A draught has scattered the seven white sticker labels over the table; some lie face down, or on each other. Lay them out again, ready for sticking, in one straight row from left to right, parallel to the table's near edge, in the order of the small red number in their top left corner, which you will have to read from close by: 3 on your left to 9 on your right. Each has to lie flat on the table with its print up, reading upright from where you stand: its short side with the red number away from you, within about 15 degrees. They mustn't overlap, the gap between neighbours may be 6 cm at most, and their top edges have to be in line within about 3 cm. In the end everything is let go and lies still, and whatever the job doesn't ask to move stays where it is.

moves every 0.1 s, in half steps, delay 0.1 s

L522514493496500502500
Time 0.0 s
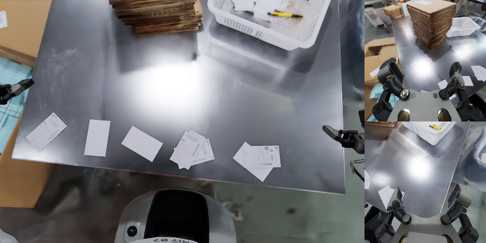C577 R617684294476560576596502529121e611650169 L399642319549526583586501449120e396662199

L541528484490500505500
L569548472482500509496
L584558467477500513500
L602566462473502516493e506502470
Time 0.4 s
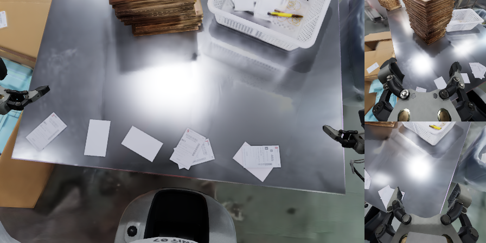C577 R617684294476560576596502529121e611650169 L409650315547537581586500450119e398663196

L606568460471502518495e501500478
L608570456469504520493
L608566456469504518495
L610566458469502516493
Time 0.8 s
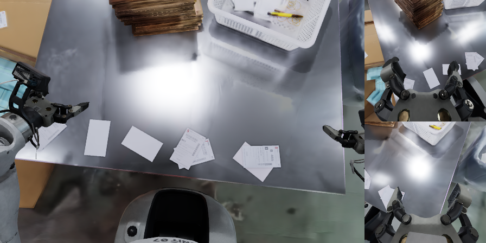C577 R617684294476560576596502529121e611650169 L429665307540560570587500450111e399664193

L610564460469502516495e482490539
L612562460469504516493e475486557
L606566458469504520495
L608566460469504518493
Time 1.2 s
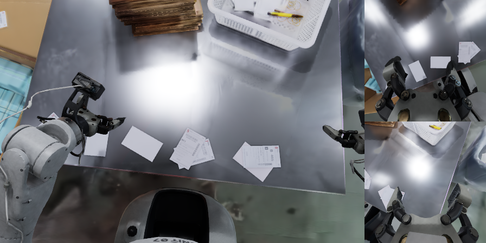C577 R617684294476560576596502529121e611650169 L450679299530579553587499451103e397662202

L612564462469504516495e475458624
L606564464469504518494e459420659
L590568467471504524500
L592566467473504524493
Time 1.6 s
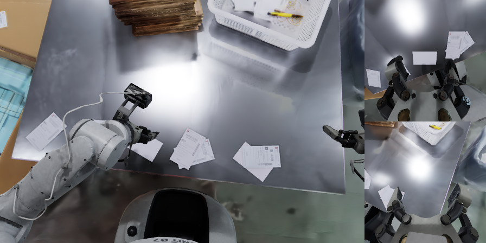C577 R617684294476560576596502529121e611650169 L472694290521592532587497451096e397655226

L598566466471504522495e579444630
L591560473473502520493
L583554477477502517495
L571548476481500513493
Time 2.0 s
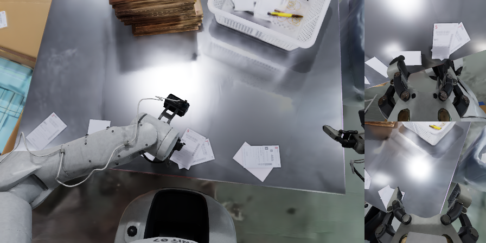C577 R617684294476560576596502529121e611650169 L492708282509599511587498451088e412646248

L561542481485500513495
L545534483488500509500e563488522
L535526488492500504500
L516512499
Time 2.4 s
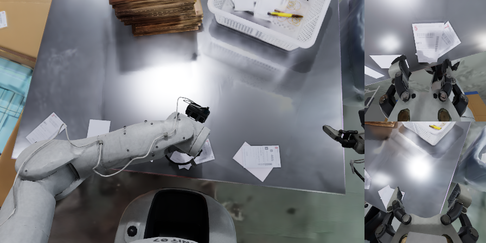C577 R617684294476560576596502529121e611650169 L504716277502600500587498450083e428645254

L506504500
hold
hold
hold
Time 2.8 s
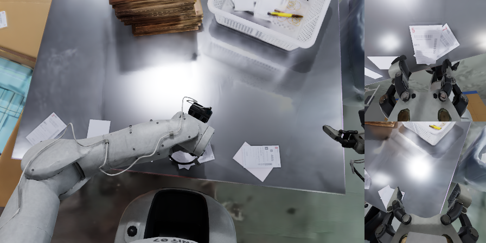C577 R617684294476560576596502529121e611650169 L505717277501600499587498451083e431645254

L506514508
L511528515
L511540513
L511544513e522498503
L506538508e516492507
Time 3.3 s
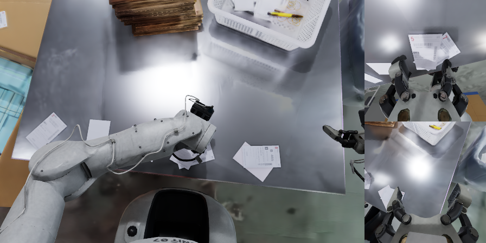C577 R617684294476560576596502529121e611650169 L507723280502600499587498450083e434646253

L499528510
L500518504
L500514498
L500510498500498500495
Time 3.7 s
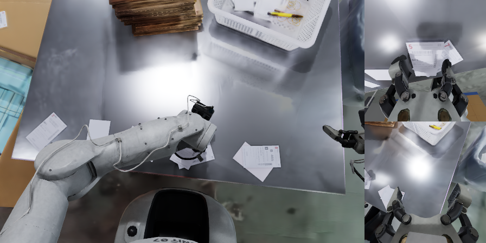C577 R617684294476560576596502529121e611650169 L508728281501600499587498451083e436646254

L500506498500498500495
L500504498500500500490e501486510
L500502500500500500492e501484512
L494500506502500502490
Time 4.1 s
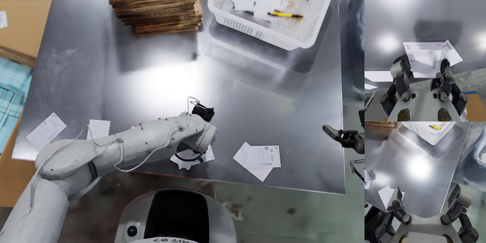C577 R617684294476560576596502529121e611650169 L509729280502600499587497451074e437645254

L496500504500498500493
L496500502500498500484
L498500500500500500484
L500496500500500500485
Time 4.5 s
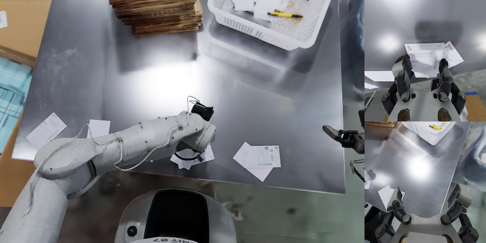C577 R617684294476560576596502529121e611650169 L508729281502600499587498451069e436644255

L500490500e499482512
L500492500e499482512
L498494506
hold
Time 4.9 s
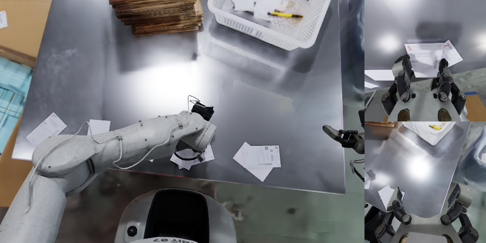C577 R617684294476560576596502529121e611649169 L508728281502600499587498451069e436642256

hold
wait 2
R481514491492488496500 L494478506500498500504
R465526482484478495500 L489458515500496500500
R448540473475464489493 L473450546500486500500
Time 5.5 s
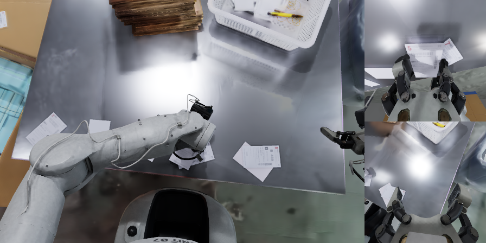C577 R614686292472563572594502535121e613648170 L507726282501600499588498452069e435641257

R440546467469452484493 L458454568500476500500
R438550465467446476489 L441472589502466500500
R438550465468446472493 L435488596502462500500
R434548466472444470490 L439508588500466500500e490486507
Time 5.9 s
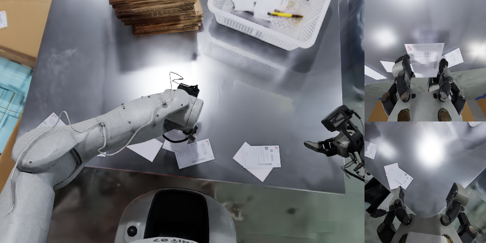C577 R601696285462581544576501565110e619640178 L497718295502600499595498469069e430637260

R432546468474444469493e502500566 L446520579500470500500e504490506
R430544472480444467489e494508564 L455532561500478502500
R428544472482442463492 L470538544500484502500
R428542472486444465490 L487538521500492500500
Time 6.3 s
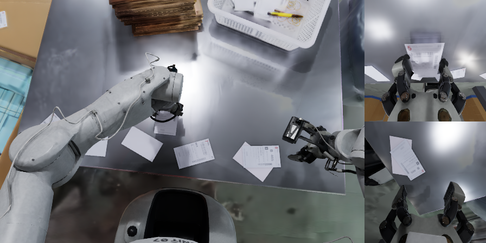C577 R589707276473595513545501589098e619640190 L487723310501600500599499488069e430636260

R429540476492448468493 L492536508
R441536477494456472490e488506541 L498524500
R447532477497462476493e492498539 L502514498
R463524482499472480500 L504504498
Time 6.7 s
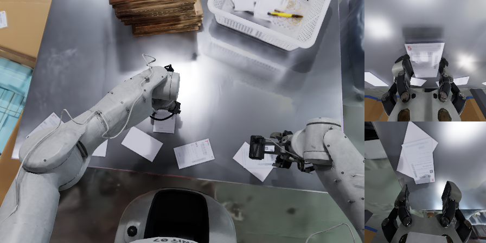C577 R577715271494600500512501599086e614645199 L485729312501600500600499490069e433638259

R463522484499480486500 L502502498
R477512491500490494500
R490502497e504490508
Re506486506
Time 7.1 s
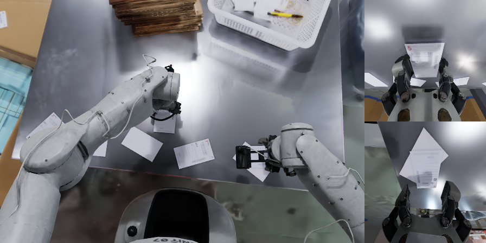C577 R572719268502600499500501600084e612647202 L485729312501600500599499490069e434638259

R504498502
hold
hold
hold
R498524500 L500500500500500500515
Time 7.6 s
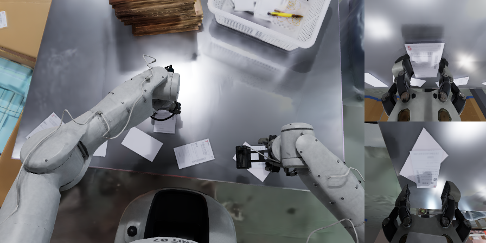C577 R572719268502600499500501600084e613646203 L485729312501600500599499490069e433638259

R498546502 L500500500500500500515
R496552496 L498484496500504500511
R498544496496500500500e497496516 L496468494500506500500
R498530498e505482520 L485458489500526500500
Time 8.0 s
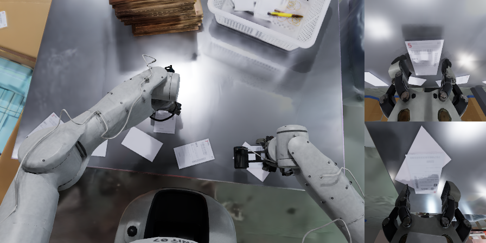C577 R571727269502600499500501600084e611648203 L485727311502600499599498488083e431637259

R506516502 L477458481502544500500
R504506502500500498494 L468466474502558502500
R502504500500500500494 L468474468502568502500
R500504500500500500490e511476515 L468482468502570500505
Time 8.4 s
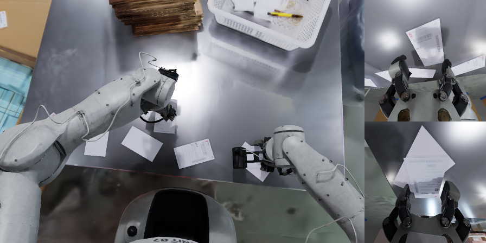C577 R572730269502600499500501600080e612646206 L481720307502600499589498455083e421633261

R500504500500500500493e513470519 L466486468500570500505
R506500502500500498490 L466490468500570502505e458464502
R506502500500502498492 L466492470502570502500e462464502
R504502498500502500483 L464492470502570502500
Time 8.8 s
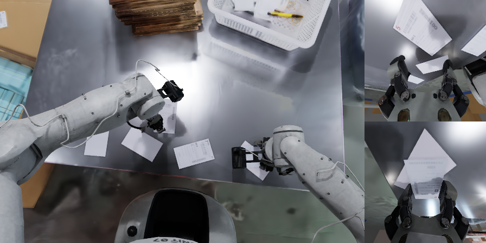C577 R571730269502600499499501600070e613643208 L476718300501600498555498416088e412627260

R504502498498500500484e507482512 L464496468500570502500
R504496498498500498485e509476514 L468498468500570500500
R504492498500500498485 L468498468502568500500
R502492500500500500485 L468500470502564502505
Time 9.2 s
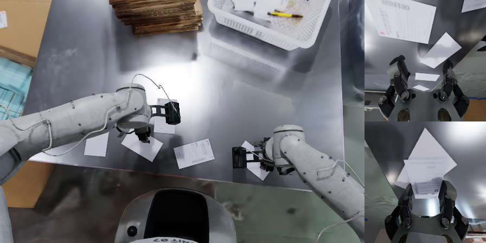C577 R572729269502600498500502600069e614641209 L470717293500600498505498400089e405622259

R498496500 L470502470500562502505
L472502474500552500505
Re507480512 L477502477500544500500e473498485
Re507476514 L481504481500534500500
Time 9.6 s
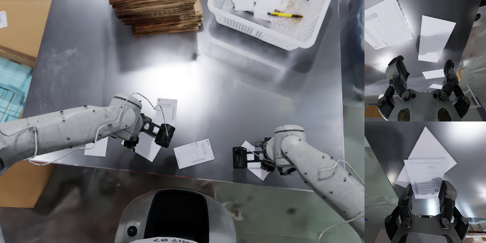C577 R572729268502600498500502600069e614640209 L464718287499600499463499407094e399619257

R502496504 L485506481500524500500
L491504488500512500500
L498502494
hold
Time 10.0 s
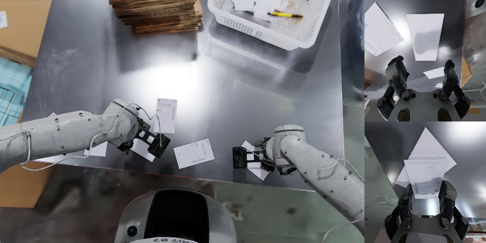C577 R572729269502600498500502600069e615638211 L462718284500600499450499413095e396620255

hold
hold
hold
hold
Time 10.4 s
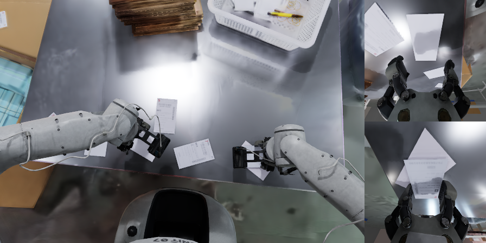C577 R572729269502600498500502600069e615637211 L462718284500600499450499413095e396620255

hold
R500482504500494500504
R501464510502490500500
R499460522502476500500
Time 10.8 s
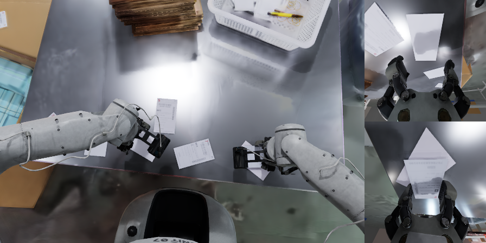C577 R572727269502600498497502600069e615636212 L462718284499600499450499413095e396620255

R500464530502462500500
R500474536502458500500e503428552
R500482534502456500500
R514482537502450496500e486378579
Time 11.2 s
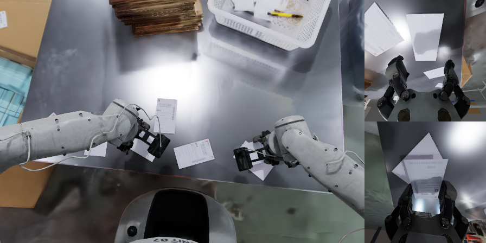C577 R570721274500600499472501596069e615628217 L462718284499600499450499413095e396620255

R518480539502452494500e476400565
R516484539504454494500
R510492535502454496500
R506498530500454498500e470460538
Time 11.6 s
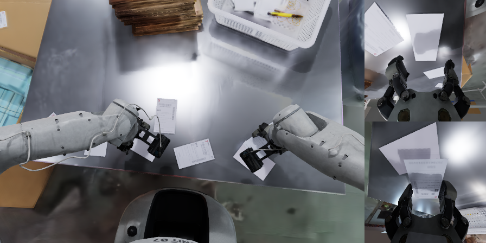C577 R572719281502600501440501580069e612611229 L462718284499600499450499413095e396620255

R504500530500454498500e464454542
R508500532500454498500
R508504534502454498500
R508508532502454498500
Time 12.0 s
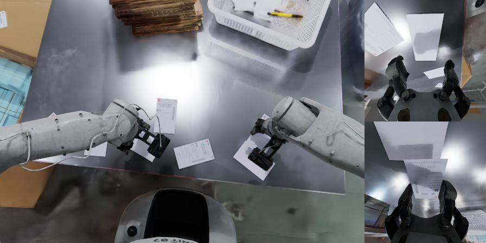C577 R572719287501600501417500555069e605604236 L462718284499600499450499413095e396620255

R506512530500456498500e458482534
R506516528500460496500e460492532
R506518528500462496500
R503524522500468498500
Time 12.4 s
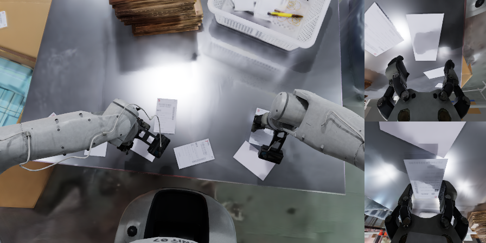C577 R572722294501600502403500526069e598602242 L462718284499600499450499413095e396620255

R503530518500474498500
R503534510500486500500
R502532504
R500522500
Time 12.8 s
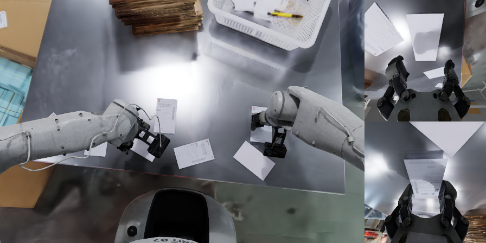C577 R573727297500600502401500512069e594605245 L462718284499600499450499413095e396620255

R498514500
R498506502
hold
hold
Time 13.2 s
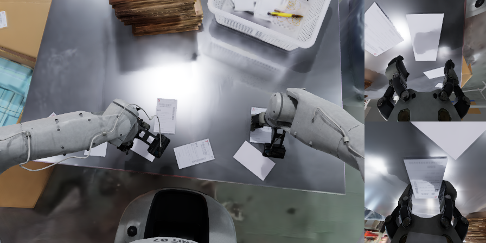C577 R573730297501600502401500512069e593607246 L462718284499600499450499413095e396620255

hold
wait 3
R498500500500498500515 L476496503
R498500500500498500515 L454490505
R494484496500502500511 L430486510
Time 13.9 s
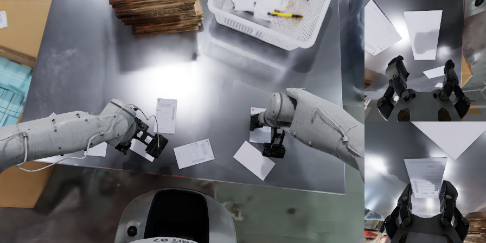C577 R573730297501600502401500511077e593607246 L459718284500600499450498414095e394619253

R488468493 L420482508
R455456483500520500500 L422484510e456464470
R426452472500538500500 L432484510e467464476
R389460456500552504505 L444486509
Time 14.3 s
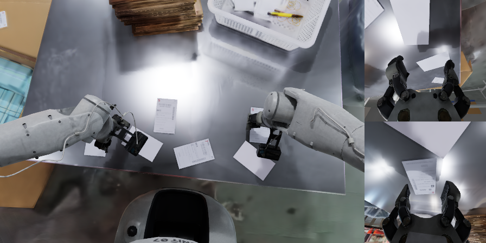C577 R568723295502600502403502523083e594604245 L444715285500600498450498414095e385614247

R375470449500564504505 L456490506
R362484440498568504506 L480496503
R362492440498570504500e465534522 L494498502
R364496436498574500505e438516536 Le509476514
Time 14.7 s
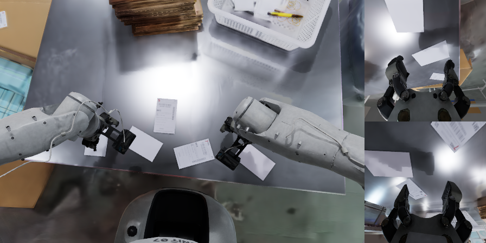C577 R545718287501600503422499562090e595609244 L437714286499600499450498413095e381611244

R356498428496580498500e422516542 Le511472515
R367502423494578496500e420524539 L498496504
R384504424492568494500e424532530
R415506441494542496500e441532519
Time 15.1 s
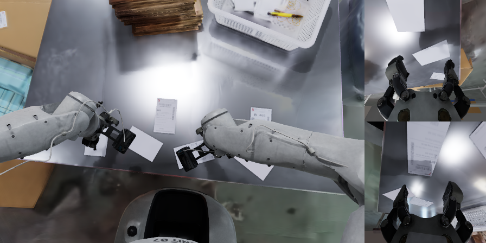C577 R522718278501600503459498591093e585613250 L437713287499600499450499414095e382608246

R442508467498520500500 Le511474513
R475506487498510500500 Le511476513
R490502495 L498498504
hold
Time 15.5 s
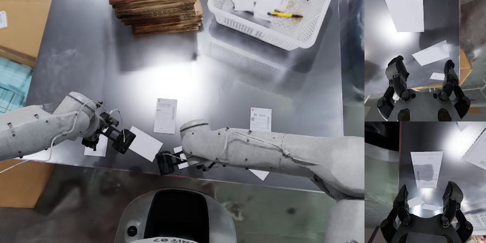C577 R512719271502600500473500596093e577617252 L437713286499600499450499414095e383605247

hold
hold
hold
hold
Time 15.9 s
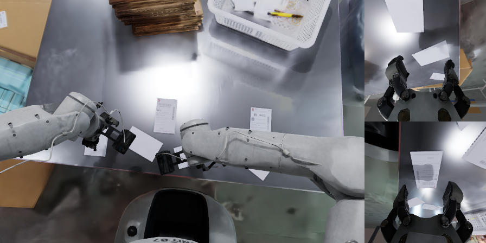C577 R512719271502600500473501596093e577617252 L437713286499600499450498414095e383605247

hold
hold
R500524500
R500546500
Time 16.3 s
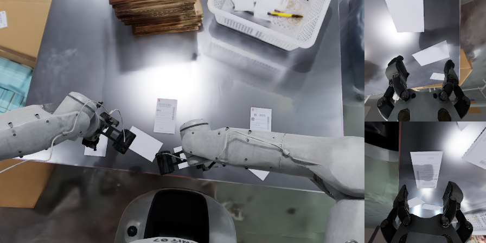C577 R512720272502600500473500596093e577618252 L437713286499600499450499414095e383605247

R502552498498500498495
R502546498498502498495
R500530498498502500492
R502518498500500500495
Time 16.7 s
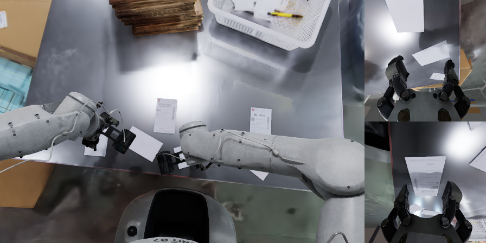C577 R512728272502600499474501597088e574622252 L437713286499600499450499413095e383605247

R502510500500498500491
R502508498500500500493
R502504500500500500489
R500502500500500500493
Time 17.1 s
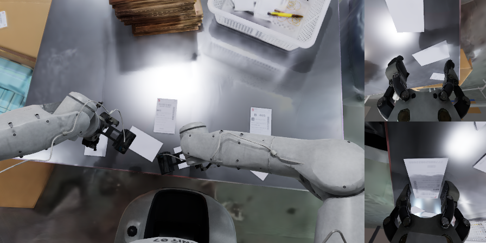C577 R512730271502600499474501597078e574623252 L437713286499600499450499413095e383605247

R502502500500500500490
R502502500500500500493
R502502500500500500483
R502502500500500500484
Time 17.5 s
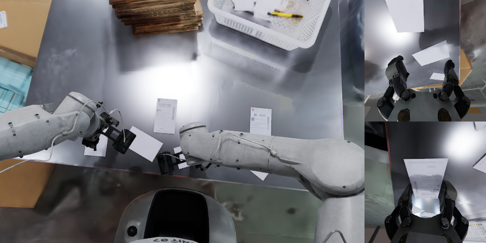C577 R512730271502600499474501596069e574623252 L437713286499600499450499413095e383605247

R502498500500500500486
R502492500500500500486
R502492500500500500486
R502496500
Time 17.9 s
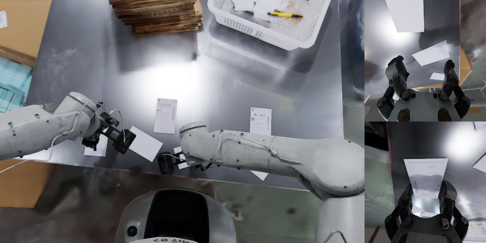C577 R512730271502600499474501596069e574623252 L437713286499600499450499413095e383605247

Re504508498
hold
hold
hold
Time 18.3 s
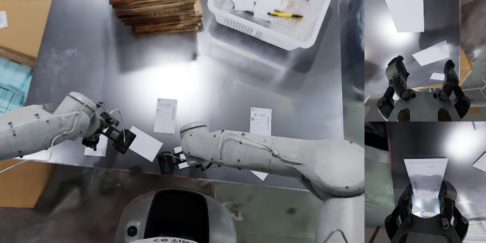C577 R512729271502600499474501597069e575623252 L437713286499600499450499413095e383605247

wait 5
R506478508500494500504
R517456515500486500500
R532452536502470500500 L522504497
R545460546502454500500 L546510493e534494532
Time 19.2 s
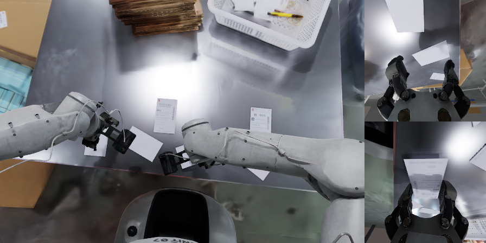C577 R514724273502600499465502594069e577620251 L438714286499600499450499413095e384605248

R553474549502450500500 L570516490e551500543
R557484551502448500500 L576516494
R557492551502448500500 L574516492
R555494551502448500500 L568514490
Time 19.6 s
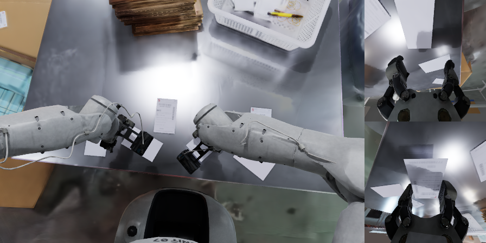C577 R525719283502600501430501572069e583614251 L451716285499600499450499413095e393606255

R553500547500448500500e488448509 L552512493
R561504551502444496500e475438513 L542510496
R563510553502444496500 L520506497
R563516549502450496500 L508502498
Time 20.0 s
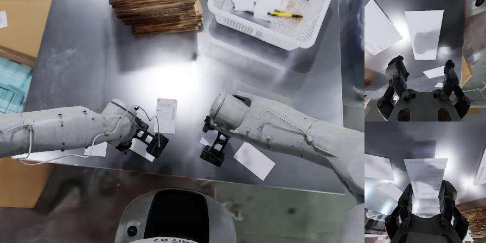C577 R533720292500600502408499539069e582608251 L461718284499600499450499413095e400608260

R552524541502462496500
R544532534500468496500
R527536521500482498500
R517536511500494498500
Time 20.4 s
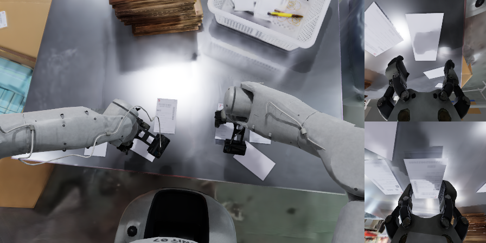C577 R542725300500600502401500513069e577606253 L462719283499600499450499414095e401608260

R506524504 Le506490506
R502514502 Le508488506
R500506500
hold
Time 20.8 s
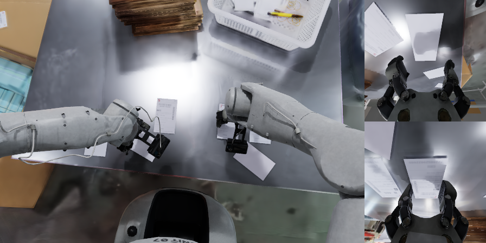C577 R544729301501600502401500511069e576609253 L462719283499600499450499414095e402607261

hold
hold
R502500502500500500516 L490514505
R502500502500500500516 L482526509
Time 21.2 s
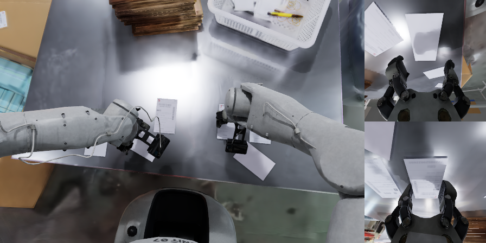C577 R544729300501600502401500511071e576609253 L462719284500600499450499414095e402608261

R500482500500500500511 L478538509498498502493
R496466498498502500500 L480542507498498502493
R490444495484516503500 L486536505500500502495
R481428491472530506500 L492530500
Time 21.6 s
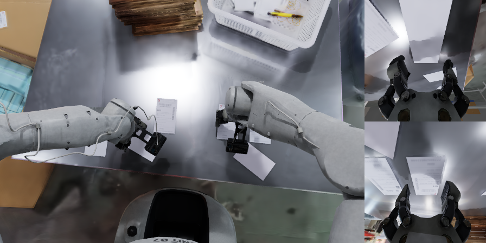C577 R543725299501600498401501513084e576607253 L458726286499600499451498413089e402611261

R474422499465540510500 L498522498500500500495
R470426498459546514500 L498516498498500500495
R472436498459550520506 L498510500500502500490
R474444493459550524506 L498506500500502500493
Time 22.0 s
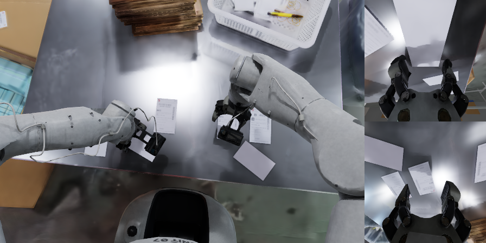C577 R538710296487595471409501542085e572605254 L458730286499600498451498413084e403613261

R476448493461550526506 L500504498500500500490
R476450493464550528500 L498502498500500500493
R477452491466550534500 L500502498500500500489
R478452493470550538500 L498502496498500502492
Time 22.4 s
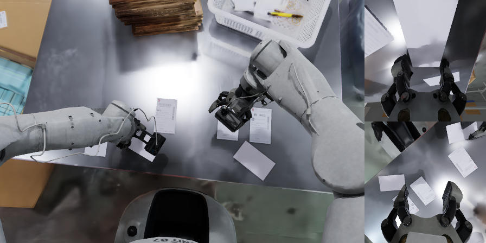C577 R531699293455578456430501572091e574610254 L458730286500600499451499413072e403613261

R475454491472550542505e563504478 L498502496498500502483
R473454487474550544505e570500470 L498502496498502500484
R481458483478548543505 L498498494498502500485
R479452485483548547500 L498492494500500500485e502486504
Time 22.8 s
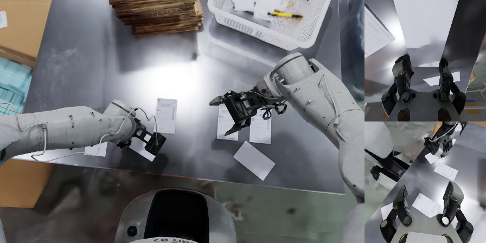C577 R525689291420550467462500592096e587612248 L458730286499600498450498413069e404613261

R475454485489546547500 L498494496e504486504
R477458485492542544500 L500496504
R481464485494536538505e544510461 L502498504
R483472487496530532505e530510470 L502496504
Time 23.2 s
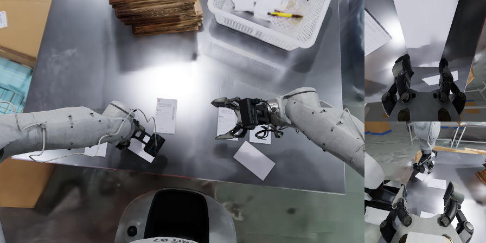C577 R520679290402519494494499600098e603615238 L457729285499600498450498413069e404611261

R487480487499522524500 L502496504
R489484491499518518500 L502498504
R492490494499508510500
R498496496
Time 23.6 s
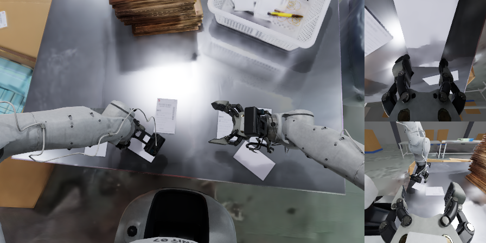C577 R517676288400503509509500600102e607617233 L457729286499600498450498413069e404611261

R500496502
R500496502
R500496502
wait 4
L506476500498500498504
L510454499498498496500
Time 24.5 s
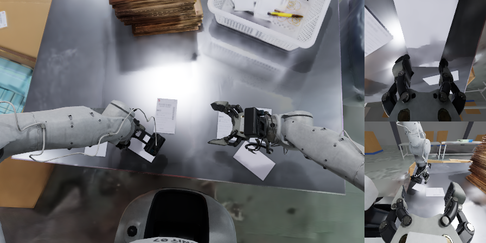C577 R517675288400502509509500600102e607617233 L458728286499600498450498413069e403611261

L526438505491494482500
L540432504482492469500
L544436508480488459500
L545446510480486457500
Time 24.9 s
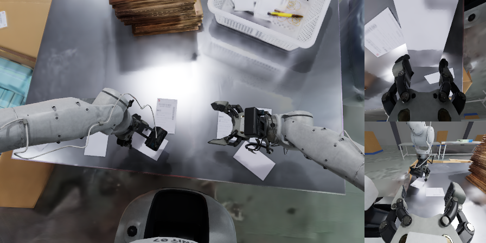C577 R517675288400502509509500600102e607617233 L465716285517598489454497411069e399606259

L543458510482484457500
L544464506482486457500
L542470504482486457500
L542472506484486457500
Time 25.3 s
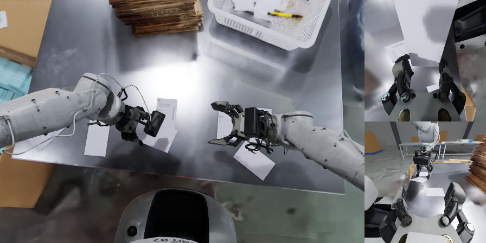C577 R517675288400502509509500600102e607617233 L476706287549584479462499407069e394608256

L542476504483486455500
L542478502483486455500e502528498
L542480504485486455500e508530500
L544482504488486457500
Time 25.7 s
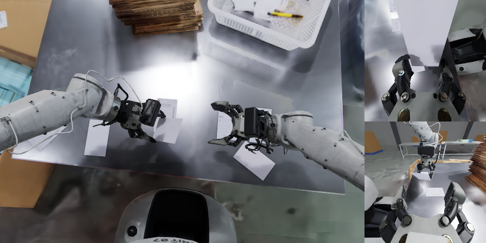C577 R517675288400502509509500600102e607617233 L486698289577559477472499404069e393614254

L548484501487486455500
L550484499487488453500
L548488499490488459500
L548490501492488462500
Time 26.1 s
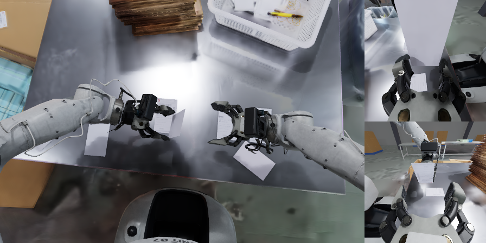C577 R517675288400502509509500600102e607617233 L496692290594528481481500402069e397624254

L546488499494490464500
L542492500494492470500
L538498498495494482500
L538498498497496488500
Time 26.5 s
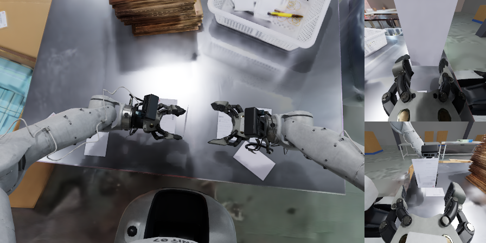C577 R517675288400502509509500600102e607617233 L505689290599504487487500401069e403633254

L522498499
L506502500
hold
hold
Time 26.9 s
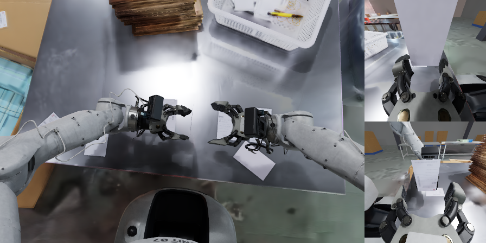C577 R517675288400502509509500600102e607617233 L508689290599500488488500401069e406636254

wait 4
R482500503
R462498506
R450498503500500500492
R448500503500500500492
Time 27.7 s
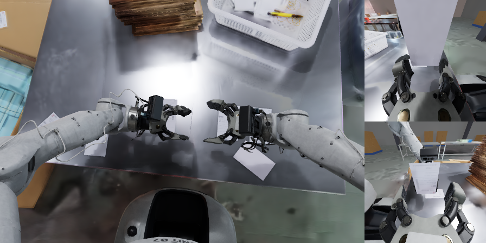C577 R512675289401502510510500599101e606618235 L508689290599500488488500401069e406636254

R460500500500498500494
R470500500
R484502501500500500487e498510500
R492504500500500500488e502510496
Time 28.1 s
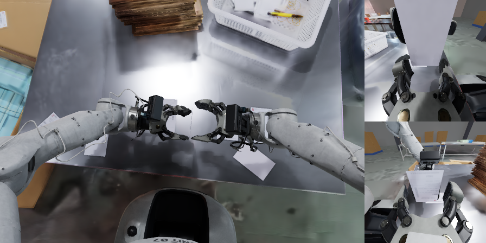C577 R505674289400502510510500600092e603618237 L508689290599500488488500401069e406636254

R500504500500500500481
R500504500500500498487
R500502500500500498476
R500502500500500500480
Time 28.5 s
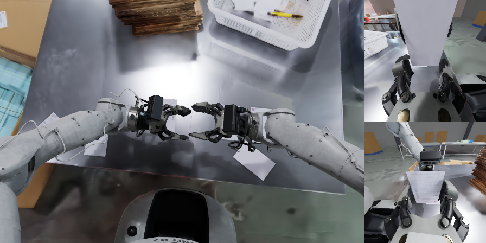C577 R504674289400502509509500600074e603620237 L508689290599500488488500401069e406636254

R500502500500500500481
R500502500500500500481
hold
hold
L500498500500500500525
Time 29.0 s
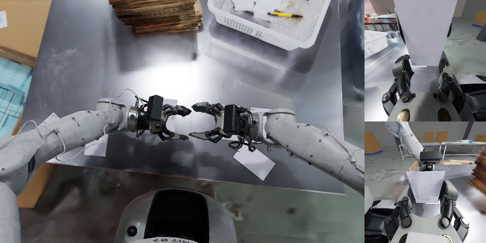C577 R504674289400502510510501600074e603620237 L508689290599500488488500401069e406636254

L500498500500500500525
L500500500500500502517
hold
hold
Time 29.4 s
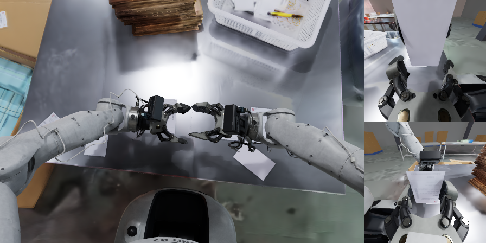C577 R504674289400502510510501600073e603620237 L509689290599500488488499401092e406635254

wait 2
L482502501
L464502504
R526508499500494494490 L434512504503512512500
R554516497499490488490 L412518505503522522500
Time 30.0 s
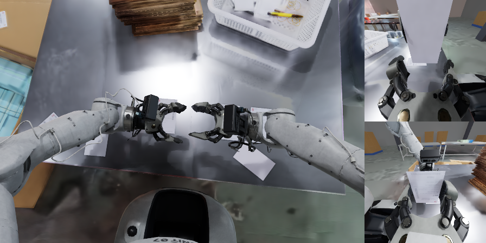C577 R505675289400503508508501600073e603619237 L503689290599501486486499401092e404634254

R586528505502476472490 L395522512510534537500
R604538502502462460490 L388530508515544547500
R609540512507458454490 L395526514523546547500
R607544510511456451490 L404528511525548547500
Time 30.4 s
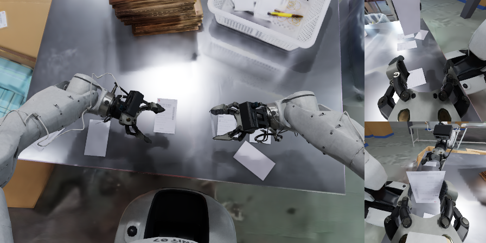C577 R523682287404525485485501599073e601615239 L482695289587529461459499409092e404625258

R603544510517454451490 L412526509529548544500
R601546508519454453490 L416526509532550542500
R599546506523454455490 L420526507536550538500
R601546506526452456490 L422524506538550534500
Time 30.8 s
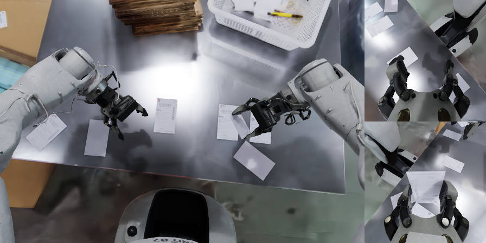C577 R545692287428558461452500588073e592611246 L464702289554563445429499429092e410615263

R598544504530452460490 L424524502540550530500
R598546504532452462490 L426524502544550526500
R596548503536452466490 L428522500545550521500
R592548501538452470490 L432522498545552517500
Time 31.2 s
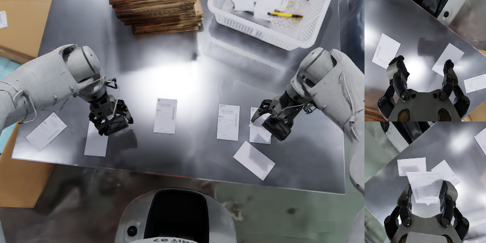C577 R566703288465584459424500565073e588606249 L447709290518588456409499459092e407603263

R592548497539454476490 L436522496543548512500
R594550497541452480490 L442522495542544508500
R588554495539456484490 L448522495536538504500
R580554493537460488490 L458520492530534500500
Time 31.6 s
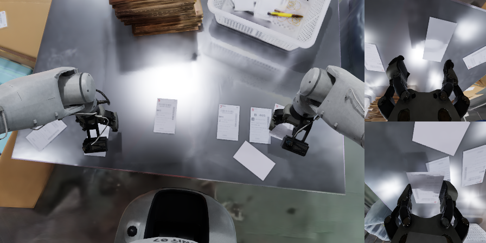C577 R586715290494598481406500533073e594599244 L433714291499599485400498492092e397596258

R566552492530470494490 L464520494522524499500
R556550491522478497490 L471518492514516497500
R538546492512488497490 L484510497508508500500
R521540489502496500490e512532493 L494504496
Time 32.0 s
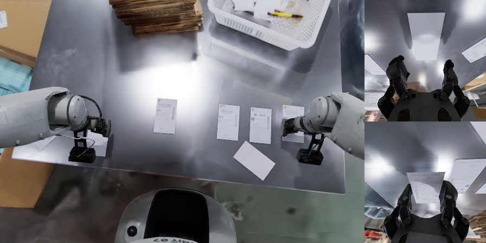C577 R599725291501600501401501512073e601599240 L426718290499600500400499507092e391594253

R510524497e508524496
R502514500
R498506500
hold
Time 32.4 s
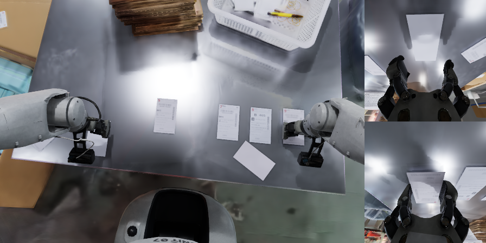C577 R601730290501600502401501511073e602603239 L426719290499600500400499508092e390594253

hold
hold
R500498500500500500514 L501514510
R500498500500500500512 L501526520
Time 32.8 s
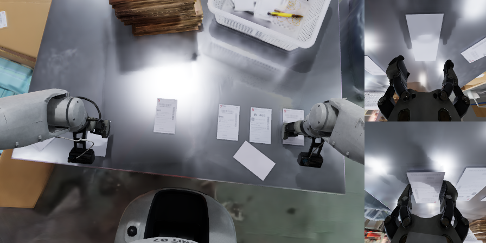C577 R601730290501600502401501511073e602603239 L426719290498600501400498508092e391595254

R494482500500500500509 L503538522498500500496
R488468499498502500500 L503542520
R468448498486516503500 L503536512
R448434495474528505500 L502530506
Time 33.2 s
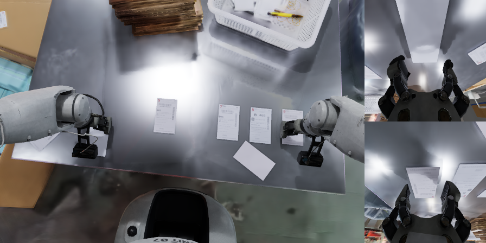C577 R599725289500600499401501514083e602601239 L426726294498600500400498508089e395600257

R422426506465536510505 L504520502500500500495
R412426507457544512505 L504514498500500500495
R408434507457546518505 L504508498500500500490
R412442503459548522500 L502506500500500500492
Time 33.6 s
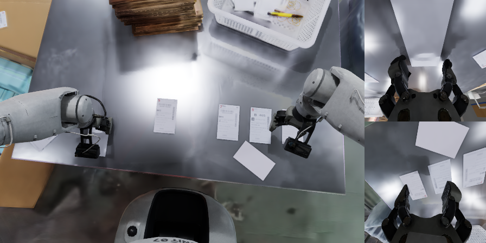C577 R583710288487595472409500542088e594600244 L426729295497600500400497508084e396602258

R416450503461550526500 L502504502500500498489
R414452503464550530500 L502502500500500498493
R416454501466548534500 L502502500500498500490
R414454501468548536500 L500502498500498500493
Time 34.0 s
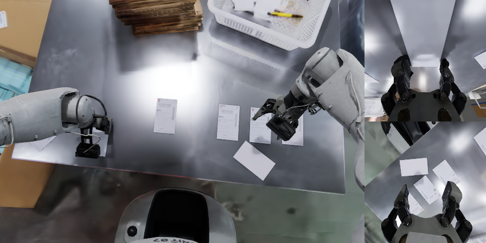C577 R563699287454578457431500572089e589606248 L426730295498600501400498508072e397603258

R416456499470548540506 L500502498500500500483
R418456495472548544506 L498502498500500500485
R416456497477548547506 L498498498500500500486
R412454495483548549500 L498492498500500500486
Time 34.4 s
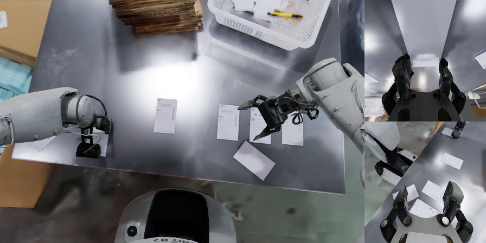C577 R544689288420551467462500593095e594610245 L426730295498600501400498508069e397603258

R415456493487544549500 L500494498498500500486
R419456491491542547500e544516461 L502496502
R431466492494536538505e532512470 L502498502
R441474489496528532505
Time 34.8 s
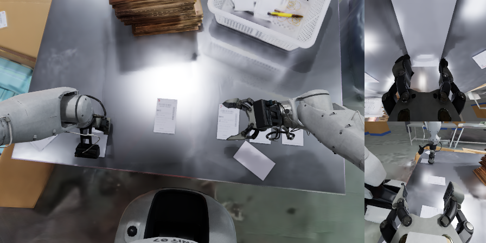C577 R527679289402518495495499600098e604613237 L426729295498600500400498508069e396602258

R452480493499522524500
R457484490499516518500
R476490493499506510500
R492498494
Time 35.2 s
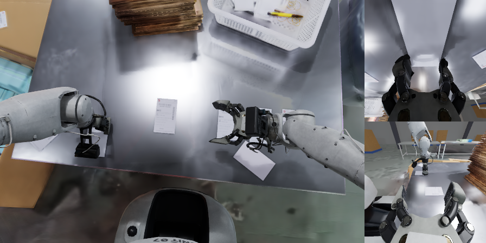C577 R517675288401503510510500600101e607616234 L426729295498600500400498508069e396602258

hold
hold
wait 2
L504484500500500500504
L506470500
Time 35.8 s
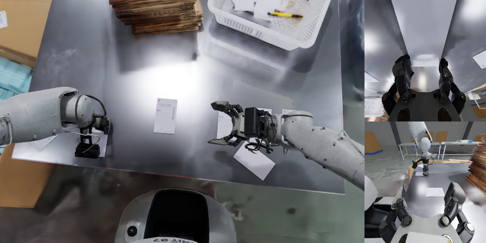C577 R517675288400502510510500600101e607617234 L426728295498600500400498508069e396602258

L516458501492490500500
L528454498484484503500
L538456504484482501500
L538462504482478499500
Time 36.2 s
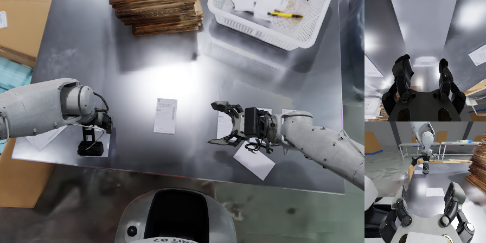C577 R517675288400502510510500600101e607617234 L431720293498600491400498500069e398598259

L536470502480478499500
L536474504480478499500
L534478502478478497500
L534480502478476497500
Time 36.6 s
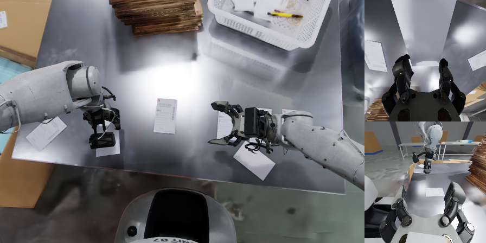C577 R517675288400502510510500600101e607617234 L440713293503597475401499484069e404598262

L534482502480476497500
L534484500480478495500
L534486498480478493500
L534488500480476493500
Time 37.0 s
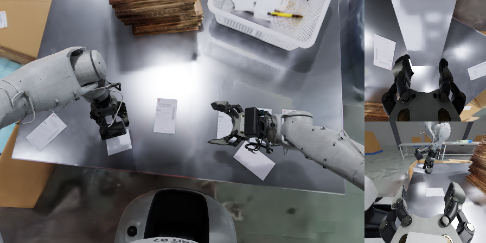C577 R517675288400502510510500600101e607617234 L448709292512591460405499468069e409601264

L534488500480476493500
L534488500480478493500
L534488498481478491500
L534490498481476489500
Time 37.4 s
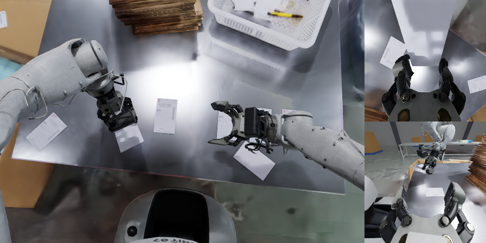C577 R517675288400502510510500600101e607617234 L456705292525583450412499453069e413605266

L534490498481476489500
L534492498481476489500
L536490498481476487500
L536490498483478487500
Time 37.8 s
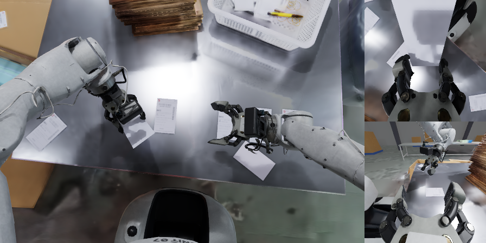C577 R517675288400502510510500600101e607617234 L464702291542572445421499439069e415610266

L536492496483478487500
L536492496483476485500
L534492496483476483500e500512498
L534492498485476483500e500510498
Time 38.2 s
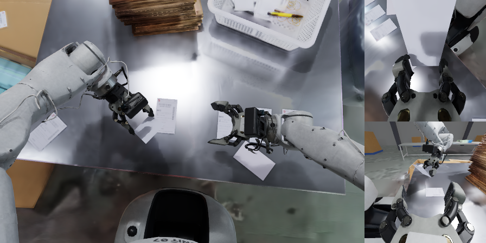C577 R517675288400502510510500600101e607617234 L473698291559559445432499426069e415615265

L530496496487480487500
L534494494485478485500
L536492494485478483500
L536492492487478481500
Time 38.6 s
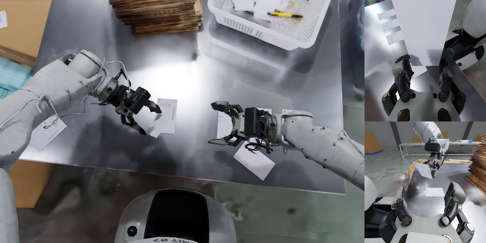C577 R517675288400502510510500600101e607617234 L481696292574545451445499416069e413618264

L538492494489478481500
L538492494489478481500
L540492494489478479500
L540494492491478478500
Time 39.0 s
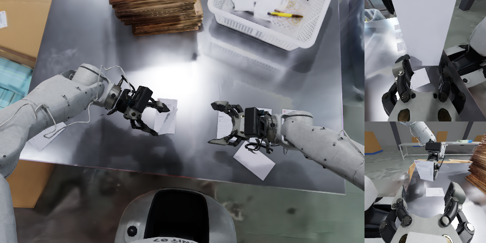C577 R517675288400502510510500600101e607617234 L489693292587529462460500408069e409622261

L540494492493478478500
L542492492493478478500e491518488
L542494492493478480500e495520490
L539498488493482482500
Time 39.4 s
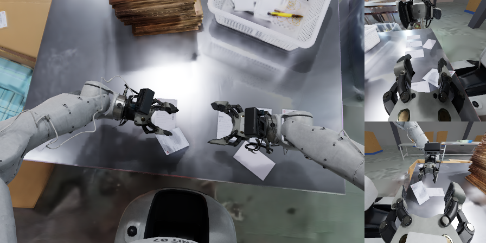C577 R517675288400502510510500600101e607617234 L498690292596513477476500403063e407626259

L500500500500500500500
L500500500500500500500
L505494510500494496500
L504504492
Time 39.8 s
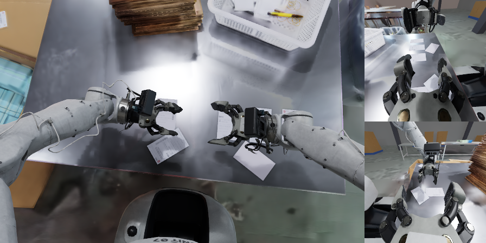C577 R517675288400502510510500600101e607617234 L501689292598507481481500402063e407628258

L500504498
hold
hold
L472510500500496508500
L446516499503492514500
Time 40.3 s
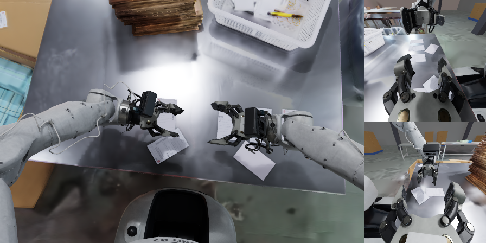C577 R517675288400502510510500600101e607617234 L501690291598508482482500402063e405627257

R488516495499496486500 L412518503503482526514
R473534489498490470500 L394522502504476534500
R459544482497480454500 L380520501502474540500
R455552481499474444500 L376522499498472542495e403450421
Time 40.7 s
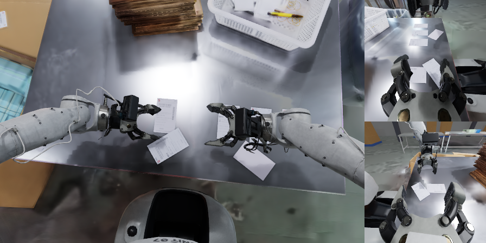C577 R513681287402518504505500600101e605613236 L482696292595529496496499400075e390619250

R451552481504472438496 L374520501498470542500e413458413
R451556481506470434500e440452545 L376520501496470542500
R449554479510470433495e425458548 L378518501492470544506
R447552481514470437500 L376518503490470545506
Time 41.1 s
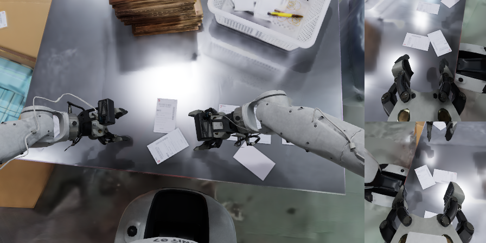C577 R505695283422561488485501599098e593604245 L455702292579560513518499402071e374610235

R447554479516470437500 L376520501488470543508
R451558481520470435500 L374522503486468543505
R455556483523470439495 L374522503484470541507e484496459
R455554483523472445495e365502518 L376522503482470539505e488502473
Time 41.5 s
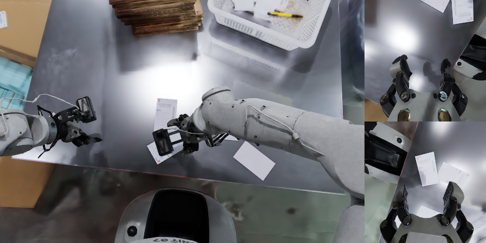C577 R495706279462591485465500594095e570597254 L428708293551584521540498408080e368604224

R461548486521478453494e386518506 L374526499478470539507
R461542486520480461500 L372526501476470539505
R469534490516486471500 L380522505478472533507
R475530489513490479500 L388522506480474531505
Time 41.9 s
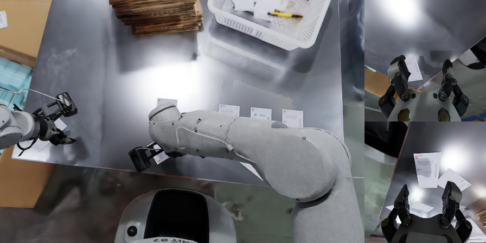C577 R488716277495600497451500587089e547599255 L402714292521597513559498419088e368605223

R490518497507494490500e488534501 L402520504481478525507
R498506498e516532505 L418516503483482519505
L434512502487488515500
L450512501493492510500e507516510
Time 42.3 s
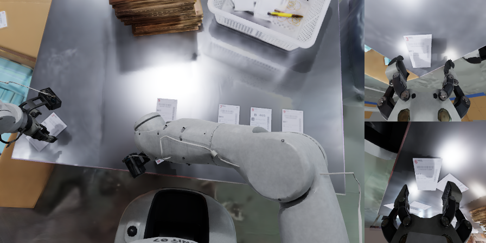C577 R486719276502600501448500585089e542604255 L383717293503600502571499429095e370606228

L474508497496496504500e502514500
Re508512502 L490504497
Re508512502
hold
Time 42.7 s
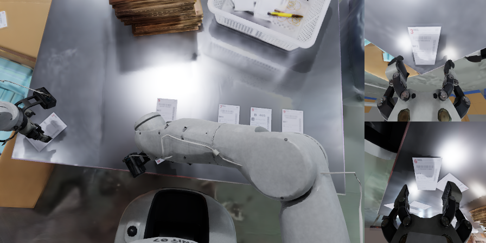C577 R486719276502600502448500585089e543605255 L378719293501600499573499431095e370608229

hold
hold
R490514497498502500500
R477526491
R475538487
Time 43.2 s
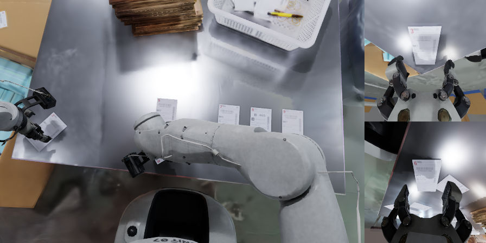C577 R485720276502600501448500586089e543608255 L378719292501600499573499431095e370608229

R479542489500502498500e490562493
R488538495e502562494
R487532491
R496522496498502500495
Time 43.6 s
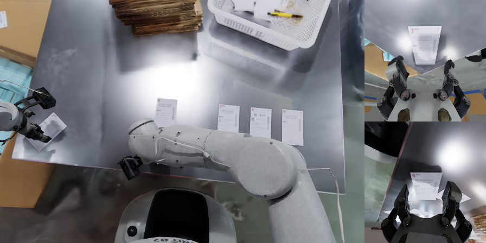C577 R481727274502600501449501586089e540617254 L378719292500600499573499431095e370608228

R500514500500502500495
R502510502500500500491e512526497
R502508502500500500493e514528497
R500506498498502500490
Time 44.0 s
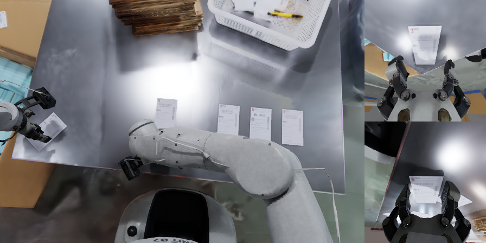C577 R481730274503600500449501586081e541621253 L378719292500600499573499431095e370608228

R500502498500502500493
R502500502500500500490
R502502500500500500492
R502502500500500500483e510518497
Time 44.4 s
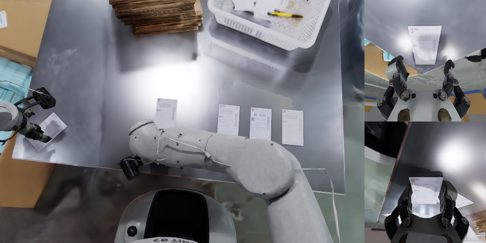C577 R480730274502600500449501586071e542622253 L378719292500600499573499431095e370608228

R502502500500500500484e512520497
R500496498498502500485
R500492498500500500485
R500492500
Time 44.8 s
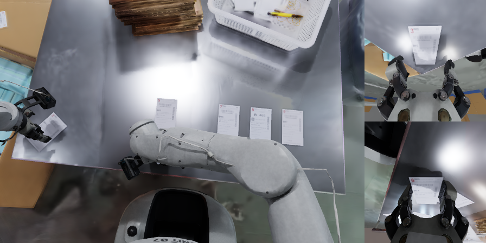C577 R481730273502600499450502586070e543624253 L378719292500600499573499431095e370608228

R502496502
R502498504
R500498504
R500498504
R500498504
hold
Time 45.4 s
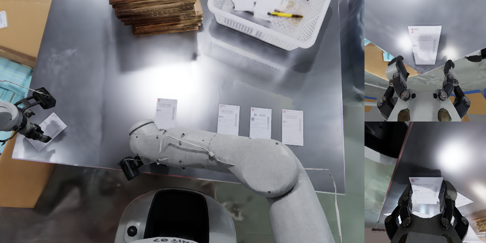C577 R481729273502600500449501586070e543623253 L378719292500600499573499431095e370608228

hold
hold
R506480508500508500504
R513462515500516500500
R520460527500532500500
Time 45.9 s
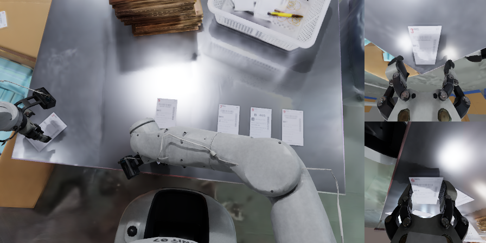C577 R482727274502600500453502588070e545623254 L378719292500600499573499431095e370608228

R526468533500544500500
R530478536502550500500e536510502
R530482536502554500500e536516500
R528488528498556502500
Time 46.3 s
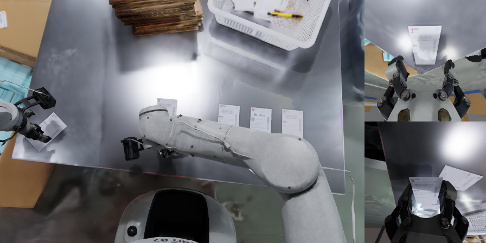C577 R488721281503600500484500599070e551621255 L378719292500600499573499431095e370608228

R528490532498556502500
R530492534500556500500
R530494534500556500500
R530496532500554500500
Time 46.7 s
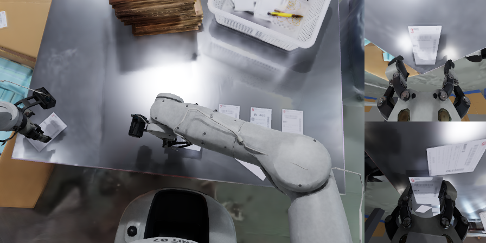C577 R493719288502600499526501597070e556623254 L378719292500600499573499431095e370608228

R532498534500554500500
R530500532500556500500
R530502534500556500500
R530502532500554502500
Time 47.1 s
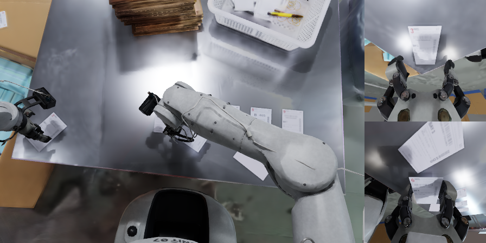C577 R500719295502600498562500578070e558625254 L378719292500600499573499431095e370608228

R530504532500556502500
R530506534500556500500
R528508534500556500500
R528510534500554500500
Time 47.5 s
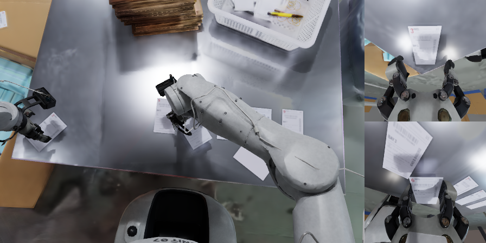C577 R506719302501600498589500546070e560627253 L378719292500600499573499431095e370608228

R528512532500554500500
R526514533500550500500
R522516529500546502500
R519522525500538502500
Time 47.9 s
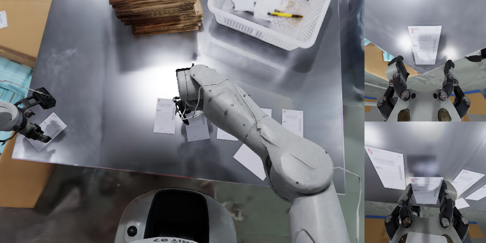C577 R512722309500600498600500510070e558630252 L378719292500600499573499431095e370608228

R517526521500532500500
R511528515500520500500
R505530510500510500500
R502522504
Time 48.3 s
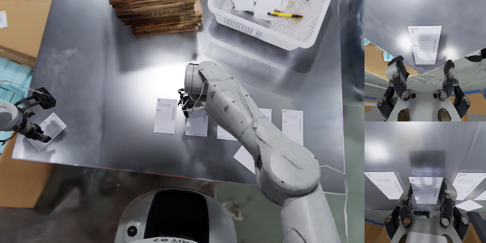C577 R516727313500600498600500491070e553633251 L378719292500600499573499431095e370608228

R498512498
R496504500
R496502500
hold
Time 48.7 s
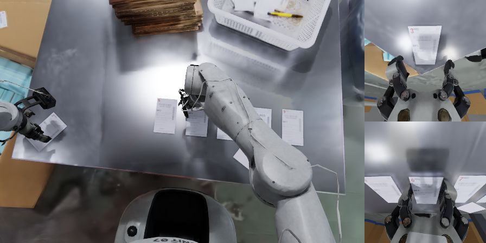C577 R516729313500600498599500489070e551635250 L378719292500600499573499431095e370608228

hold
hold
R498500500500500500515 L500524502
R498498500500500500515 L500548502498502498500
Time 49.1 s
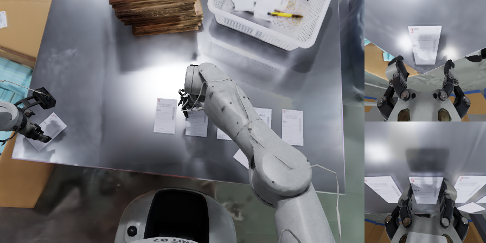C577 R516729313500600498599500489071e551635250 L378719293501600499573499431095e371608229

R502484496500498500510 L500552498498502500493
R508470492 L498546498498500502493
R532460472500486500500 L500530498498500500491
R551456453500474502500 L500518498500500500494
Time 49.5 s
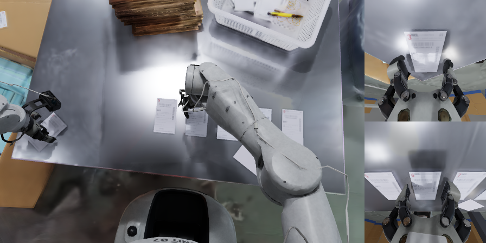C577 R517726311500600498600500491083e558633251 L378728293501600498572498431088e373612233

R576462432500462500500 L500510498500500500490
R589470417500454498500 L502506500500500500493
R595480409500450498506 L502504502500500500490
R597486406500448500506 L502502500500500500493
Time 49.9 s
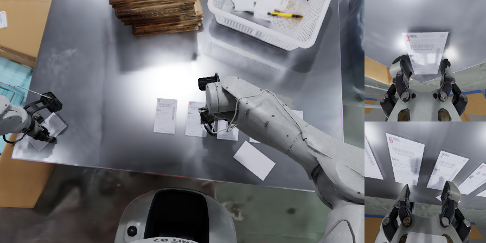C577 R532719297500600498598501520084e584627246 L378730293501600498572498431078e374613234

R597492406500448500506 L502502500500500500489
R597496406500450498500 L502502498500500500492
R591498411500454498500e586484421 L504502498500500500483
R585500417500456500500e575488418 L504502498500500498484
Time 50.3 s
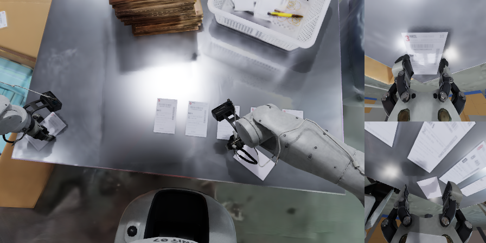C577 R552717278501600499583500556091e606620234 L377730293500600499572499431069e374613234

R570504426498466500505 L504498498500500498485
R561506436498472498505 L504492498500500500485
R546506455500480500500 L502492498
R536506464500488500500 L500496502
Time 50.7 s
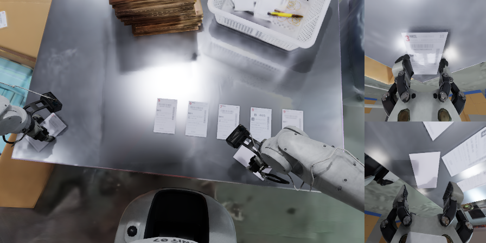C577 R565718265501600499567500575095e617618220 L378729292501600498572498431069e374612233

R519502481500494500500
R506500492
R502500500
hold
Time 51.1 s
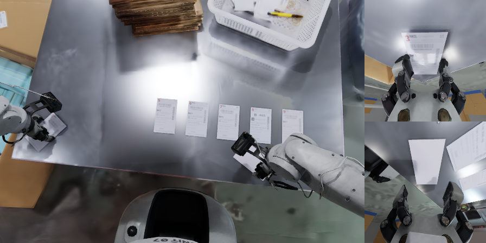C577 R569719261501600499564500577095e619617216 L378729293501600499572498431069e373612233

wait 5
L512480505500498500504
L525458509500494500500
L560452527500482498500
L584458539502470498500
L609470548502466498500
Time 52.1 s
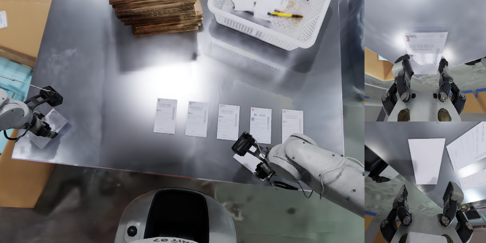C577 R569719261501600499563500577095e619617216 L385722296500600498580499440069e374610234

L615480548500462498500
L619494547500462500500
L615502548502462500500e549538547
L604514540500466498500e551546543
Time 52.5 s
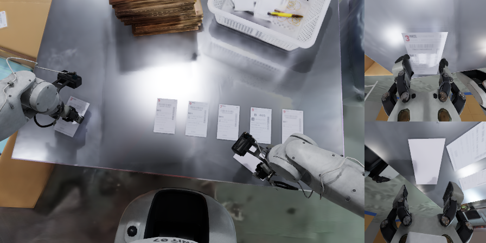C577 R569719261501600499563500577095e619617216 L407719306500600499594500466069e381613243

L596524533500468498500
L574532526500476500500
L559536521500482498500
L533536512498490500500
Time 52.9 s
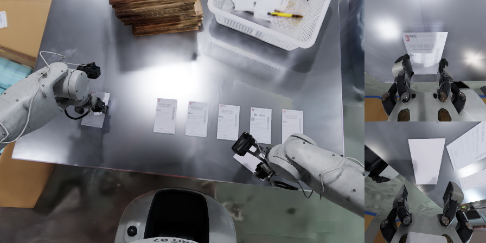C577 R569719261501600499563500577095e619617216 L424723312501600500599499486069e391621251

L516534505
L506524502
L502516498
L502506498
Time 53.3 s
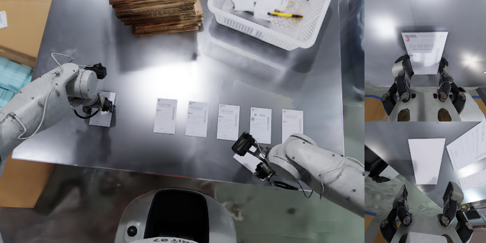C577 R569719261501600499563500577095e619617216 L427729314501600500599499489069e396624253

L502504498
L504502498
L504502498
L504502498
L504502498
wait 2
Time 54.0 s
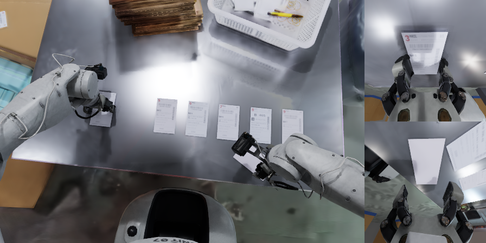C577 R569719261501600499563500577095e620617216 L427729314501600500599499489069e396625253

hold
R508512494 L500500498500498500515
R515526489 L500500500500498500515
R519538483498502500493 L504482498502500500511
R519542485496502500493 L508466498504502500500
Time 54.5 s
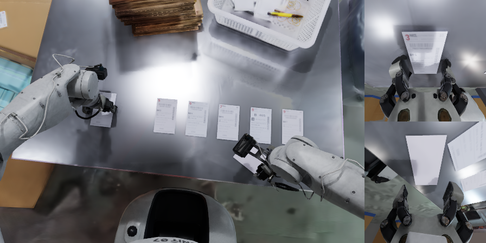C577 R571722260501600499563500577094e620618215 L428729313501600499599499489082e395624253

R513536489 L528444494516516497500
R508530494 L544430492528528494500
R500520496500500500495 L563426482537540488500
R500516496500500500495 L573428478545548485500
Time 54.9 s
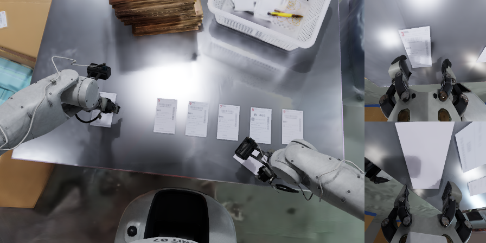C577 R573729259501600498564501577088e619619215 L434718312505599514597499475083e387619248

R500510498500500500491 L574434470545550479507
R500506500500500500493 L574438468541550476507
R500504500500500500490 L568446468538550472506
R500504500500500500493 L570448470536550470500e465500444
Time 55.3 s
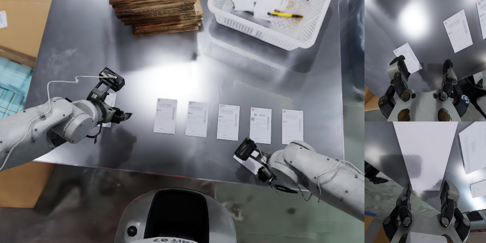C577 R573730259501600498564501577078e619620215 L450703309530587540581499441089e377614238

R500502500500500500490 L564454470532548466500e473504453
R500502500500502500492 L566454470530546462500
R500502498500502498482 L561456473526546460505
R502504498500500498485 L561458475524548459505
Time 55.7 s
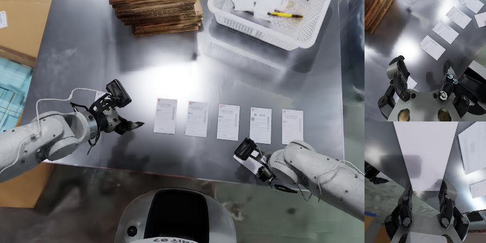C577 R573730259500600498564501577069e619620215 L467691302567562540553498415091e372614230

R502498498498500500486 L559462479520546457505
R502492498498500500486 L563462476513546455500
R502494500500500500486 L559466481510544457500
L557468483508540460500
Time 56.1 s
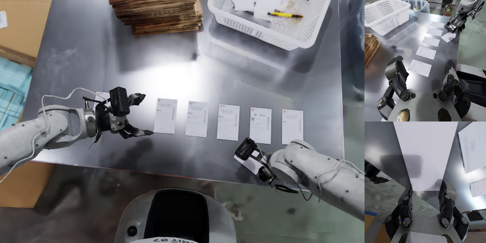C577 R573729258501600498564501577069e619620215 L481681296594530517518499402096e376619234

L551472487504534466505e550552539
L545478487500530470505e552548535
L538482494499520476500
L532488494499514484500
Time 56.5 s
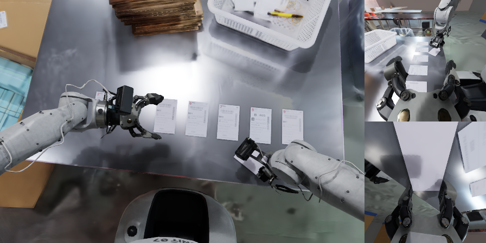C577 R573729258501600498564501577069e619620215 L491675292600505493493499400100e386628243

L518494497500508492500
L506500500
hold
hold
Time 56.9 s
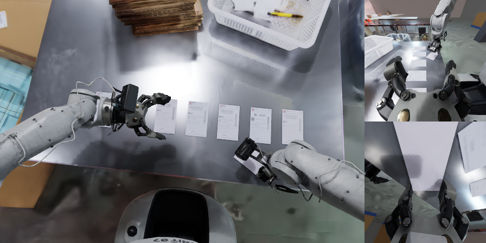C577 R573729258501600498564501577069e619620215 L494673291599500488488499401101e390631245

hold
R494478502500500500504
R488458505502498502500
R467442520513494515500
R451436527521490525500
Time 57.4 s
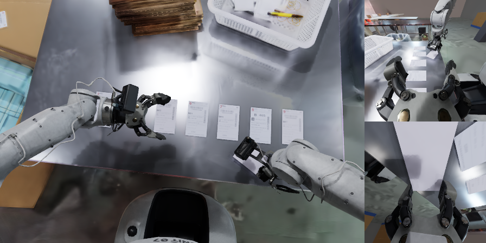C577 R571724259498600500563502578069e620618213 L494674291599500488488499401101e390631245

R444440531524486531500
R440448531524484535500
R444458531524486537500
R444464529524486537500
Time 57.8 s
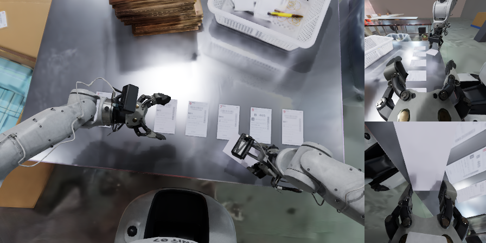C577 R558712266473595515553501585069e624615206 L494674291599500488488499401101e390631245

R443470527522486537500
R443472525520484537500
R447476527518484537500e498520498
R448478529516486539500e494526506
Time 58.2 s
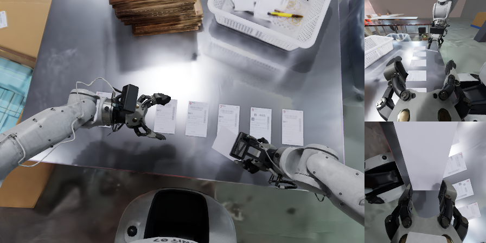C577 R544705272445580525542500591069e624616203 L494674291599500488488499401101e390631245

R444480529514486539500
R443482527514486539500
R442484529514486539500
R441486527512484539500
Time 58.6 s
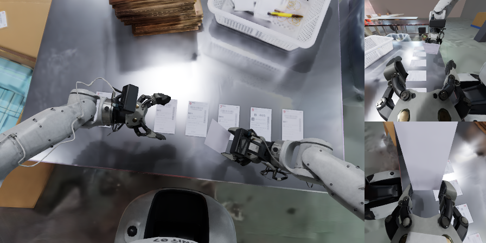C577 R531699278421556526531500595069e622622207 L494674291599500488488499401101e390631245

R438486530510484539500
R438488532508484540500
R438488530506486540500
R438490530506486538500e439564548
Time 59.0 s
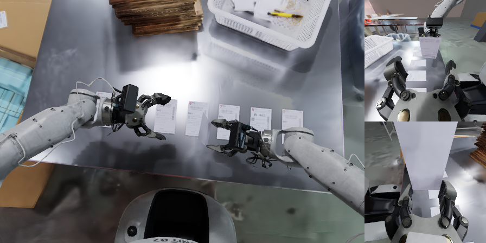C577 R518694284405526518519500598069e614630218 L494674291599500488488499401101e390631245

R441494523506488530500e438558542
R443494525503492526500
R455496517501494516500
R463500514500498508500
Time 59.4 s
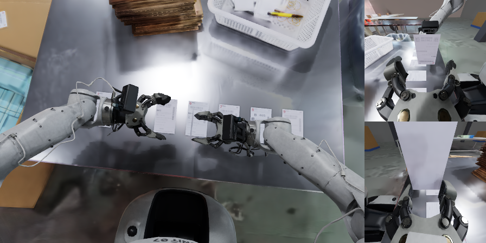C577 R506691288401505511511500599069e603640227 L494674291599500488488499401101e390631245

R480502507
R492502502
hold
hold
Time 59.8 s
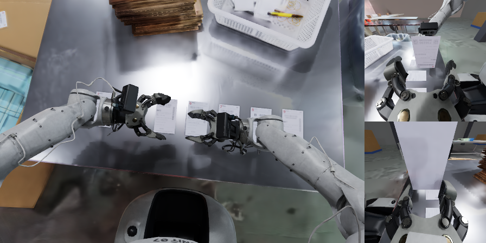C577 R502691289401502510510500600069e600642229 L494674291599500488488499401101e390631245

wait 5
L518498497
L536496494
L548492491500500500492
L550494491500500500492
L540494494500502498495
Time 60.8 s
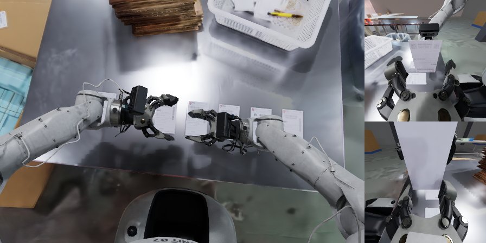C577 R502691289401502510510500599069e599642229 L501673290599501489489499401097e392632246

L530496494
L514500501500500500487
L504500502500500500487
L502498502500500500480
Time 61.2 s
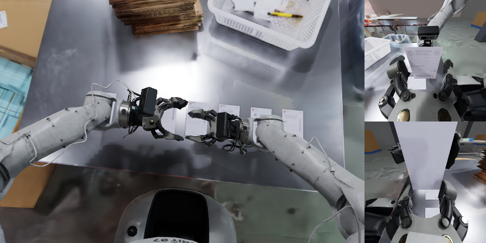C577 R502691289401502510510500599069e599642229 L506673289599500487487500401086e394633248

L502498502500500500487e502488508
L502498502500500500477e502488508
L502500498500500500481
L502500498500500500483
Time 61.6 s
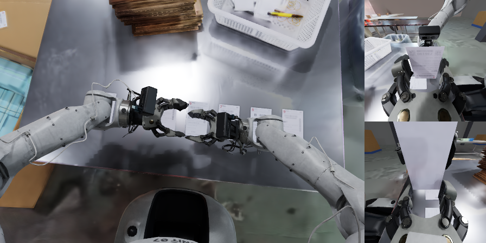C577 R502691289401502510510500599069e599642229 L506673290599501488488500401072e394632249

L502500498500500500483
L502498498500500500483
hold
hold
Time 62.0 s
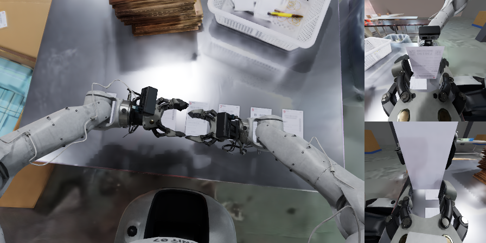C577 R502691289401502510510500599069e599642229 L506673290599501488488500401072e394632249

R500500500500500500526
R500500500500500500526
R500500500500500500517
L498502504
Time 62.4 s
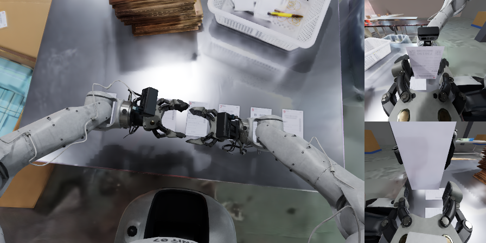C577 R502691289401502510510500599092e599642229 L506672289599500488488500401072e394632249

L498502504
hold
hold
R518500499
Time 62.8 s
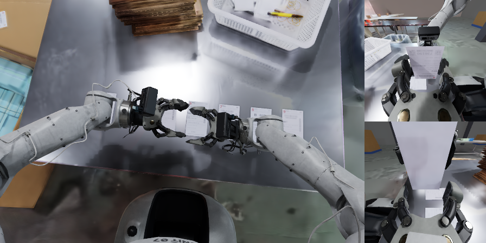C577 R502691289401502510510500599093e600642229 L506673289599500488488500401072e394631249

R534500496
R566502494500500492500 L478510503500508508490
R586502489497500484500 L458520508501516516490
R609500486497500474500 L445532519508528530490
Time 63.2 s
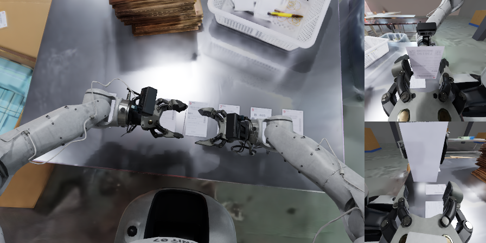C577 R512691288401506510510500599093e604639226 L504674289598504483483499401072e395630250

R621500481496500466500 L443542519512538539490
R629498483498500458505 L447540525518542541490
R629496481497500454505 L447542525520544543490e582428567
R629494483497500452505 L447544525525546545490e592430561
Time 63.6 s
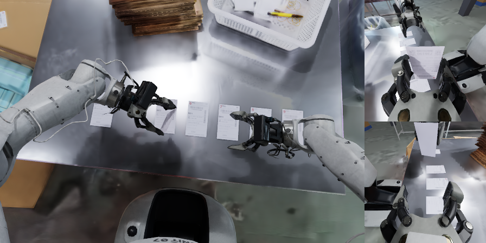C577 R537693285406533509510501599096e616627217 L493683291585531458456499410072e403623258

R629494483495500450500 L443548525531548546490
R629494483495500448500 L449548523534548540490
R627494483497500446500 L453546523536548534490
R631494481497500444500 L453546521538548532490
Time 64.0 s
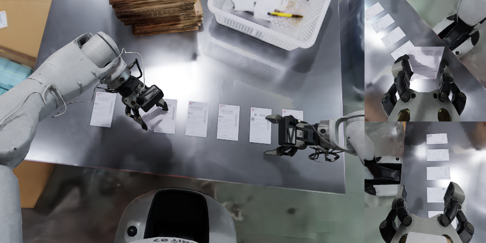C577 R565694280425566507511501599099e623613208 L482693294552564444427499431071e420613267

R631492483495500444500 L453548519540548530490
R631492483495500442505e494412496 L455548517541548524490e520456507
R631492485497498440505 L457550514543550520490e506454504
R621494483495498446505 L451552513545550517490
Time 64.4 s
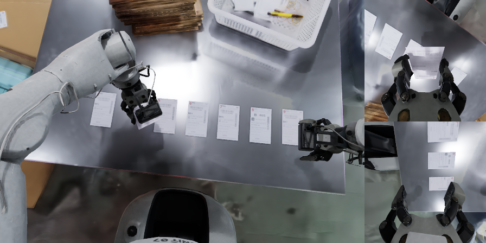C577 R593694276459591504511501599102e623596206 L472705298519588455408499460071e426606268

R609498482495500450500e490458501 L455552511545548512490
R595500485496500458500 L458552508540544508490
R579500486496498466500 L464554506536542504490
R561504489497498476500 L470556504530534500490
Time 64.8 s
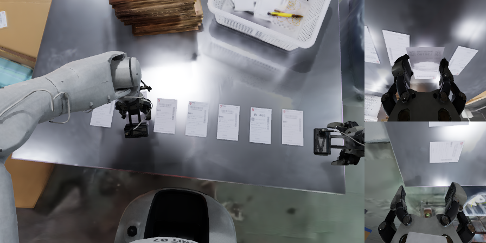C577 R615694273492600501511500599105e622588206 L462716302500599484400499493071e422602268

R545506489497500484500e487474517 L472556500524528499490
R526504495498500492500e481468523 L480550495514516499490
R510500495 L488542493504506500490
L496526496
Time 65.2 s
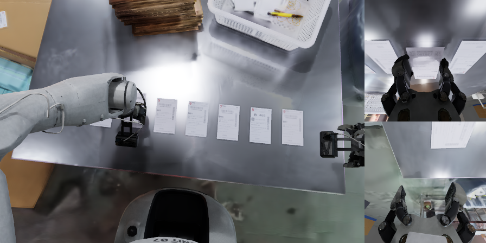C577 R623695272502600499511500599105e620584208 L457727303499600500400499509071e418604267

Re483476519 L498514498
Re483476519 L502506500
R506498496
hold
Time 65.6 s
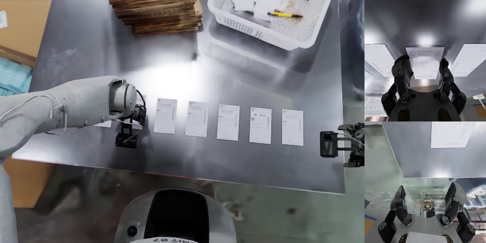C577 R623695272502600499510501599105e618581210 L457729303498600500400498509071e419606267

hold
hold
hold
hold
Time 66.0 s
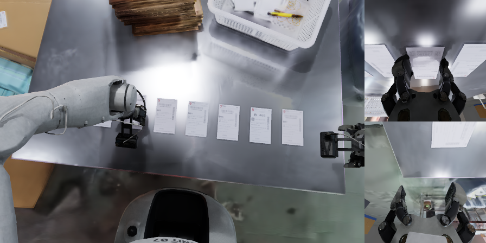C577 R623695272502600499510501599105e618581210 L457729303499600500400499510071e419606267

hold
hold
hold
L500500500500500500514
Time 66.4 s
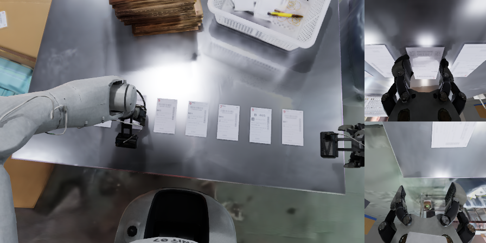C577 R623695272502600499510501599105e618581211 L457729303499600500400499510071e419606267

L500500500500500500513
L496484498500500500510
L492470498
L468450500500500500505
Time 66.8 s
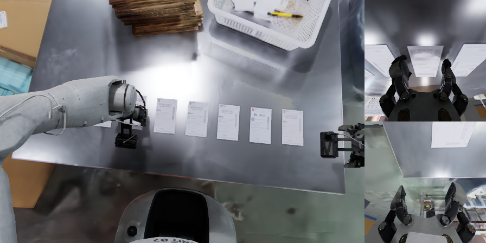C577 R623695272502600499510501599105e618581211 L457728302499600500401499510082e417604267

L448438495500500502505
L419432493500500502507
L403430489500500500505
L389434488500498500507
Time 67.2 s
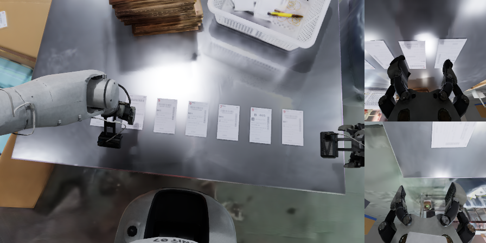C577 R623695272502600499510501599105e618581211 L445716301498600500401498511089e407594263

L389440486500498500505
L387446484500498500507
L385448484500498500505e422472432
L391454486500498500508e430482432
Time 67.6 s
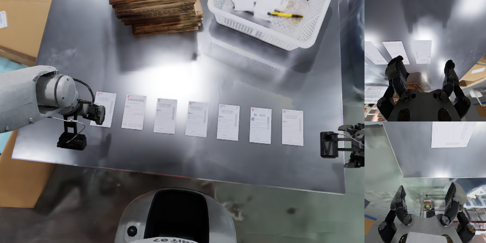C577 R623695272502600499510501599105e618581211 L421704298498600500401498511097e392584252

L401460488502498498506
L415468491502498498507
L427474490500498500505
L442480495
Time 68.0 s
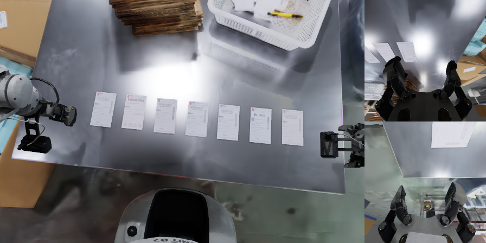C577 R623695272502600499510501599105e618581211 L402697296498600500401498511105e381582240

L454486497
L476494497
L492498498
hold
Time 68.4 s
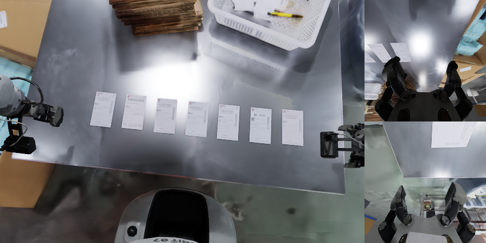C577 R623695272502600499510501599105e618581211 L395695295498600500401498511107e378581236

hold
hold
hold
hold
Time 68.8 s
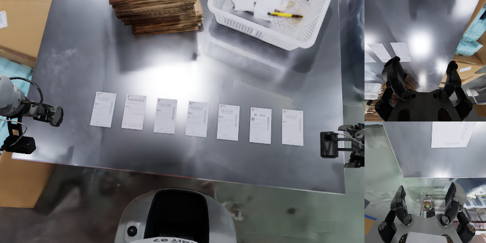C577 R623695272502600499510501599105e618581211 L394694295498600500401498511107e378581236

hold
hold
hold
hold
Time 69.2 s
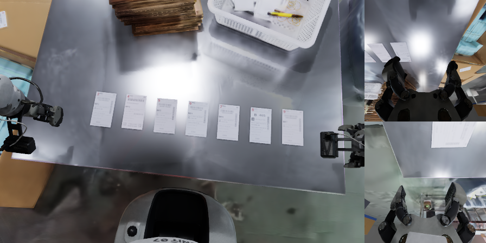C577 R623695272502600499510501599105e618581211 L394694295498600500401498511107e378581236

hold
hold
hold
hold
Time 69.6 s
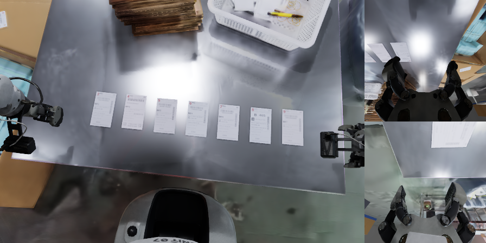C577 R623695272502600499510501599105e618581211 L394694295498600500401498511107e378581236

done
